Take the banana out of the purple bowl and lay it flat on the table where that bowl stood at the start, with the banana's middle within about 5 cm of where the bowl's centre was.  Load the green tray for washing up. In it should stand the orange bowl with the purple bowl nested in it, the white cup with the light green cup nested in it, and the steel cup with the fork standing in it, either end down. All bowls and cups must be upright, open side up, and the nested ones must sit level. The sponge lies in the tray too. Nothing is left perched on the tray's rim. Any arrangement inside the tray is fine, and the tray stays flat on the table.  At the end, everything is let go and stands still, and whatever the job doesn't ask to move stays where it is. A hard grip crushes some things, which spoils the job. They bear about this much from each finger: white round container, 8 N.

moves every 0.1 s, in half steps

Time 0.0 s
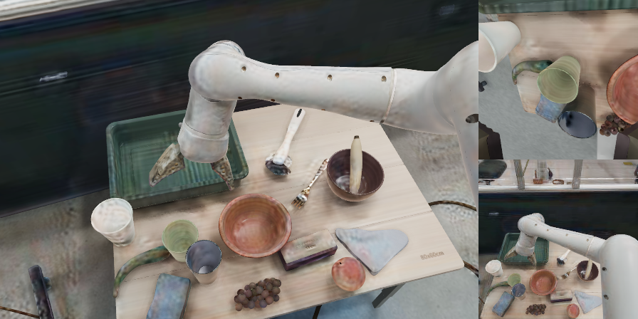C552 R473668361474591467594532515155e576584348

R495502480505504495494
R487504462510510492494
R476500427520516487483
R466498400527520482486
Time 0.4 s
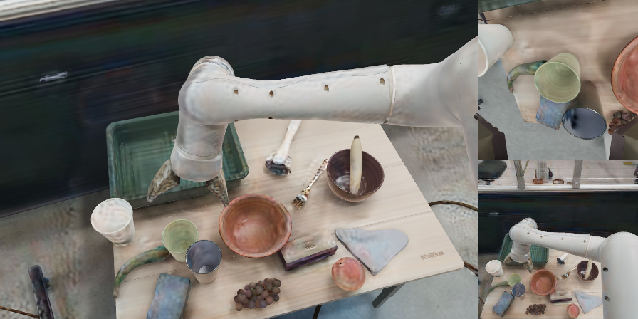C552 R471671351479596479597522506140e573578346

R457496379532520480477
R455498372535522478483
R455512372538524475473
R456528377539526471481
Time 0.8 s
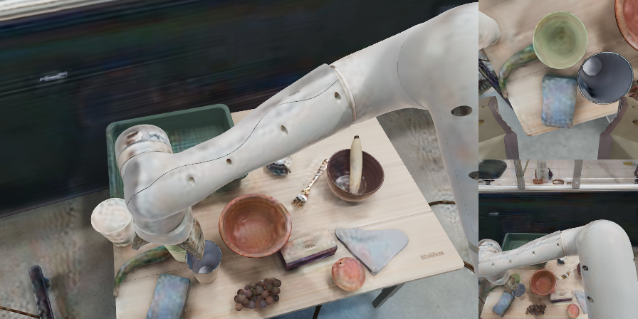C552 R465673331494600503599507488111e556568342

R462568401525512482487
R470602426510500492500
R493618463502500494500
R501614482
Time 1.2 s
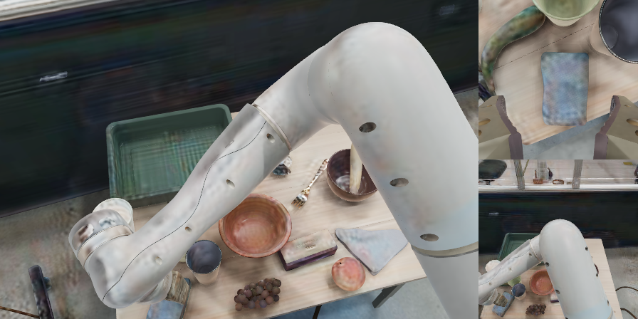C552 R459692315502599515598501482099e531576342

R505586495
R507560498
R504530501
R504514501
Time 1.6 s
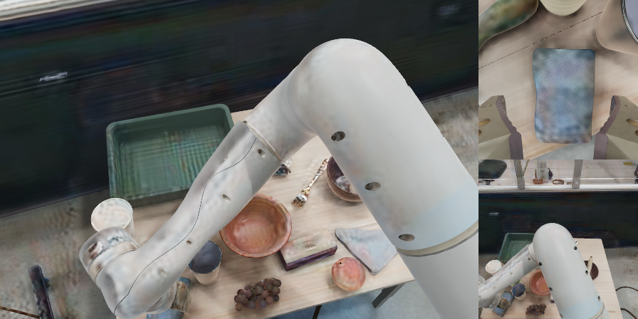C552 R459701315503599515598500482099e527582344

R501504502
R501504502
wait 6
R502512501
R504524501
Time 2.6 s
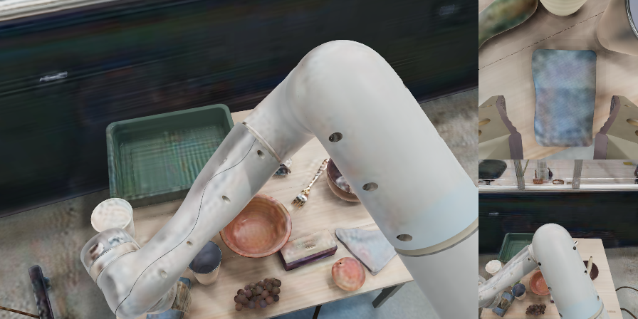C552 R459703315503599515598500482099e526583345

R506534500500498500494
R504536499500498500494
R504532499501500498490
R502526499501500498492
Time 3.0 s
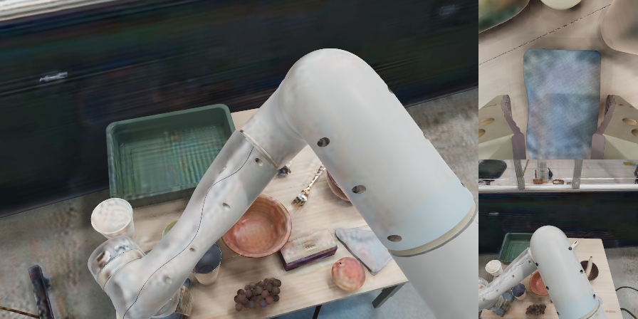C552 R460710315503599516598500482088e525587346

R501514498500500500488
R501504498500500500488
R500500500500500500488
R502500501500500500488
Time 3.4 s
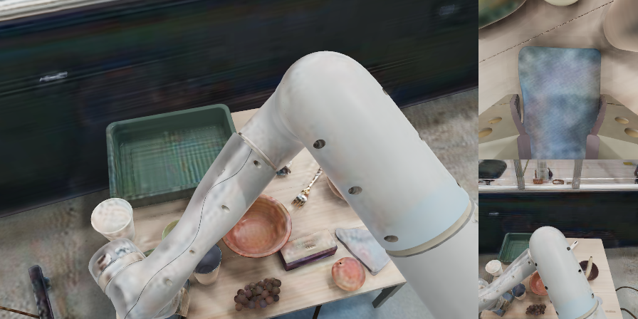C552 R460711315503599516598500482071e524588346

R502500501500500500488
R500500500500500500488
R500500500500500500488
R502500501500500500488
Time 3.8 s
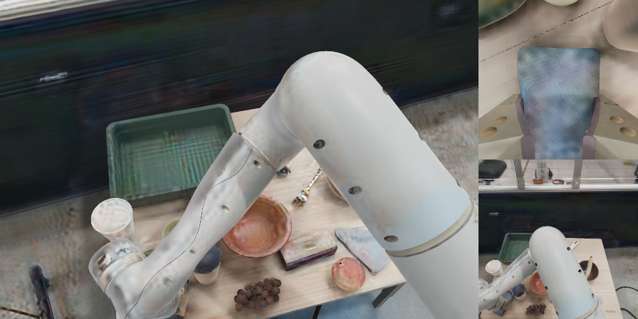C552 R460711315503599516598500482061e524588346

R502500501500500500494
R500500500500500500494
R500500500500500500494
R502500501500500500504
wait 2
R497478503
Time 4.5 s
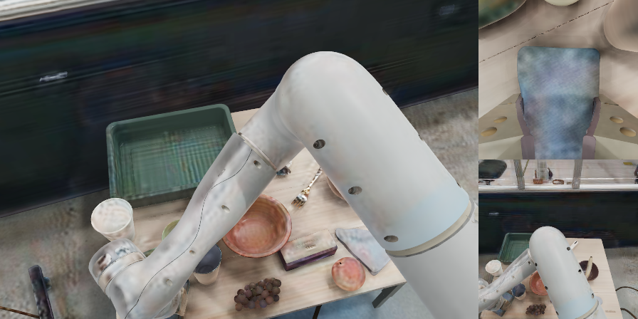C552 R460711315503599515598500482061e524587345

R492458508
R479418517
R469388517
R461372531499488504500
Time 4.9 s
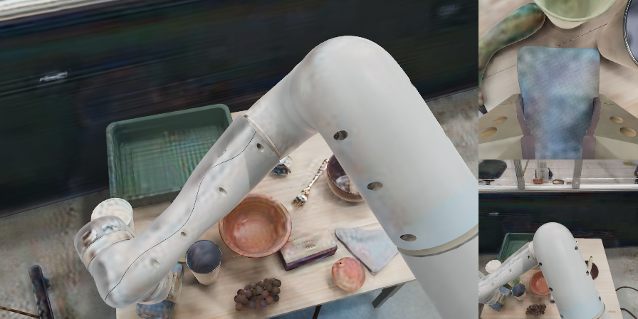C552 R458698318504599515598498482061e528581344

R462368544499474502500
R467394578501466502500
R471424604501460504500
R484464630501464502500
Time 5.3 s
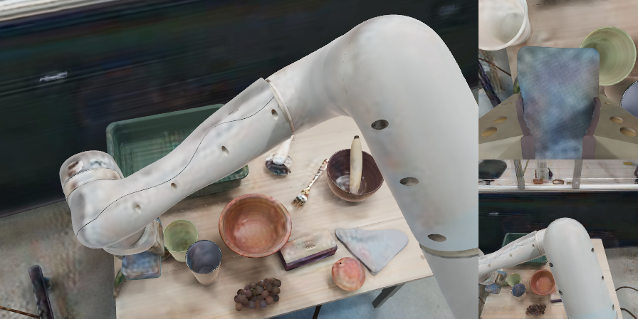C552 R451678332499599515600499510061e536572342

R490486640502468501500
R493500639500470500500
R493506639500470500500
R495506637500470500500
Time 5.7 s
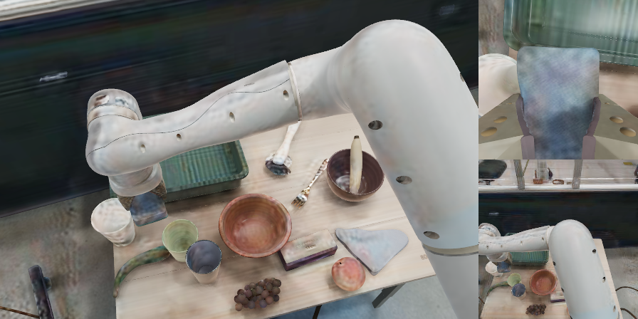C552 R448676364494599515592500538061e540576346

R496508635498470499500
R494512635498468499500
R492520634500466500500
R491554613500470500500
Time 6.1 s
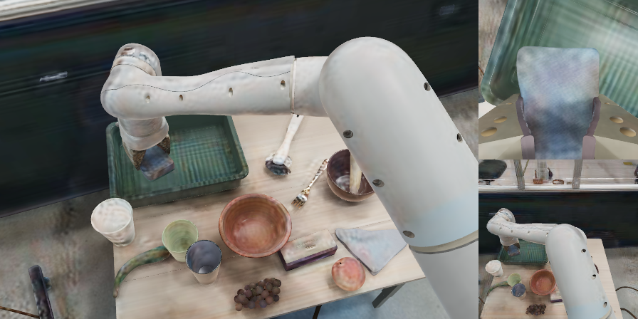C552 R447679391490599514579500561061e538585350

R492586593498476499500
R497614551499488498500
R500624523
R499602502
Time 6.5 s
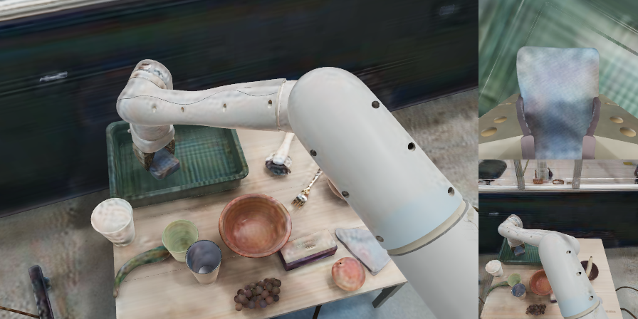C552 R446700402490599513575499567061e532598353

R502574499
R501546498
R500534500
R499516502498500499518
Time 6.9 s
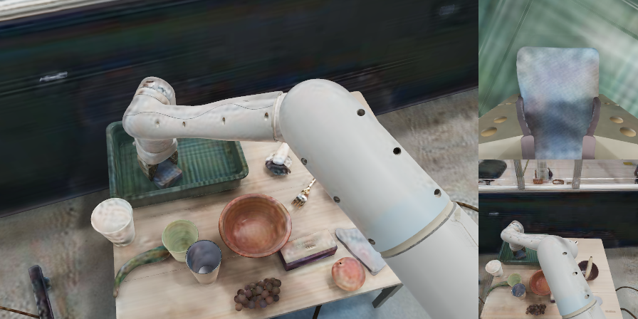C552 R446709402490599512574499567064e531604354

R498506499498500499518
R500500500500500500511
hold
hold
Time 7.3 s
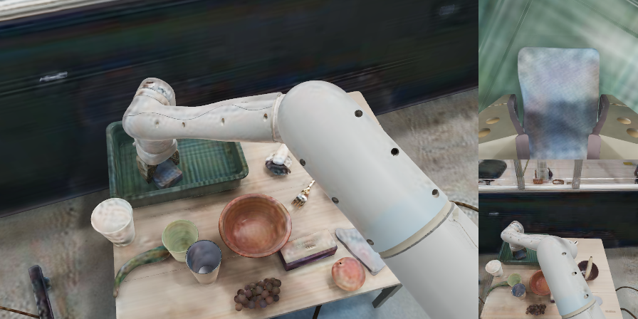C552 R446709401490599512574500567078e531604354

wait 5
R500478500
R500458500
R496420499503500503506
R493396494506500508506
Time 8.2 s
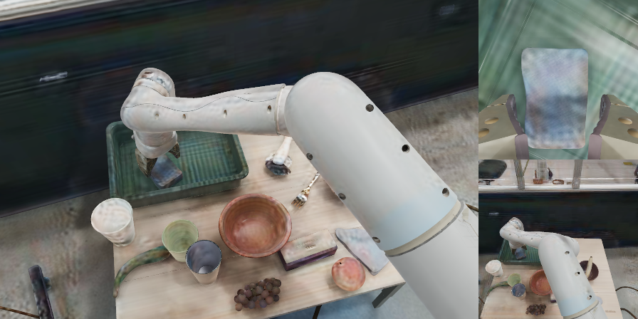C552 R447700402489599514575499567082e533598353

R477386463511500513514
R466392433514500516512
R451416402514496516516
R448436391515496514511
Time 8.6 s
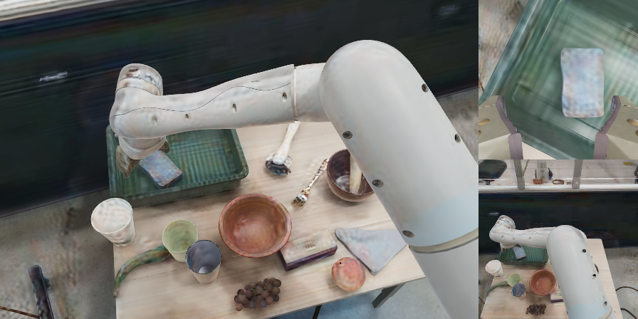C552 R441683388480595524576499565102e539584349

R443464378513496514515
R438476374511496513510
R443494380506494508505
R448506391501494502500
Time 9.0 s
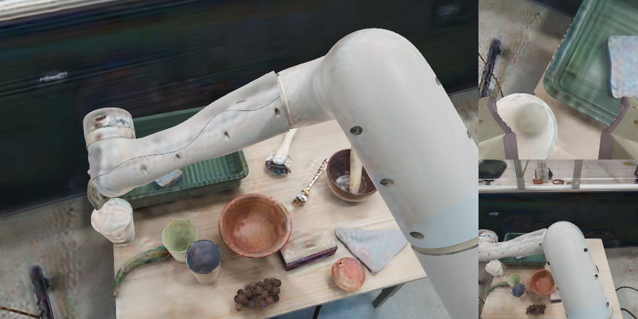C552 R432680366474592530575500566114e536578346

R461512420
R470512440
R484508467
R491504479
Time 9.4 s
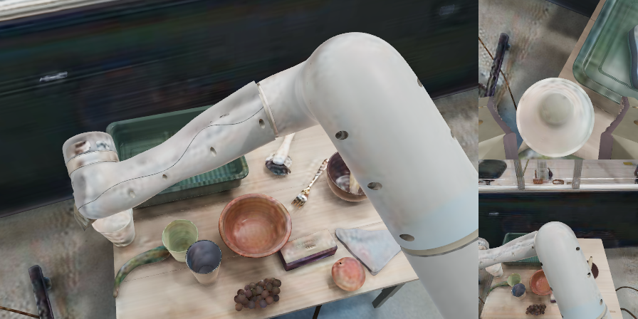C552 R428682358474592530575500567114e531579345

R495500488
R494500490
R494500490
R494500490
R494500490
R494500490
R496498493
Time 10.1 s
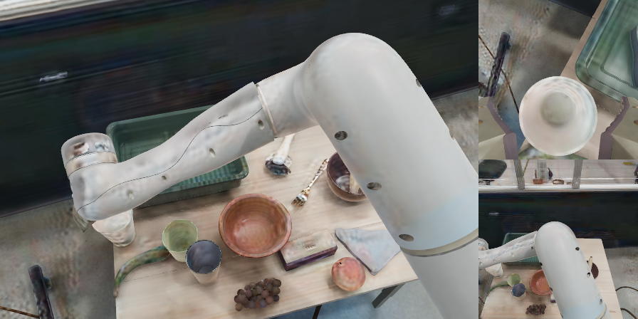C552 R427682357474592530574500567114e530579345

R499498496
hold
hold
R499512498
R499524498
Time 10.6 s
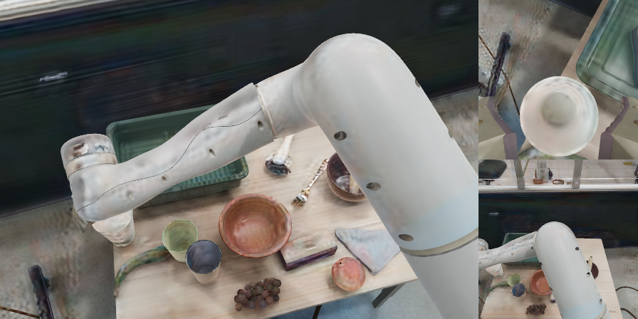C552 R427683357473592530574500567114e530580345

R499536496500500500495
R501540498500500500495
R502538501498500499495
R505534505501500498495
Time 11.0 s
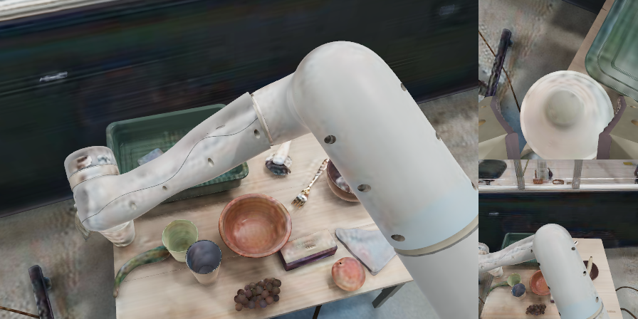C552 R426690355473592529574501567107e528583346

R506520510501500498495
R504510507501502498495
R504504507500502500495
R504504507502500501495
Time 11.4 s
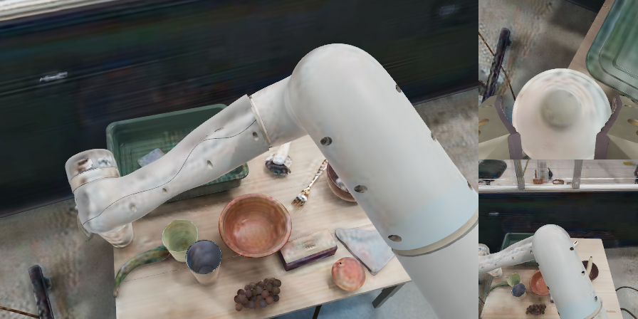C552 R426691355473592529574501567100e528584346

R504504507502500501495
R506504508501502498495
R506502508501502498495
R506502508501502498495
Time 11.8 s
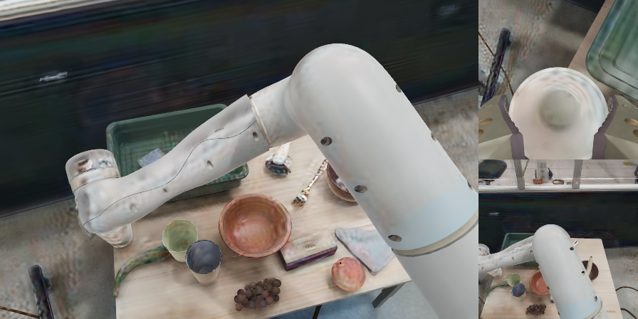C552 R426691355473592529574501567093e528584346

R504504507500500500495
R504504507500500500495
R506504508500502500495
R506502508501502498495
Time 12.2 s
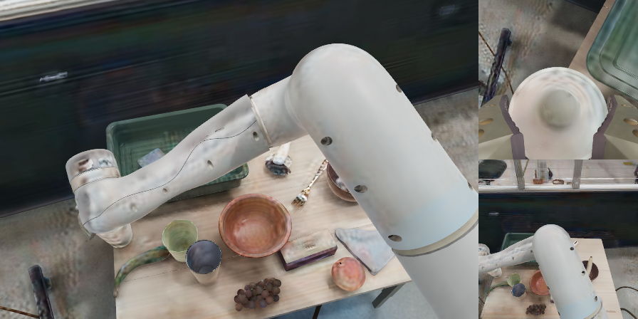C552 R426691355473592529574501567092e528584346

R506502508502502499508
R504504507
R504504507
R504504507
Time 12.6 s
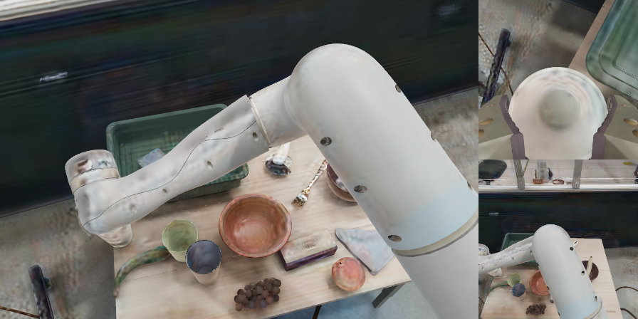C552 R426691356473592529574500567092e528584346

R506504508
R506504508
R506504508
R506504508
R506504508
R506502508
R505482505
R505460505
R499416504
R496384501
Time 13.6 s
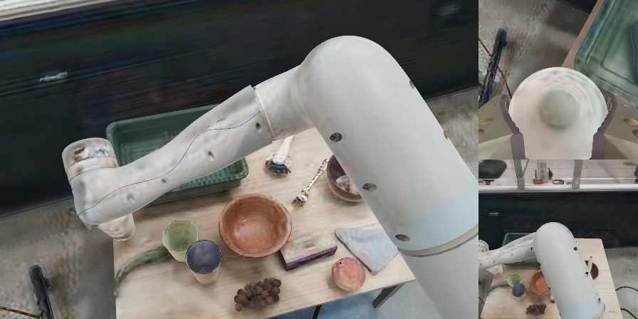C552 R428682357475592530575498566092e530579345

R488380530
R490392561
R496438602
R499476630
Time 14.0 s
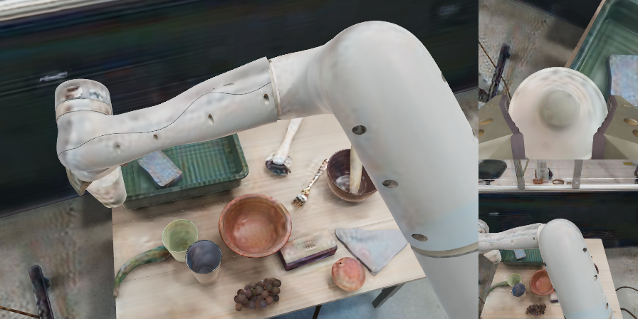C552 R426665371474592530574499568092e534575344

R501506639
R500512634
R498514632
R497514631
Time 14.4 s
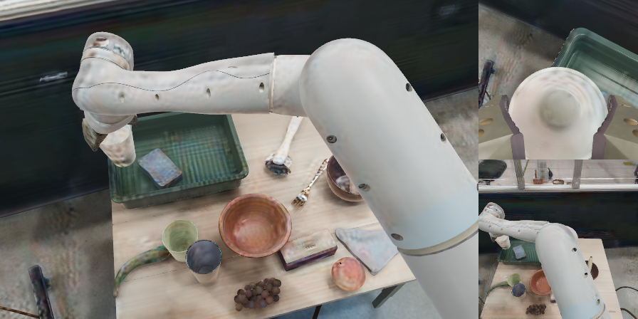C552 R426666400473592530574499567092e531583347

R495524629
R496532625
R496572578
R497608534
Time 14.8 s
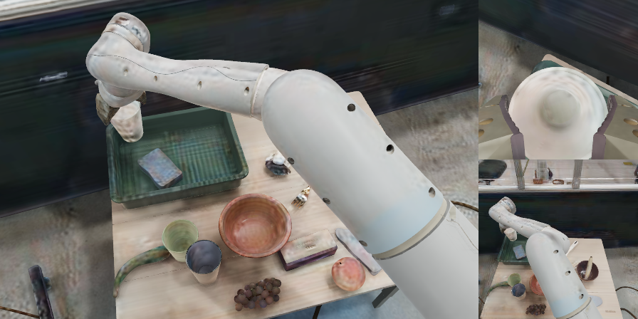C552 R426675421473591530575500566092e523596350

R496600507
R499572502
R498544499
R500534500
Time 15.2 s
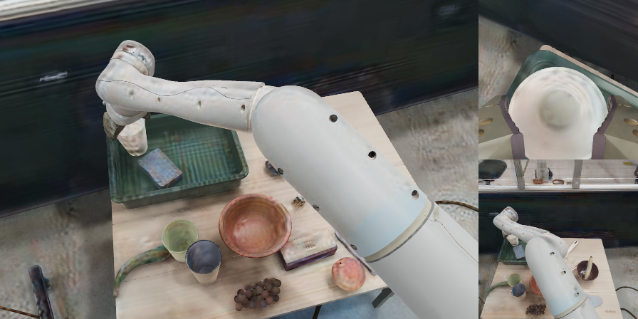C552 R426688421474592530575500567092e521604351

R500516500498498499514
R499506502498498499514
R498498501500500500509
hold
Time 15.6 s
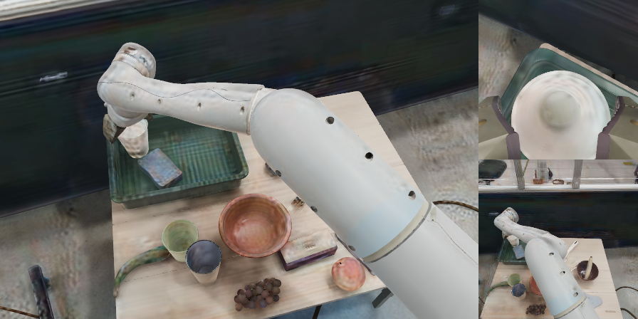C552 R426690421474592529574500567106e520605351

hold
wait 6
R502482501
R502464499
R516454471
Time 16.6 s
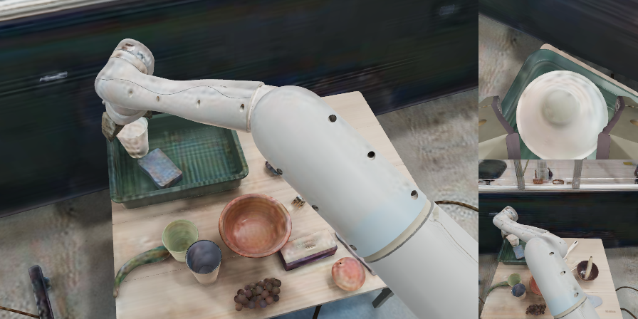C552 R427686420475592529574499567106e522602351

R532458442498500499500
R545472415
R553488402498500501500
R559498393496500499500
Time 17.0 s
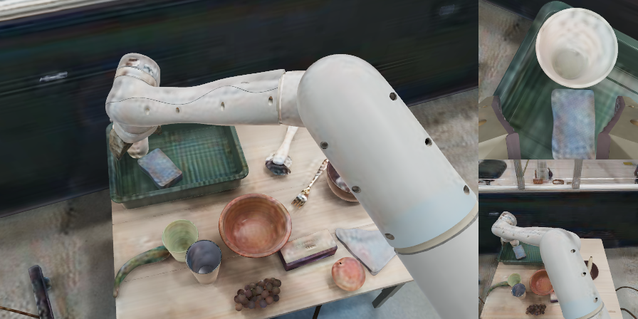C552 R437685402477593528575499566106e535590351

R557496395
R553496394496498501500
R555498394
R555500394496498499496
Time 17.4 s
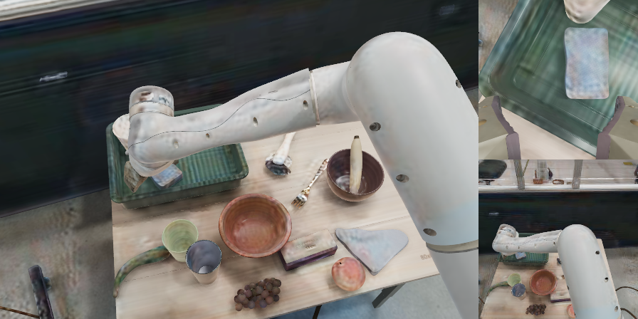C552 R449687380478594526575499566106e548582349

R553500392
R554498390498498499500
R553498392496498499500
R546498404
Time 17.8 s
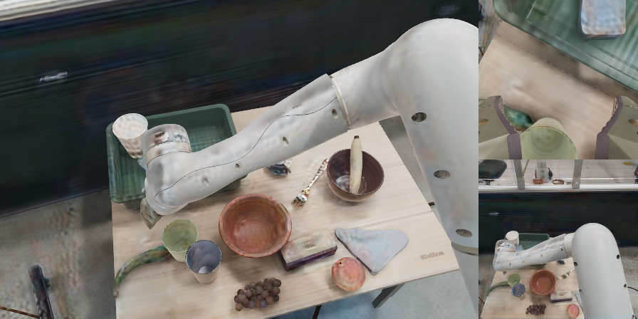C552 R461688359480595524575499567103e556576347

R541498416
R527498437498498499500
R516496455
R505494474
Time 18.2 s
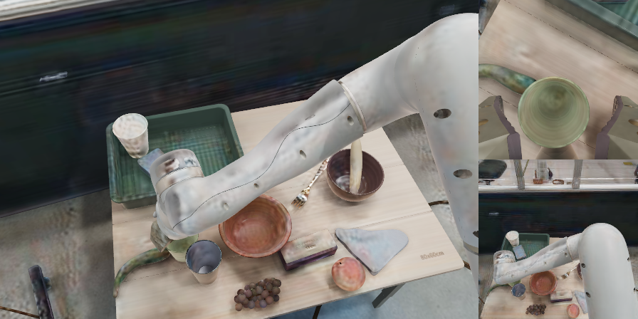C552 R467689348481595523574499567103e559574345

R497492489
R493492494
R493492494
R493494494
R493494494
R493494494
R493494494
R493494494
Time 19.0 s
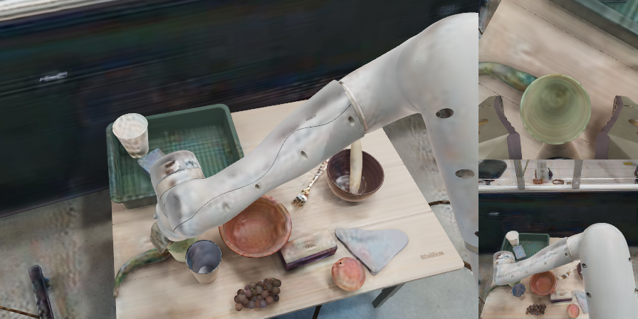C552 R467689347481595523574499567103e559574345

R497496497
R499496498
hold
hold
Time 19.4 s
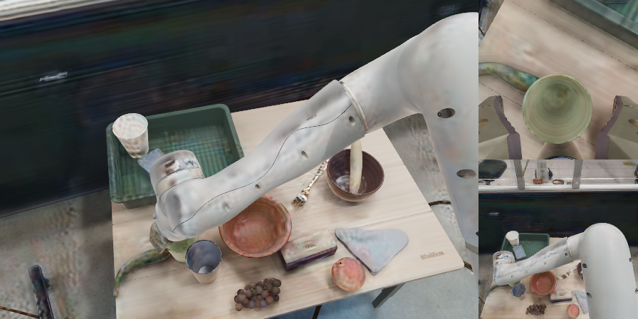C552 R466688347480595523574499567103e559574345

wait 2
R499516498499500502495
R497532497499500502495
R499542496498500499488
R501544498499500498490
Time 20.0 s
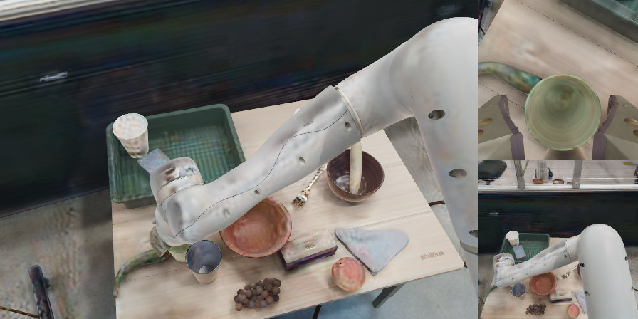C552 R465692346479595523574500567094e558576346

R503530503501500498488
R503516503500500500488
R505508503500502500488
R507508504499502498488
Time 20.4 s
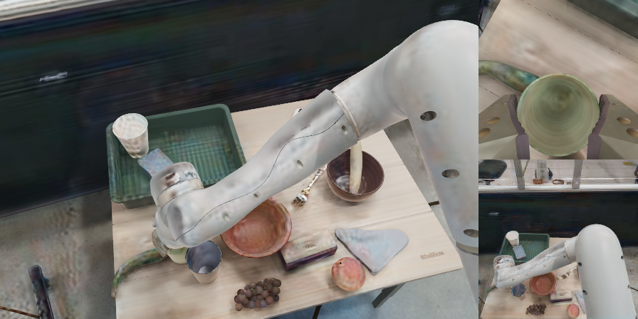C552 R465695346479595523574501567077e557578347

R507508504499500498488
R507508506501500498488
R507508506501502498494
R507508506501502498494
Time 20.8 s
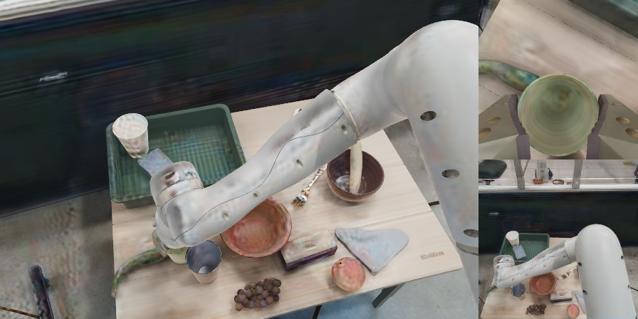C552 R465694346479595522574501567076e557578347

R507508506501500498494
R505508505501500498504
R505508503
R505508503
R507508506
R507508506
R507508506
R507508506
R507508506
R507490512
R509470521
R496442555
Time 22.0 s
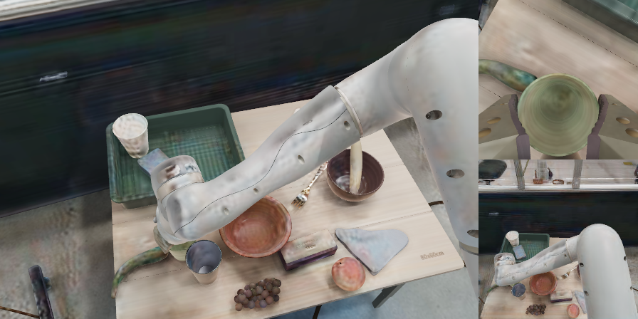C552 R466691349480596522573500568076e558576346

R480426584
R469420603
R461420608
R451424607
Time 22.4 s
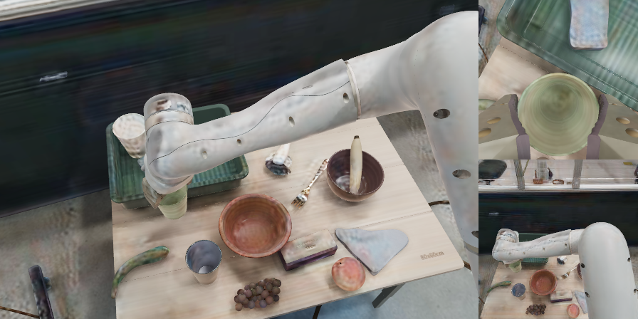C552 R459676369480596522574500568076e558573345

R443428605
R436436603
R430444600
R427448597
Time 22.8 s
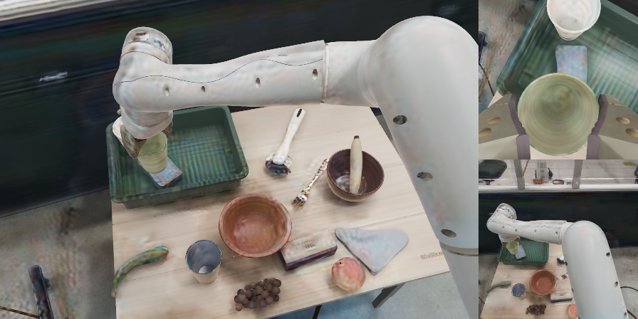C552 R447662391480595523574500567076e547575346

R427448599
R425448596
R425448596
R425476590
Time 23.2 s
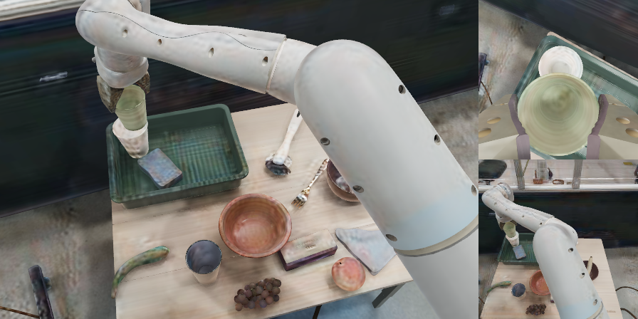C552 R434650412480595523574500567076e529583347

R426504584
R453574544
R476628504
R499630496
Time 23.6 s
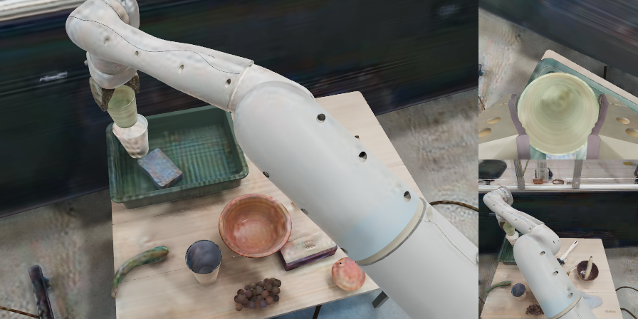C552 R426664421480595523574499567076e514597347

R503606497
R501582498
R499570496
R499548496
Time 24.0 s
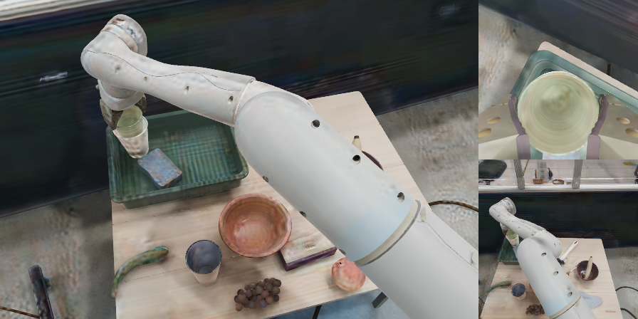C552 R427679421480595523574499567076e515604349

R498536493
R497518497498502499515
R497508497498502499515
R495502495499500502510e496492499
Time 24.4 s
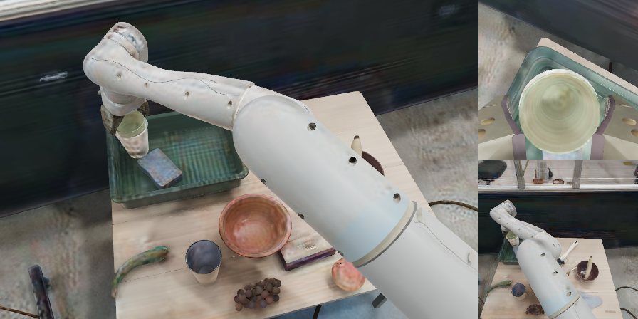C552 R427683420481596522575500567089e515605349

R497502497e500490500
R501496504
R497494503
R496496501
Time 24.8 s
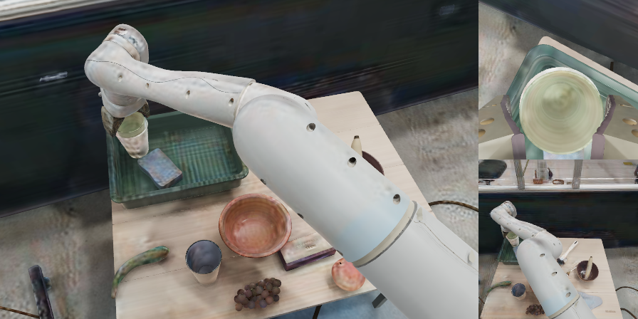C552 R427684420481596522575500567090e515605349

R498496501
R498496501
R498496501
R498496501
R498496501
R499496502
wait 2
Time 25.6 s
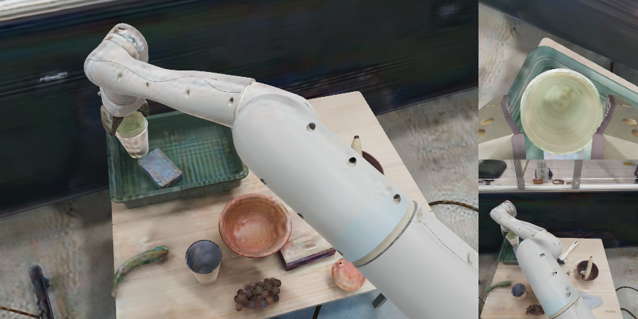C552 R427683420480595523575500567090e515604349

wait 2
R501480498
R501460498
R521454466499498498500
R540460434497496497500
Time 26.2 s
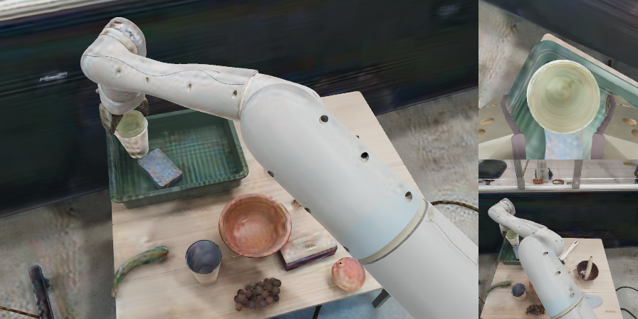C552 R429678415482596522574499567090e519597349

R557472409496492499500
R568482400496492499500
R572492393495492497500
R569492394495492497500
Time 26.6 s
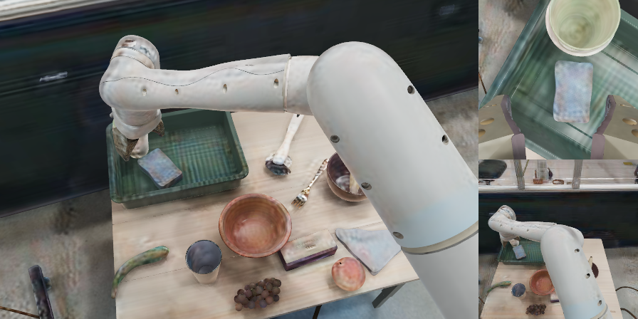C552 R443676394484597518570499571090e537583349

R568492392497490497505
R566492391497490497505
R566492391497490497500
R566494391496492499500
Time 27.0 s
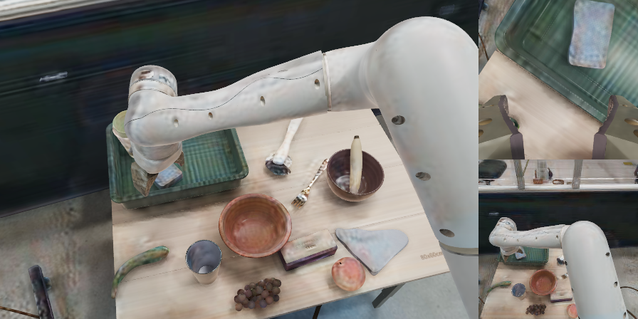C552 R457677372486598514565498576095e551574346

R566496391494492498500
R564496391495490497500
R562502390497490497500
R562508390497492497500
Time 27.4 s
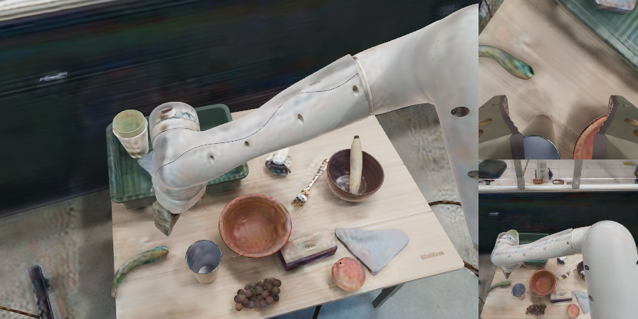C552 R471679350488599510561499579095e562567342

R557516401
R548518411
R534514434
R520510456
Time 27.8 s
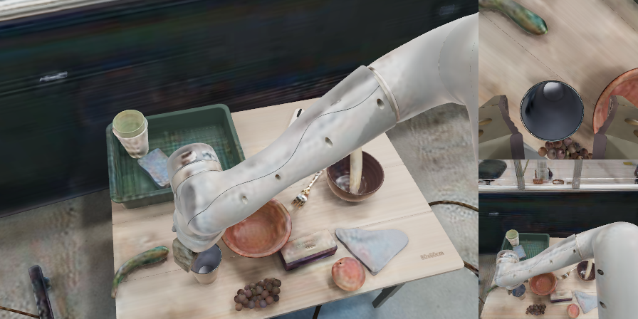C552 R481683335489599510560499580095e567564340

R506504477
R497498489
R493494494
R493494494
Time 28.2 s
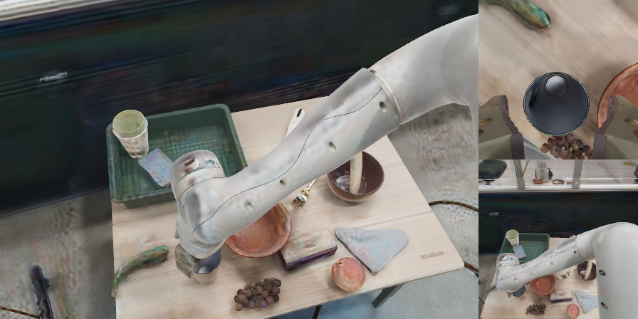C552 R481683333489599510560499580095e567564339

R497496497
hold
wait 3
R498512499
R498526499499498502500
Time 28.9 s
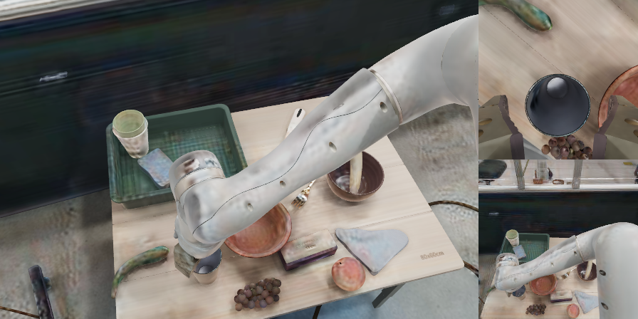C552 R480684333487599510559500580095e567565340

R499538496
R504544499
R508542502501502498494
R510536503501502498494
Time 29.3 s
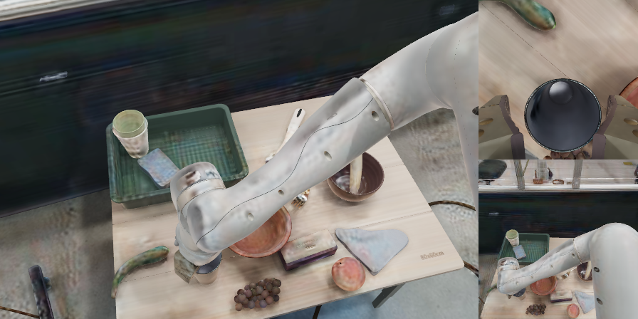C552 R480690332486599510559500581091e565568342

R508524502499500498488
R508514502499500498488
R505510503501500498488
R505508503501502498488
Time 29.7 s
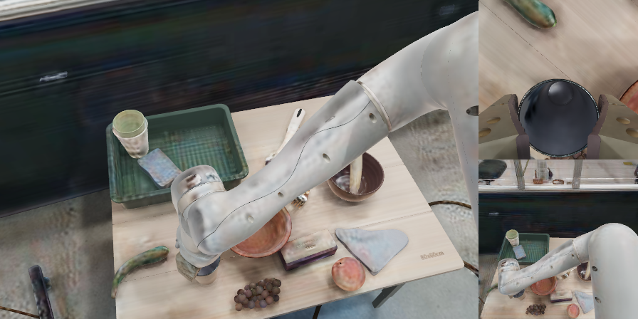C552 R480691332486599510559500581076e564569343

R507508504499502498488
R507508504499500498494
R507508504501500498494
R507508504501502498494
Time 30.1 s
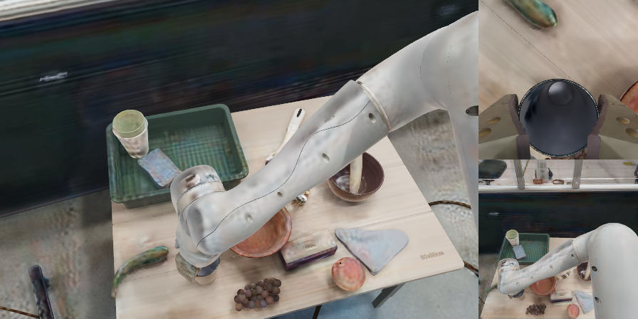C552 R480691332486599509559500581076e564569343

R507508506501502498504
R507508504
R507508504
R507508504
R507508504
R507508504
R507508504
R504490509
R498472514
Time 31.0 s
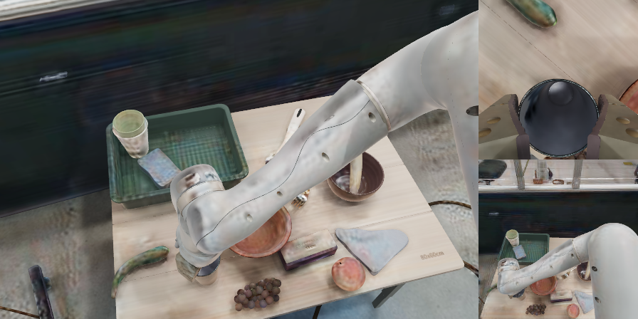C552 R480690332487599509559500581076e564569343

R469454548
R445448576
R428448593
R423448596
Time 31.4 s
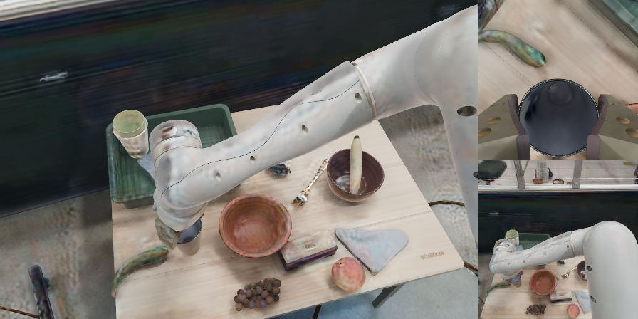C552 R468679347487599510559500581076e560568342

R419452597
R419456597
R419458597
R417460596499502498500
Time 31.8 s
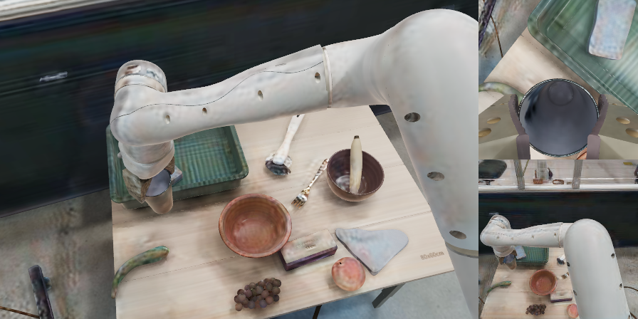C552 R454669365487599510559500581076e550571344

R417460594
R414460593
R428510576
R444562558
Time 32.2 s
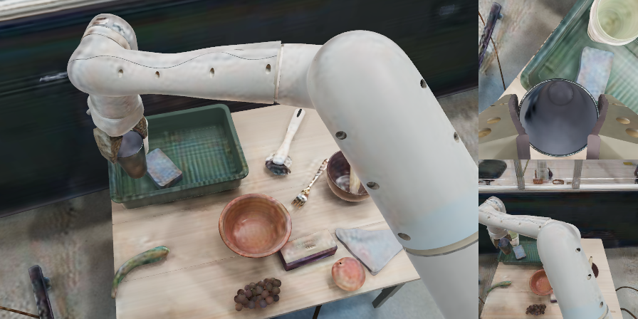C552 R436664385487599509560500580076e533579346

R474610526
R494624509
R506606500
R508578502
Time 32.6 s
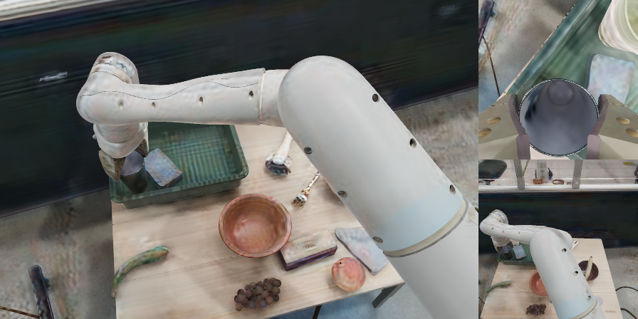C552 R433684386487599509559500581076e527590349

R507550506
R509538506
R507520506501500498515
R507510506501500498515
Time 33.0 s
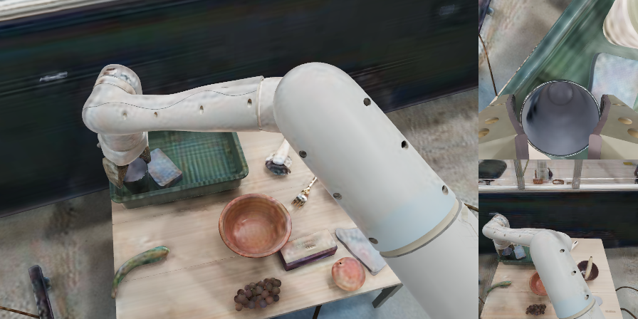C552 R434690386488599509559500580080e526593350

R505504505502500499510
R505504505
R505504503
R503502505
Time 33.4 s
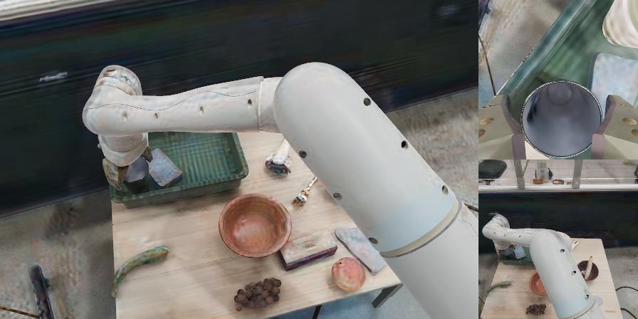C552 R434690387488599509559499581090e526593350

R503502505
R503502505
R503502505
R503502505
R503500505
R501500504
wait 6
R502480501
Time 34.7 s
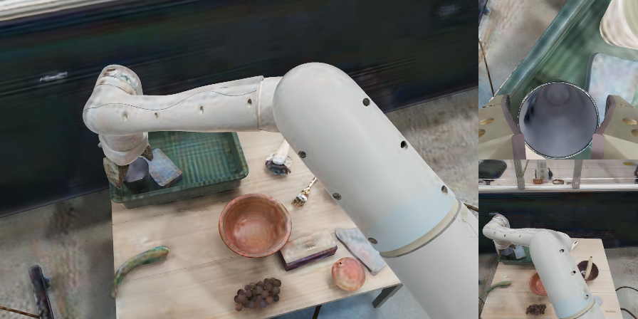C552 R434690387489599510559499580090e527592350

R502458499
R518428496497506503500
R535412493492510506500
R577440481486516513494
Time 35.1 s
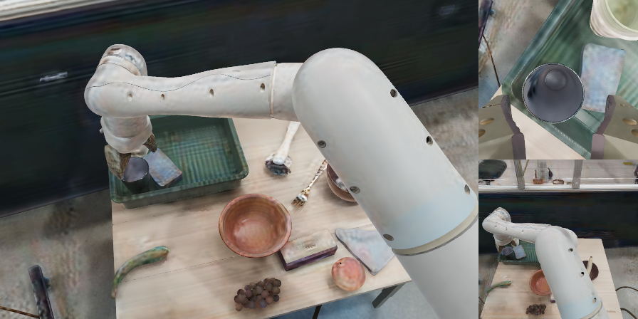C552 R440678385486599506563504577089e535586349

R613476472481524516494
R637500474482524514488
R637502476484522514488
R636506472484520514488
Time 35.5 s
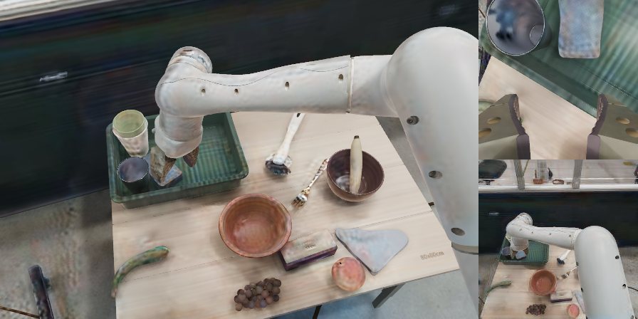C552 R465679379477597497573519565074e563581349

R635508473484520512490
R633508473484522512488
R631508472486522513492
R633508473486520513490
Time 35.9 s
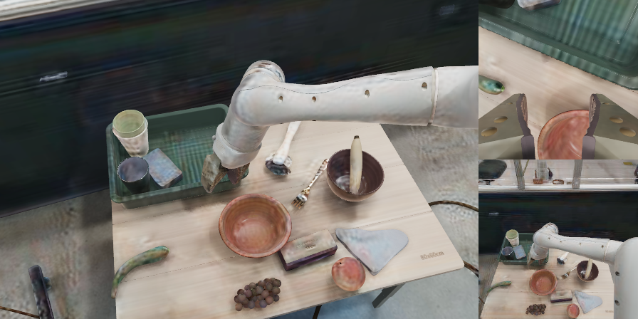C552 R491682373468594490579532552059e590579343

R634508471484520512493
R632510471484522514489
R632514469484522514492
R619522471484522512490
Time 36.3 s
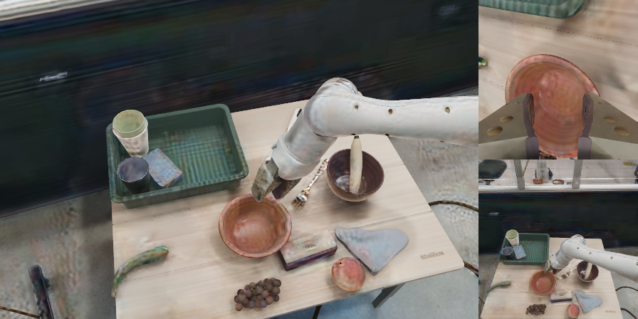C552 R517685368458590485582544536045e614581332

R604528474486520513494
R560532476492510508500
R527534484497504503500
R504520491
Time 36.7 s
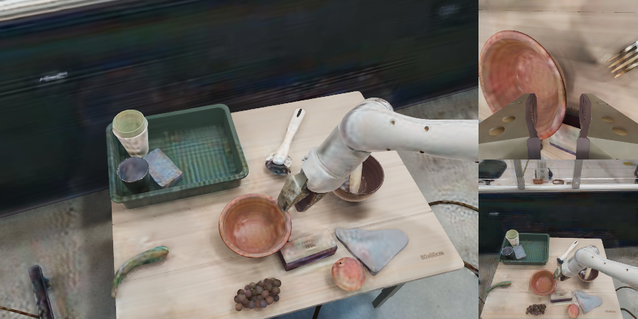C552 R528691365454587484582549528041e625585326

R502508494
hold
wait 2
R493512496
R487522493
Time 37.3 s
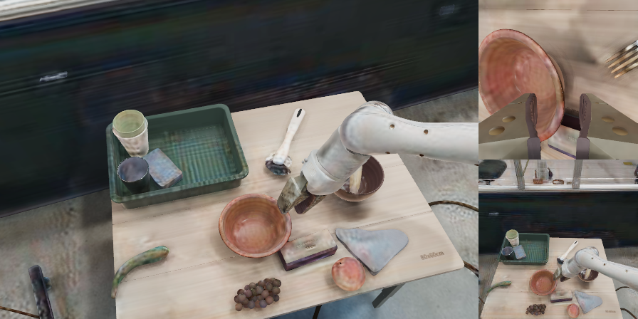C552 R528693364453587484582550528041e625586327

R482532489500500500494
R482536489500500500494
R484532492498500499492
R487526493498500499495
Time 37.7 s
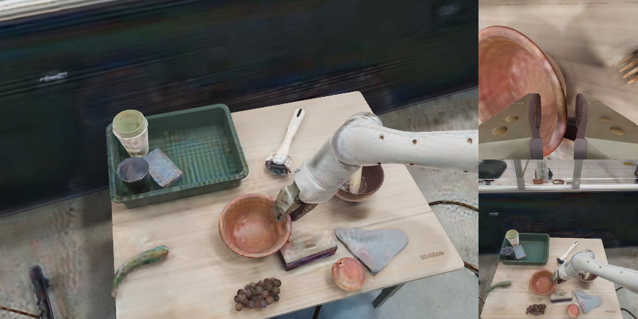C552 R524699362453587484582550528032e624589330

R493516496500500500467
R499506498500500500469
R501502498500500500484
R500502500501500498494
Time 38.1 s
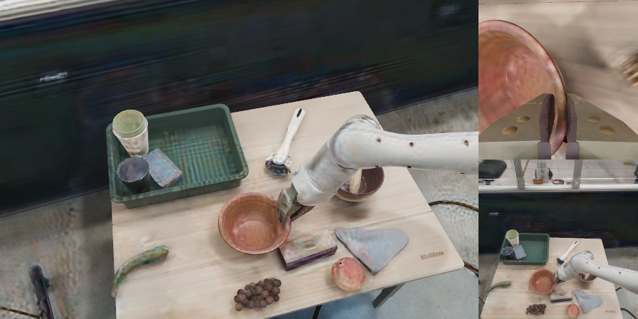C552 R524700362453587484582550528007e623590330

R500502500501500498495
R500500500500500500495
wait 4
R499480502
R497458505500504500495
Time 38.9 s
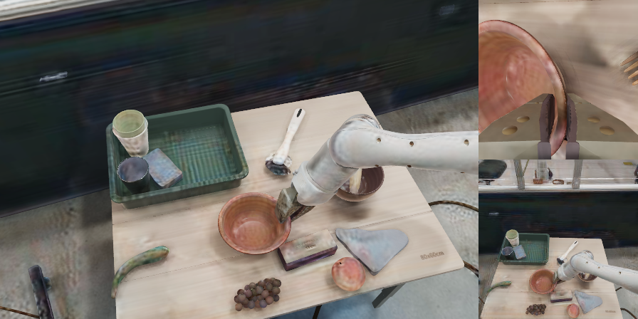C552 R524699362453587484583550527007e623588330

R482420522500520500495
R462392535502534501495
R445378552504544501495
R435378559504548501495
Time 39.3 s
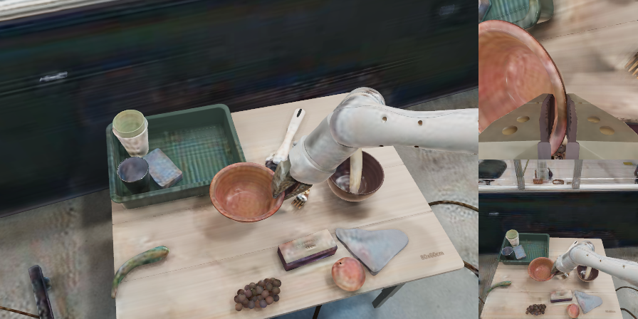C552 R518681370451587497587549501007e619577327

R414410577506552502495
R402444590506554502495
R401494592502548499495
R401524594502544499495
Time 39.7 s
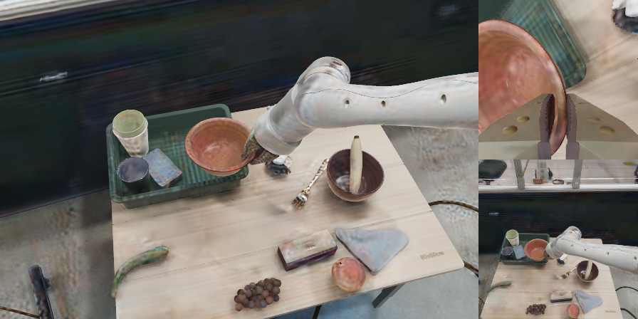C552 R501673390454587518580549467007e604570333

R399546587502546501495
R400558581500548500495
R414574566501532498495
R429588550501518498495
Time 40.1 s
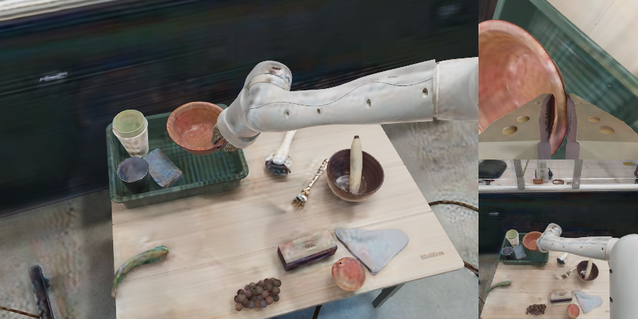C552 R484685407462587532567550445007e584578345

R463584523498508499495
R482570504
R498548501
R498534499
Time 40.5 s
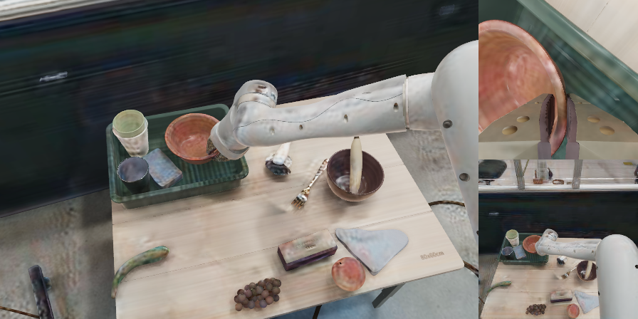C552 R481698408462587532566549443007e578586350

R496514501500500500520
R496504501500500500520
R498498501500502500514
hold
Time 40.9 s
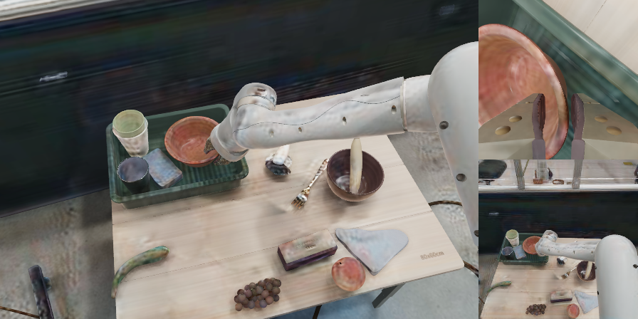C552 R481699408462587532565549443025e578587351

hold
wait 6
R508480494
R516462488
R544434481499498498500
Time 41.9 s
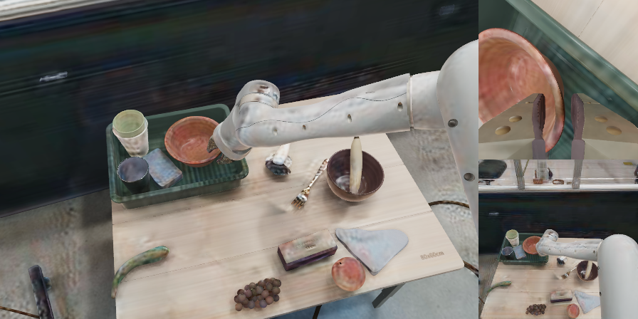C552 R485695407464588531566548443025e581583348

R565416474
R595416477497500495500
R612426476494498492500
R621446474493498494500
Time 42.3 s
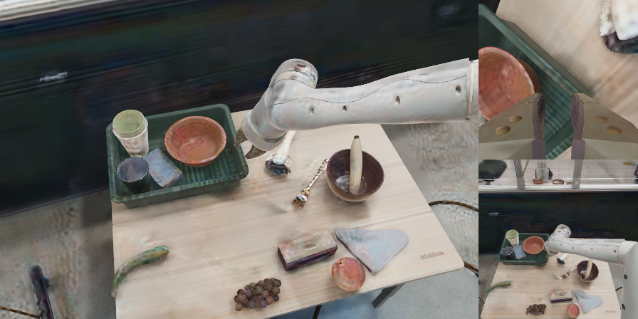C552 R504682401468591527570542442025e595572339

R627462473495500495500
R634484469494500492505
R632494469494498492505
R632502469494498492500
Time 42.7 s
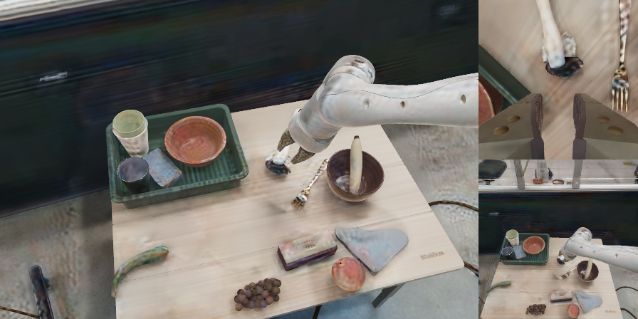C552 R531680395473594522574535442030e611566327

R632504469493500494500
R632506469493500494500
R636508470494500492500
R640510471494500490505
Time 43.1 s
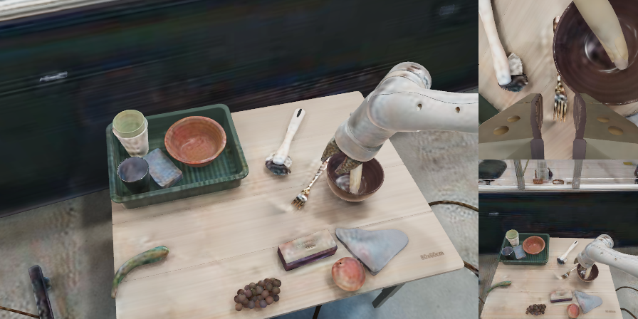C552 R557681389478596517577528442031e623565317

R642514469494502490505
R629522472494502492500
R616530475494502492500
R575536482495502497500
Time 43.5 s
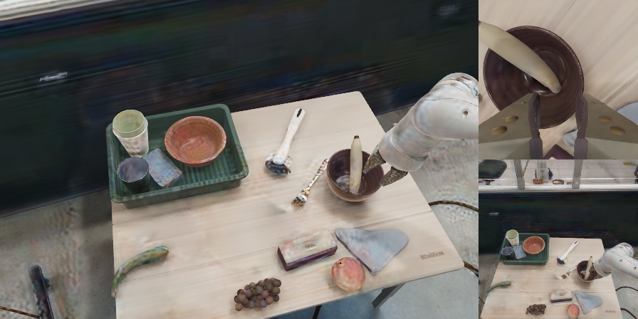C552 R580686384484598514578521442034e631565309

R539538492
R513526497
R506512500
hold
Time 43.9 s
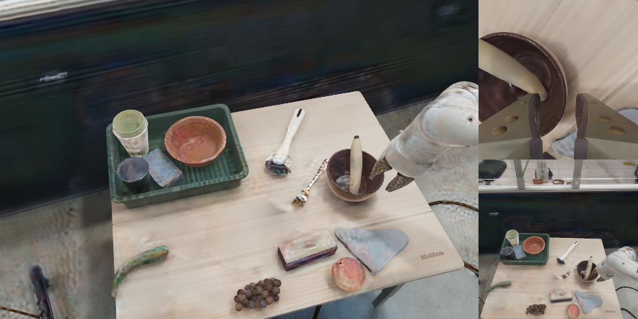C552 R583690383484598513578520441034e633567309

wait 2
R502518501
R500536500
R496542499500500500493
R490542499498500499493
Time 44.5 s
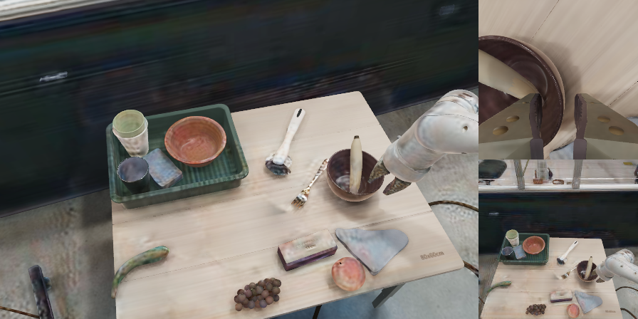C552 R584696384484598513578521441030e633570311

R492524500498500499469
R494510500500498500472
R498500501500500500487
R498500499500500500492
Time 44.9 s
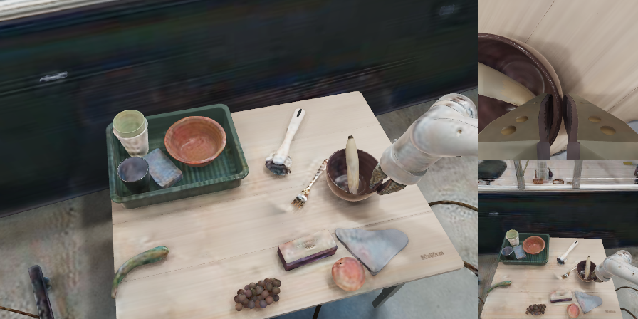C552 R583698384484598513578520441009e633571313

R498500499500500500492
R498500499500500500492
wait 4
R493480502
R491460504
R455436515502496501492
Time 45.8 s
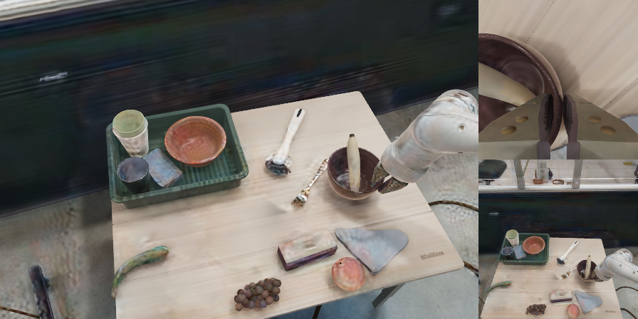C552 R582694383485598512578519440009e631569313

R419420526501492502492
R383420535501490502492
R374426539504490501492
R360444538503490503492
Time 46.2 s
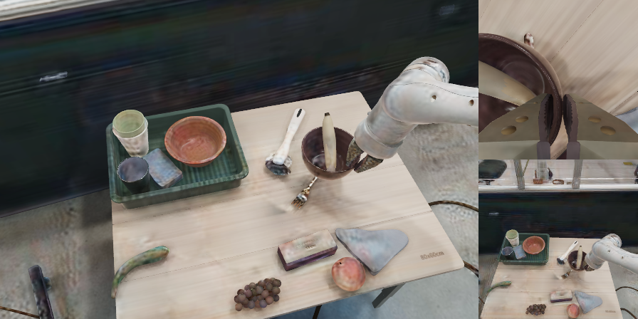C552 R563681390484598512580520444009e622565318

R355456539501490502492
R352472536499490502492
R350482535499490502492
R355490534499488502492
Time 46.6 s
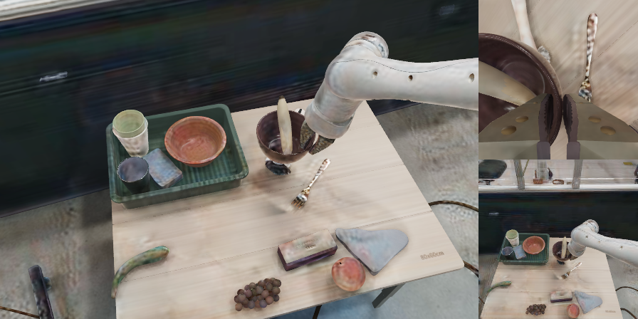C552 R536675398483598511583521448009e607566330

R358490535500490500492
R363492534500492500492
R361492534500490500492
R363494534500492500492
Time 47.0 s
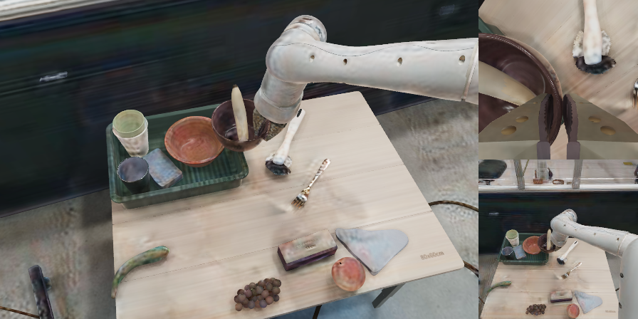C552 R509673406482598511586521453009e588571341

R363494534500492500492
R365508533498492499492
R368522529498490499492
R418560514498494499492
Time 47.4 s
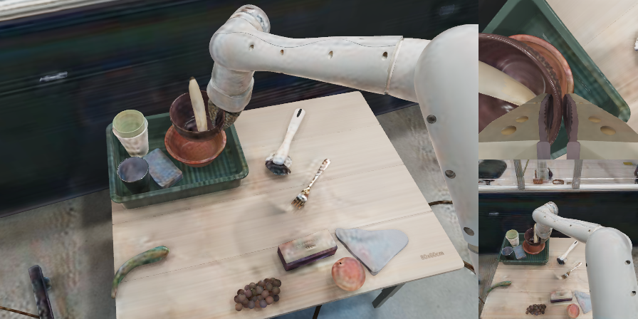C552 R485675412481598510588521457009e569579349

R465588501
R498584499
R501568498
R501546498
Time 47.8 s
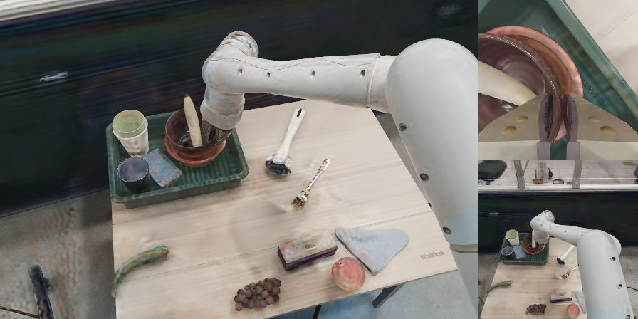C552 R482689413482598509588521457009e564586353

R502534499
R502516501500500500514
R502508501500500500512
R500502500500500500509
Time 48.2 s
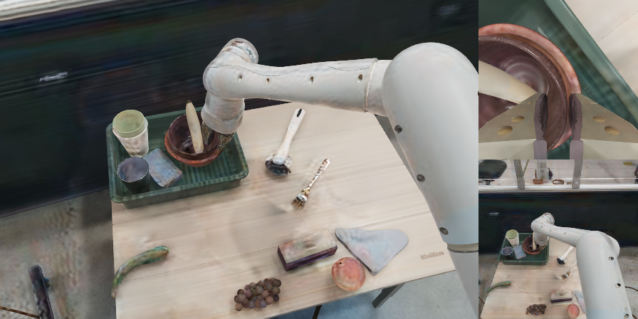C552 R482692413482598509588521457020e564588353

hold
hold
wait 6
R504478499
R509458496
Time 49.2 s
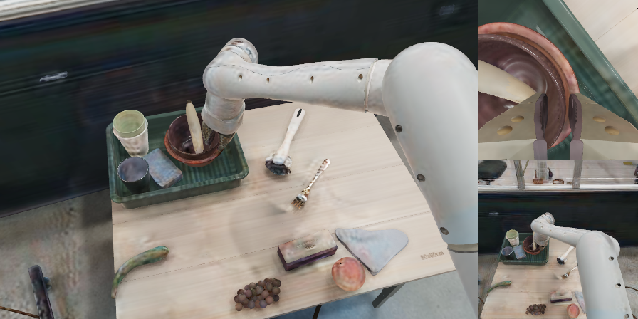C552 R483691412482598509588520457020e564587353

R508432500510482494506
R504420501517466490506
R484430506524454486511
R470448513527446482509
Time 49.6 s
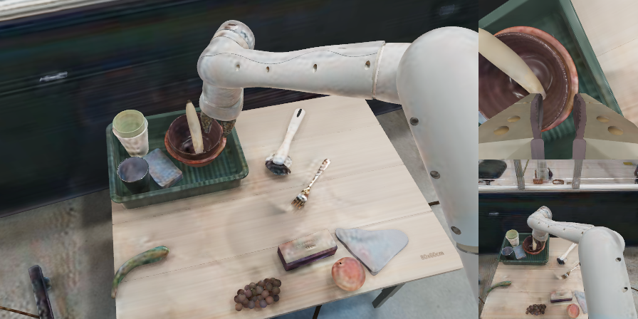C552 R483679413487598518598515485031e564579350

R456470519528444480512
R450482526528446480509
R443502528521456485509
R440514532515464490505
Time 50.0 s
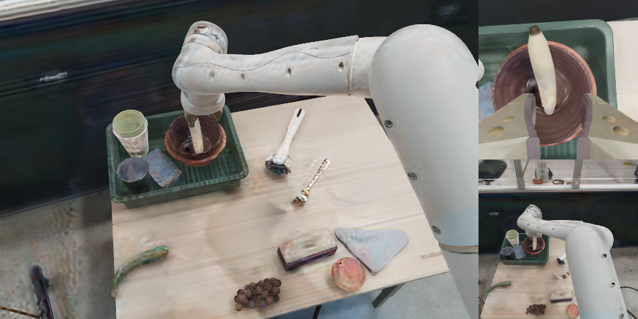C552 R474677419491595531598502522045e554578350

R452526527508482494500
R464530519
R480518511
R495508503
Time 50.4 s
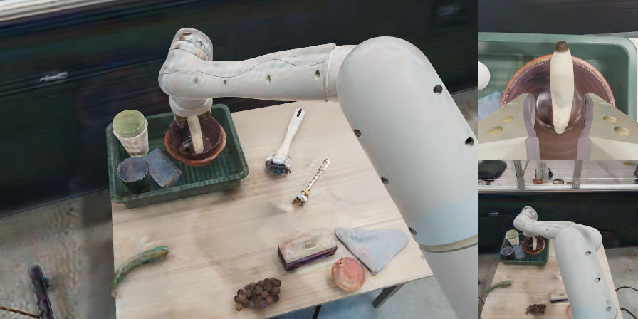C552 R468682422491594533596500527046e547583351

hold
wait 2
R502516509500502500500
R500532515500506500500
R498544514
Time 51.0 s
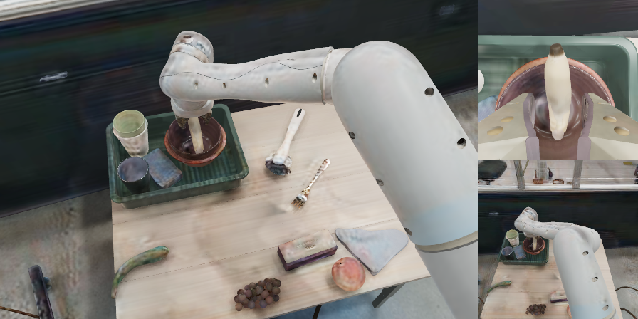C552 R468686424492594533597500524046e546585352

R495546513
R495540513
R495536511
R495520505502500501494
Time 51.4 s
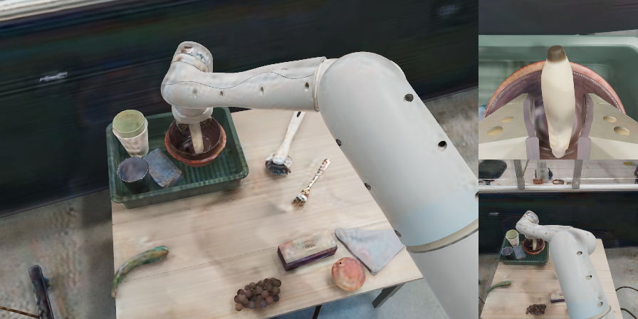C552 R468693426492594533597500524045e544590354

R498508501500500500494
R498500499499500502488
R500500500500500500488
R500500500500500500488
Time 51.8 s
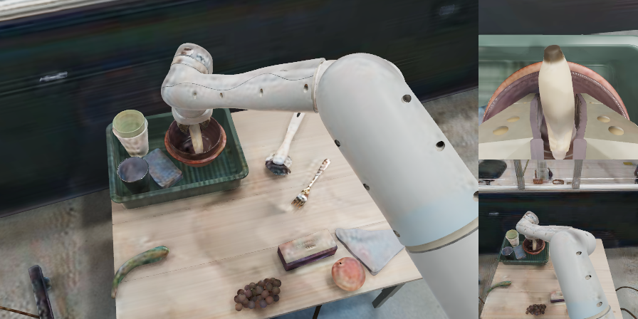C552 R468693426492594533597500524029e544591354

R500500500500500500488
R500500500500500500488
R498500499500500500488
R498500499500500500494
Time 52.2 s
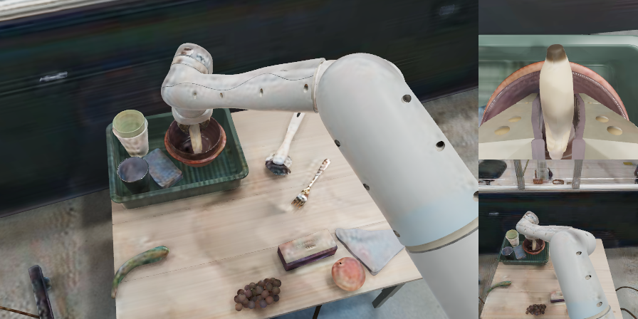C552 R468693426492594533597500524027e544591354

R500500500500500500494
R500500500500500500494
R498500499500500500504
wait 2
R501478496
R502456492
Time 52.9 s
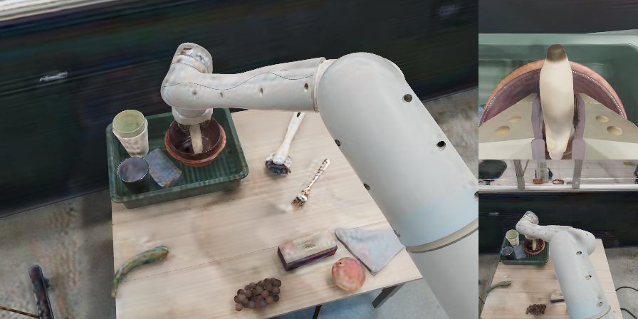C552 R468692426493594533597499524027e544589353

R504414486496500501500
R506386479492498500500
R543396470484496500500
R580422461474496495500
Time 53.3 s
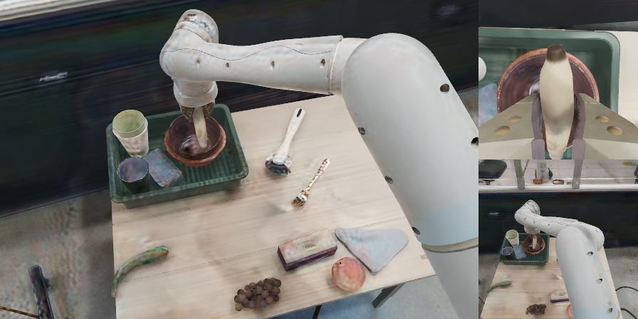C552 R475675420495597523597498526027e551581351

R617474465475500493500
R620508467478498496500
R629532466478498496500
R628534468480500497500
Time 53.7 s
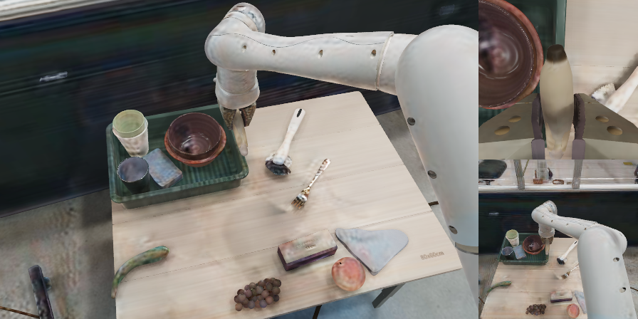C552 R500677414500600507596498528027e566578349

R627536465479498494500
R627538465479498494500
R625542465478500496500
R628542463478500496500
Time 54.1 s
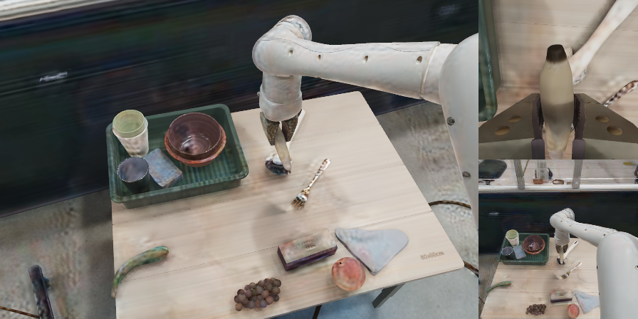C552 R526685407504600492595498530027e581580348

R626542463479498494500
R628542463479498494500
R633544467479500494500
R637546468479500492500
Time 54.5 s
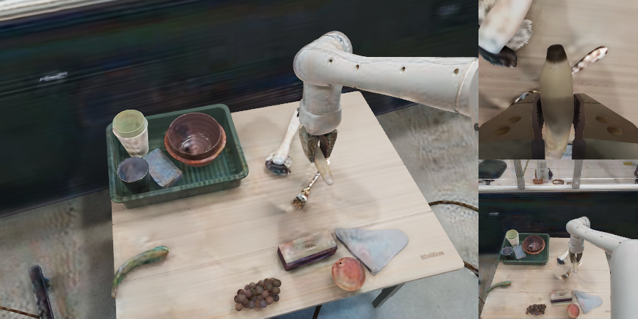C552 R551693400509597477594499533027e592584347

R624554468481500493500e536518497
R611560471483502495500e526522503
R566560484490502497500
R529560493
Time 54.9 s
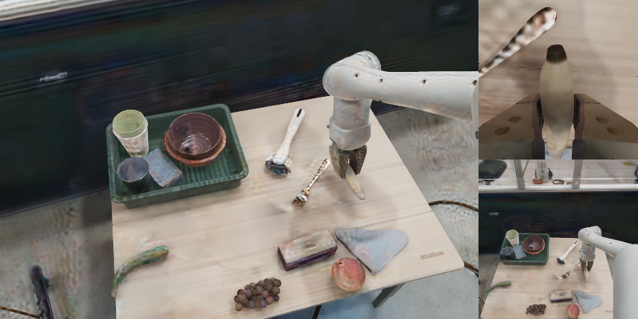C552 R568704396511594468594500533027e597589347

R504546499
R504534499
R502516501500500500519e490502506
R500506500500500500519e491494504
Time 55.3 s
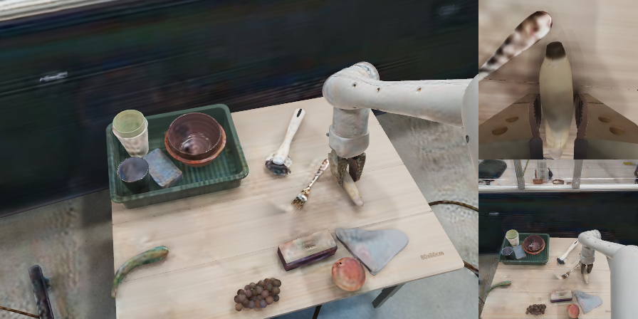C552 R569710395511594468595500532039e597592349

R498498501502498499512
R497496503
R499496504
R499498502
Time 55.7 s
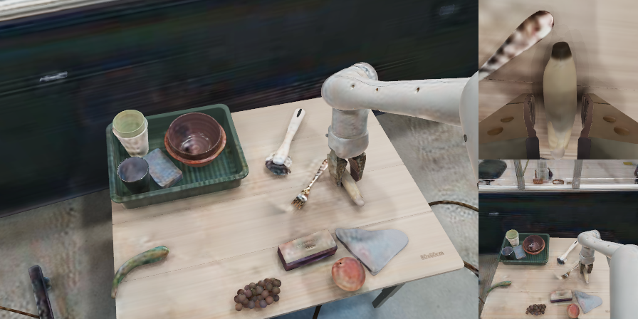C552 R569710395512594469594499533045e596591349

R499498502
R499498502
R499496502
R499496502
R499498502
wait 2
R499476502
R499454502
R498424501500520500500
R494406500502538501500
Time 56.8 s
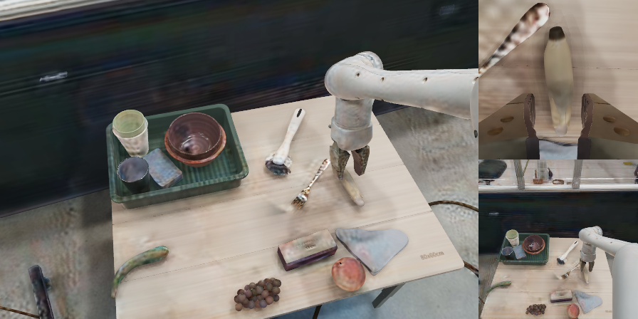C552 R569700395510594467597498524045e597586347

R479430511506552502494
R461464517505560503494
R445506514503560503488e488502505
R442530516503562503491e485512510
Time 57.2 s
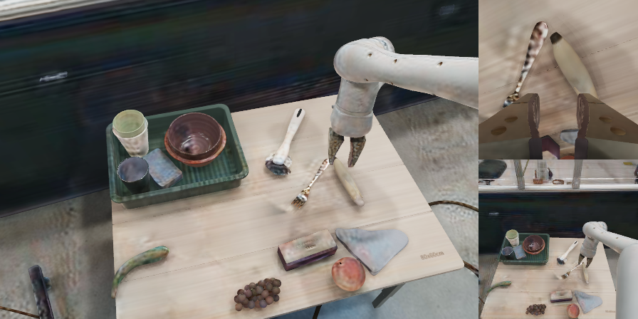C552 R561695399494595470598499479034e598583345

R446550515502556501490
R446560515502550501494
R456548511500536500495
R469534506500524500500
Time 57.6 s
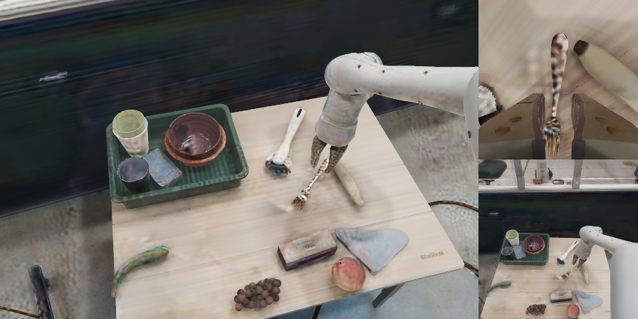C552 R551704402485596475586500448025e595587348

R486518505500512500500
R496508499
hold
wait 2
R501506498
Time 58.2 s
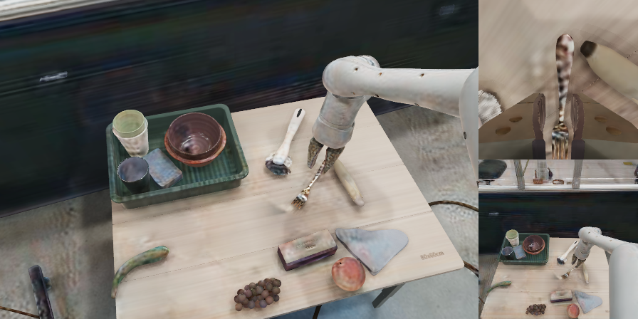C552 R550706403484596476584500446025e595588348

R501510498
R501512498
R500508500
R500510500
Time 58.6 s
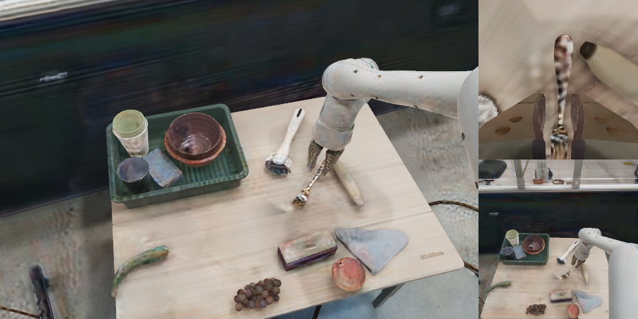C552 R550708402484596475584500445025e595590349

R500512500
R500514500
R500510500
R500510500
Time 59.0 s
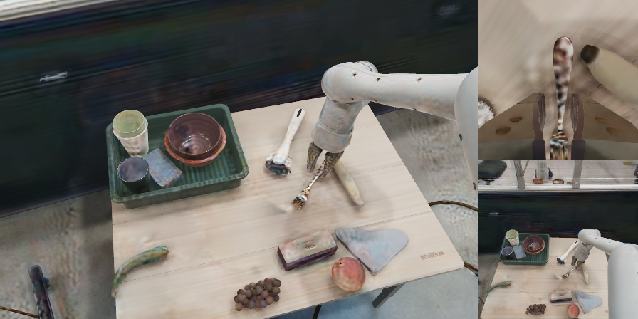C552 R550710402484596475584499445025e595591349

R499510502
R499512502
R499510502
R500510500
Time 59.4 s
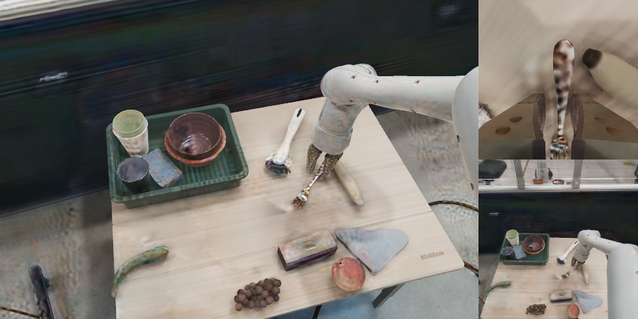C552 R550711402484596475584499445025e594592350

R499510502
R500500500
R500500500
hold
hold
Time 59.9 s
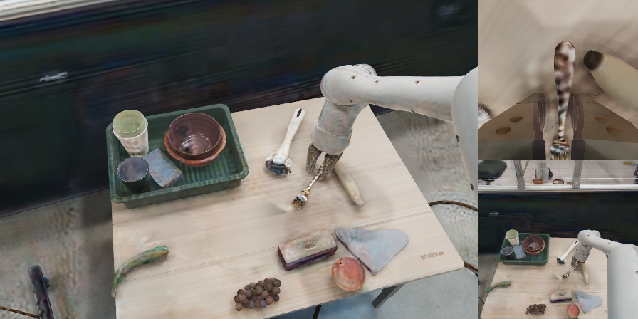C552 R550712402484596475584500445024e594592350

R500500500500500500476
R500500500500500500476
R500500500500500500489
R500500500500500500489
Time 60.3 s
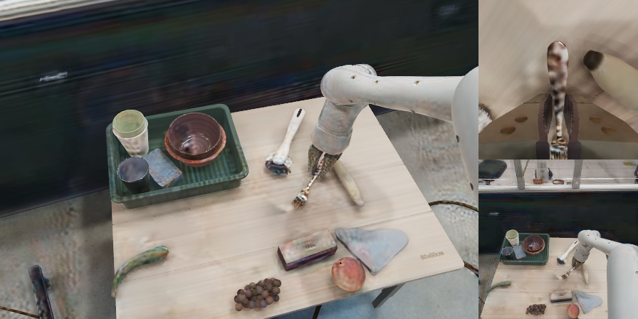C552 R550712402484596475584500445012e594591350

R500500500500500500489
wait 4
R492482500502498501490
R483462502
R449434505517486505490
R418418503531474506490
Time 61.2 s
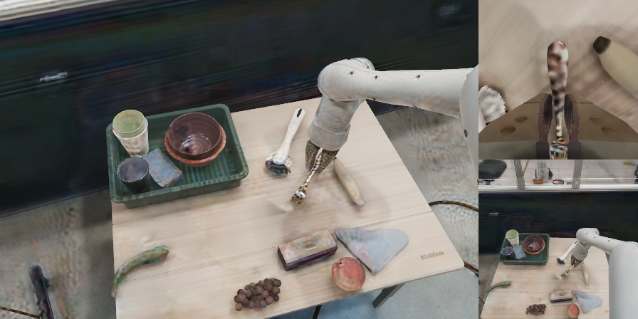C552 R546705403486597482587504451012e594585347

R392402501537468510490
R386396499539466510490
R379402495541464511490
R373406494541464511490
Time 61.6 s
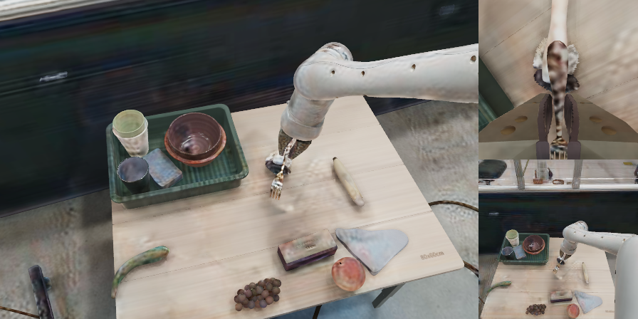C552 R525687403482598506595519476012e590569340

R369416488541464509490
R365424485541464509490
R361430480539462510490
R359432479539462510490
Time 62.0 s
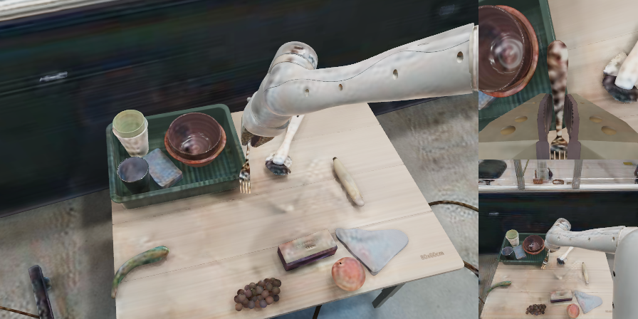C552 R501674401472592528596527507012e583559336

R359436477539464508490
R358436475539464508490
R356436473539462510490e459492500
R358438473539462510490e462502504
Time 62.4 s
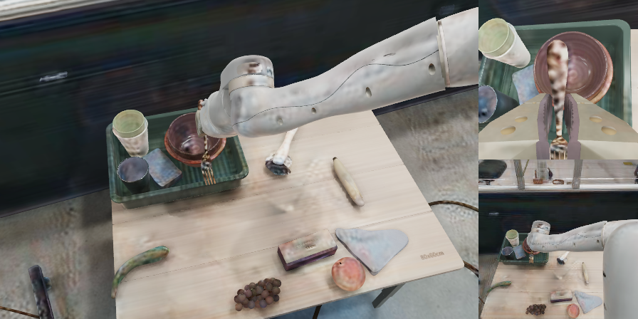C552 R475663399459579545589525538012e574556335

R363440472537464510490
R361442472537464508490
R361444470537464508490
R359446469537464510490
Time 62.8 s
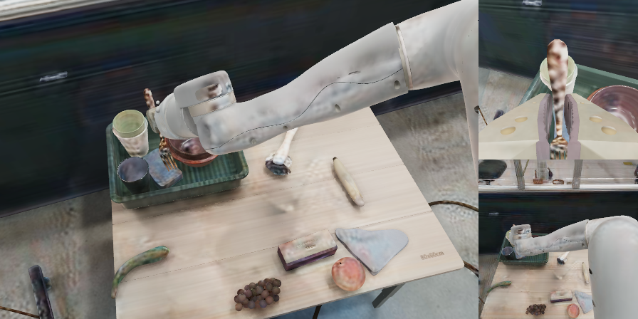C552 R450651396443562554575514564012e565557337

R361450470539464510490
R363454470539462510490
R404512473523474506490
R445566479508488502490
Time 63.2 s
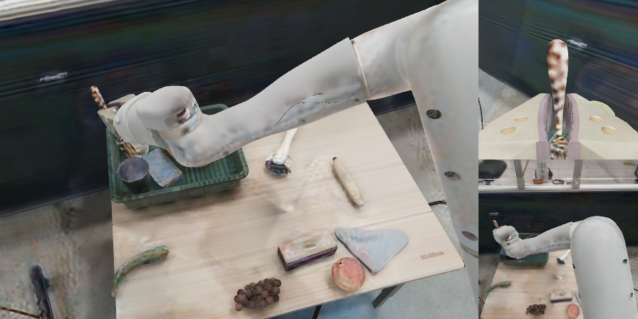C552 R429648393429546553560500580012e556565342

R476594488e479578542
R487588488e488576538
R498586493
R499584496
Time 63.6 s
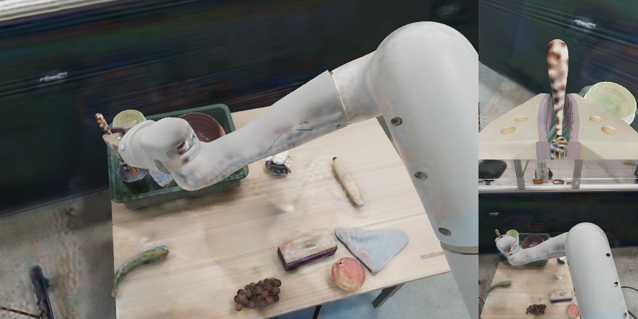C552 R427666392429547552559499581012e553578349

R495572495
R496562493
R495542495
R495530495
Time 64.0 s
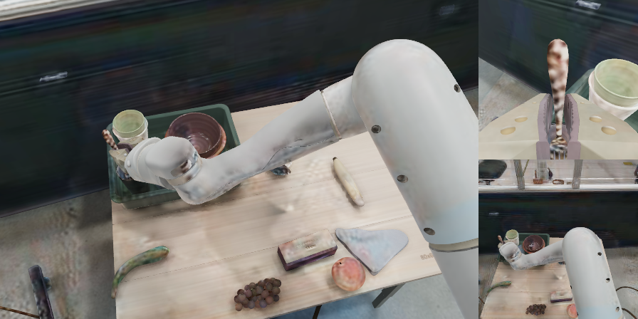C552 R427678392429547552559500581012e551587352

R495510495499500504520
R495500495499500502520
R497494497499500502514
R495494497
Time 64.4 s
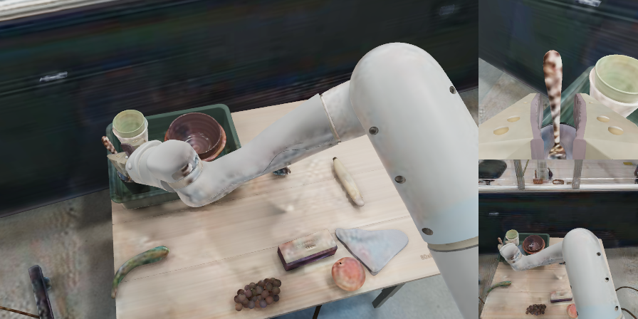C552 R428679392429547552559500581030e551589353

R495494497
R495494497
R495494495
R497496495
R499498498
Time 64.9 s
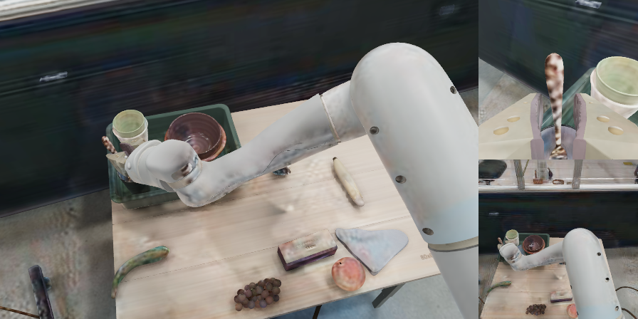C552 R427679392428546552559500581030e552588352

hold
R497498497
R497498497
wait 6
R515490490500500500507
R530480479500500500507
R551470462500502500519
R561466448502502501516
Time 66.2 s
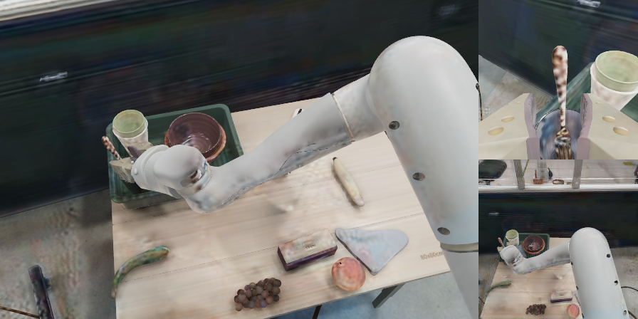C552 R433676385428547552559501581047e556585351

R557484432502500501529
R551502424502500501521
R533512436500500500519
R520512456500500500509
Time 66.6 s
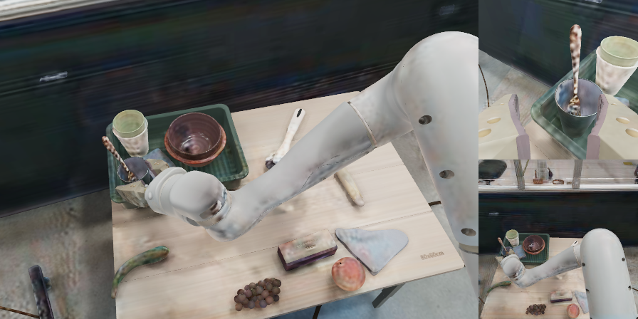C552 R442676371428546553559501580078e563584350

R510508478500500500505
R506506493
R504502501
hold
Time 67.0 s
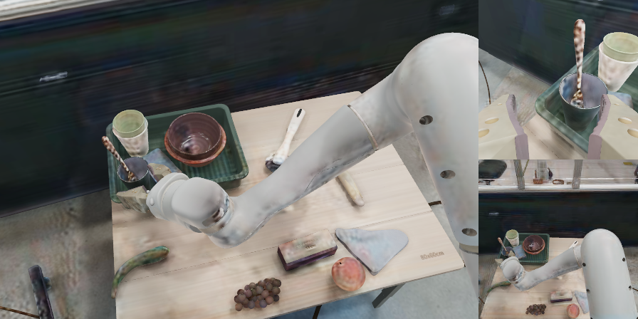C552 R442676370428546552559501581080e563585350

hold
hold
hold
hold
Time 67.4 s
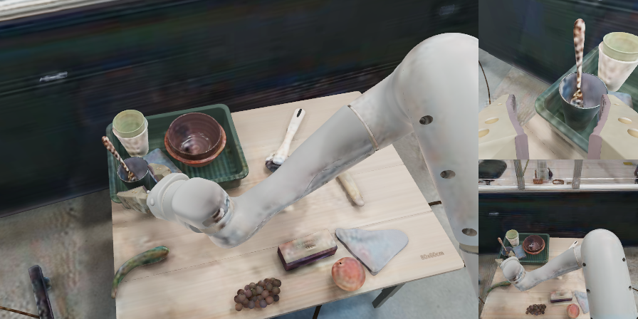C552 R442676370428546552559501581080e563585350

hold
hold
hold
hold
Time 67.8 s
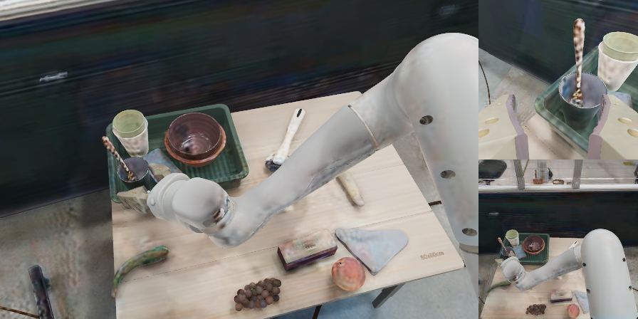C552 R443676370428546552559501580080e563585350

hold
hold
hold
hold
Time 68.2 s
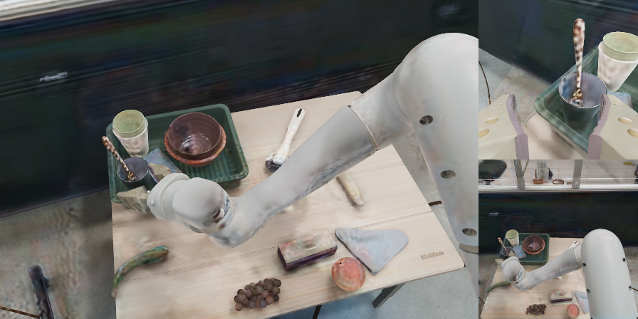C552 R443676370428546552559501580080e563585350

done
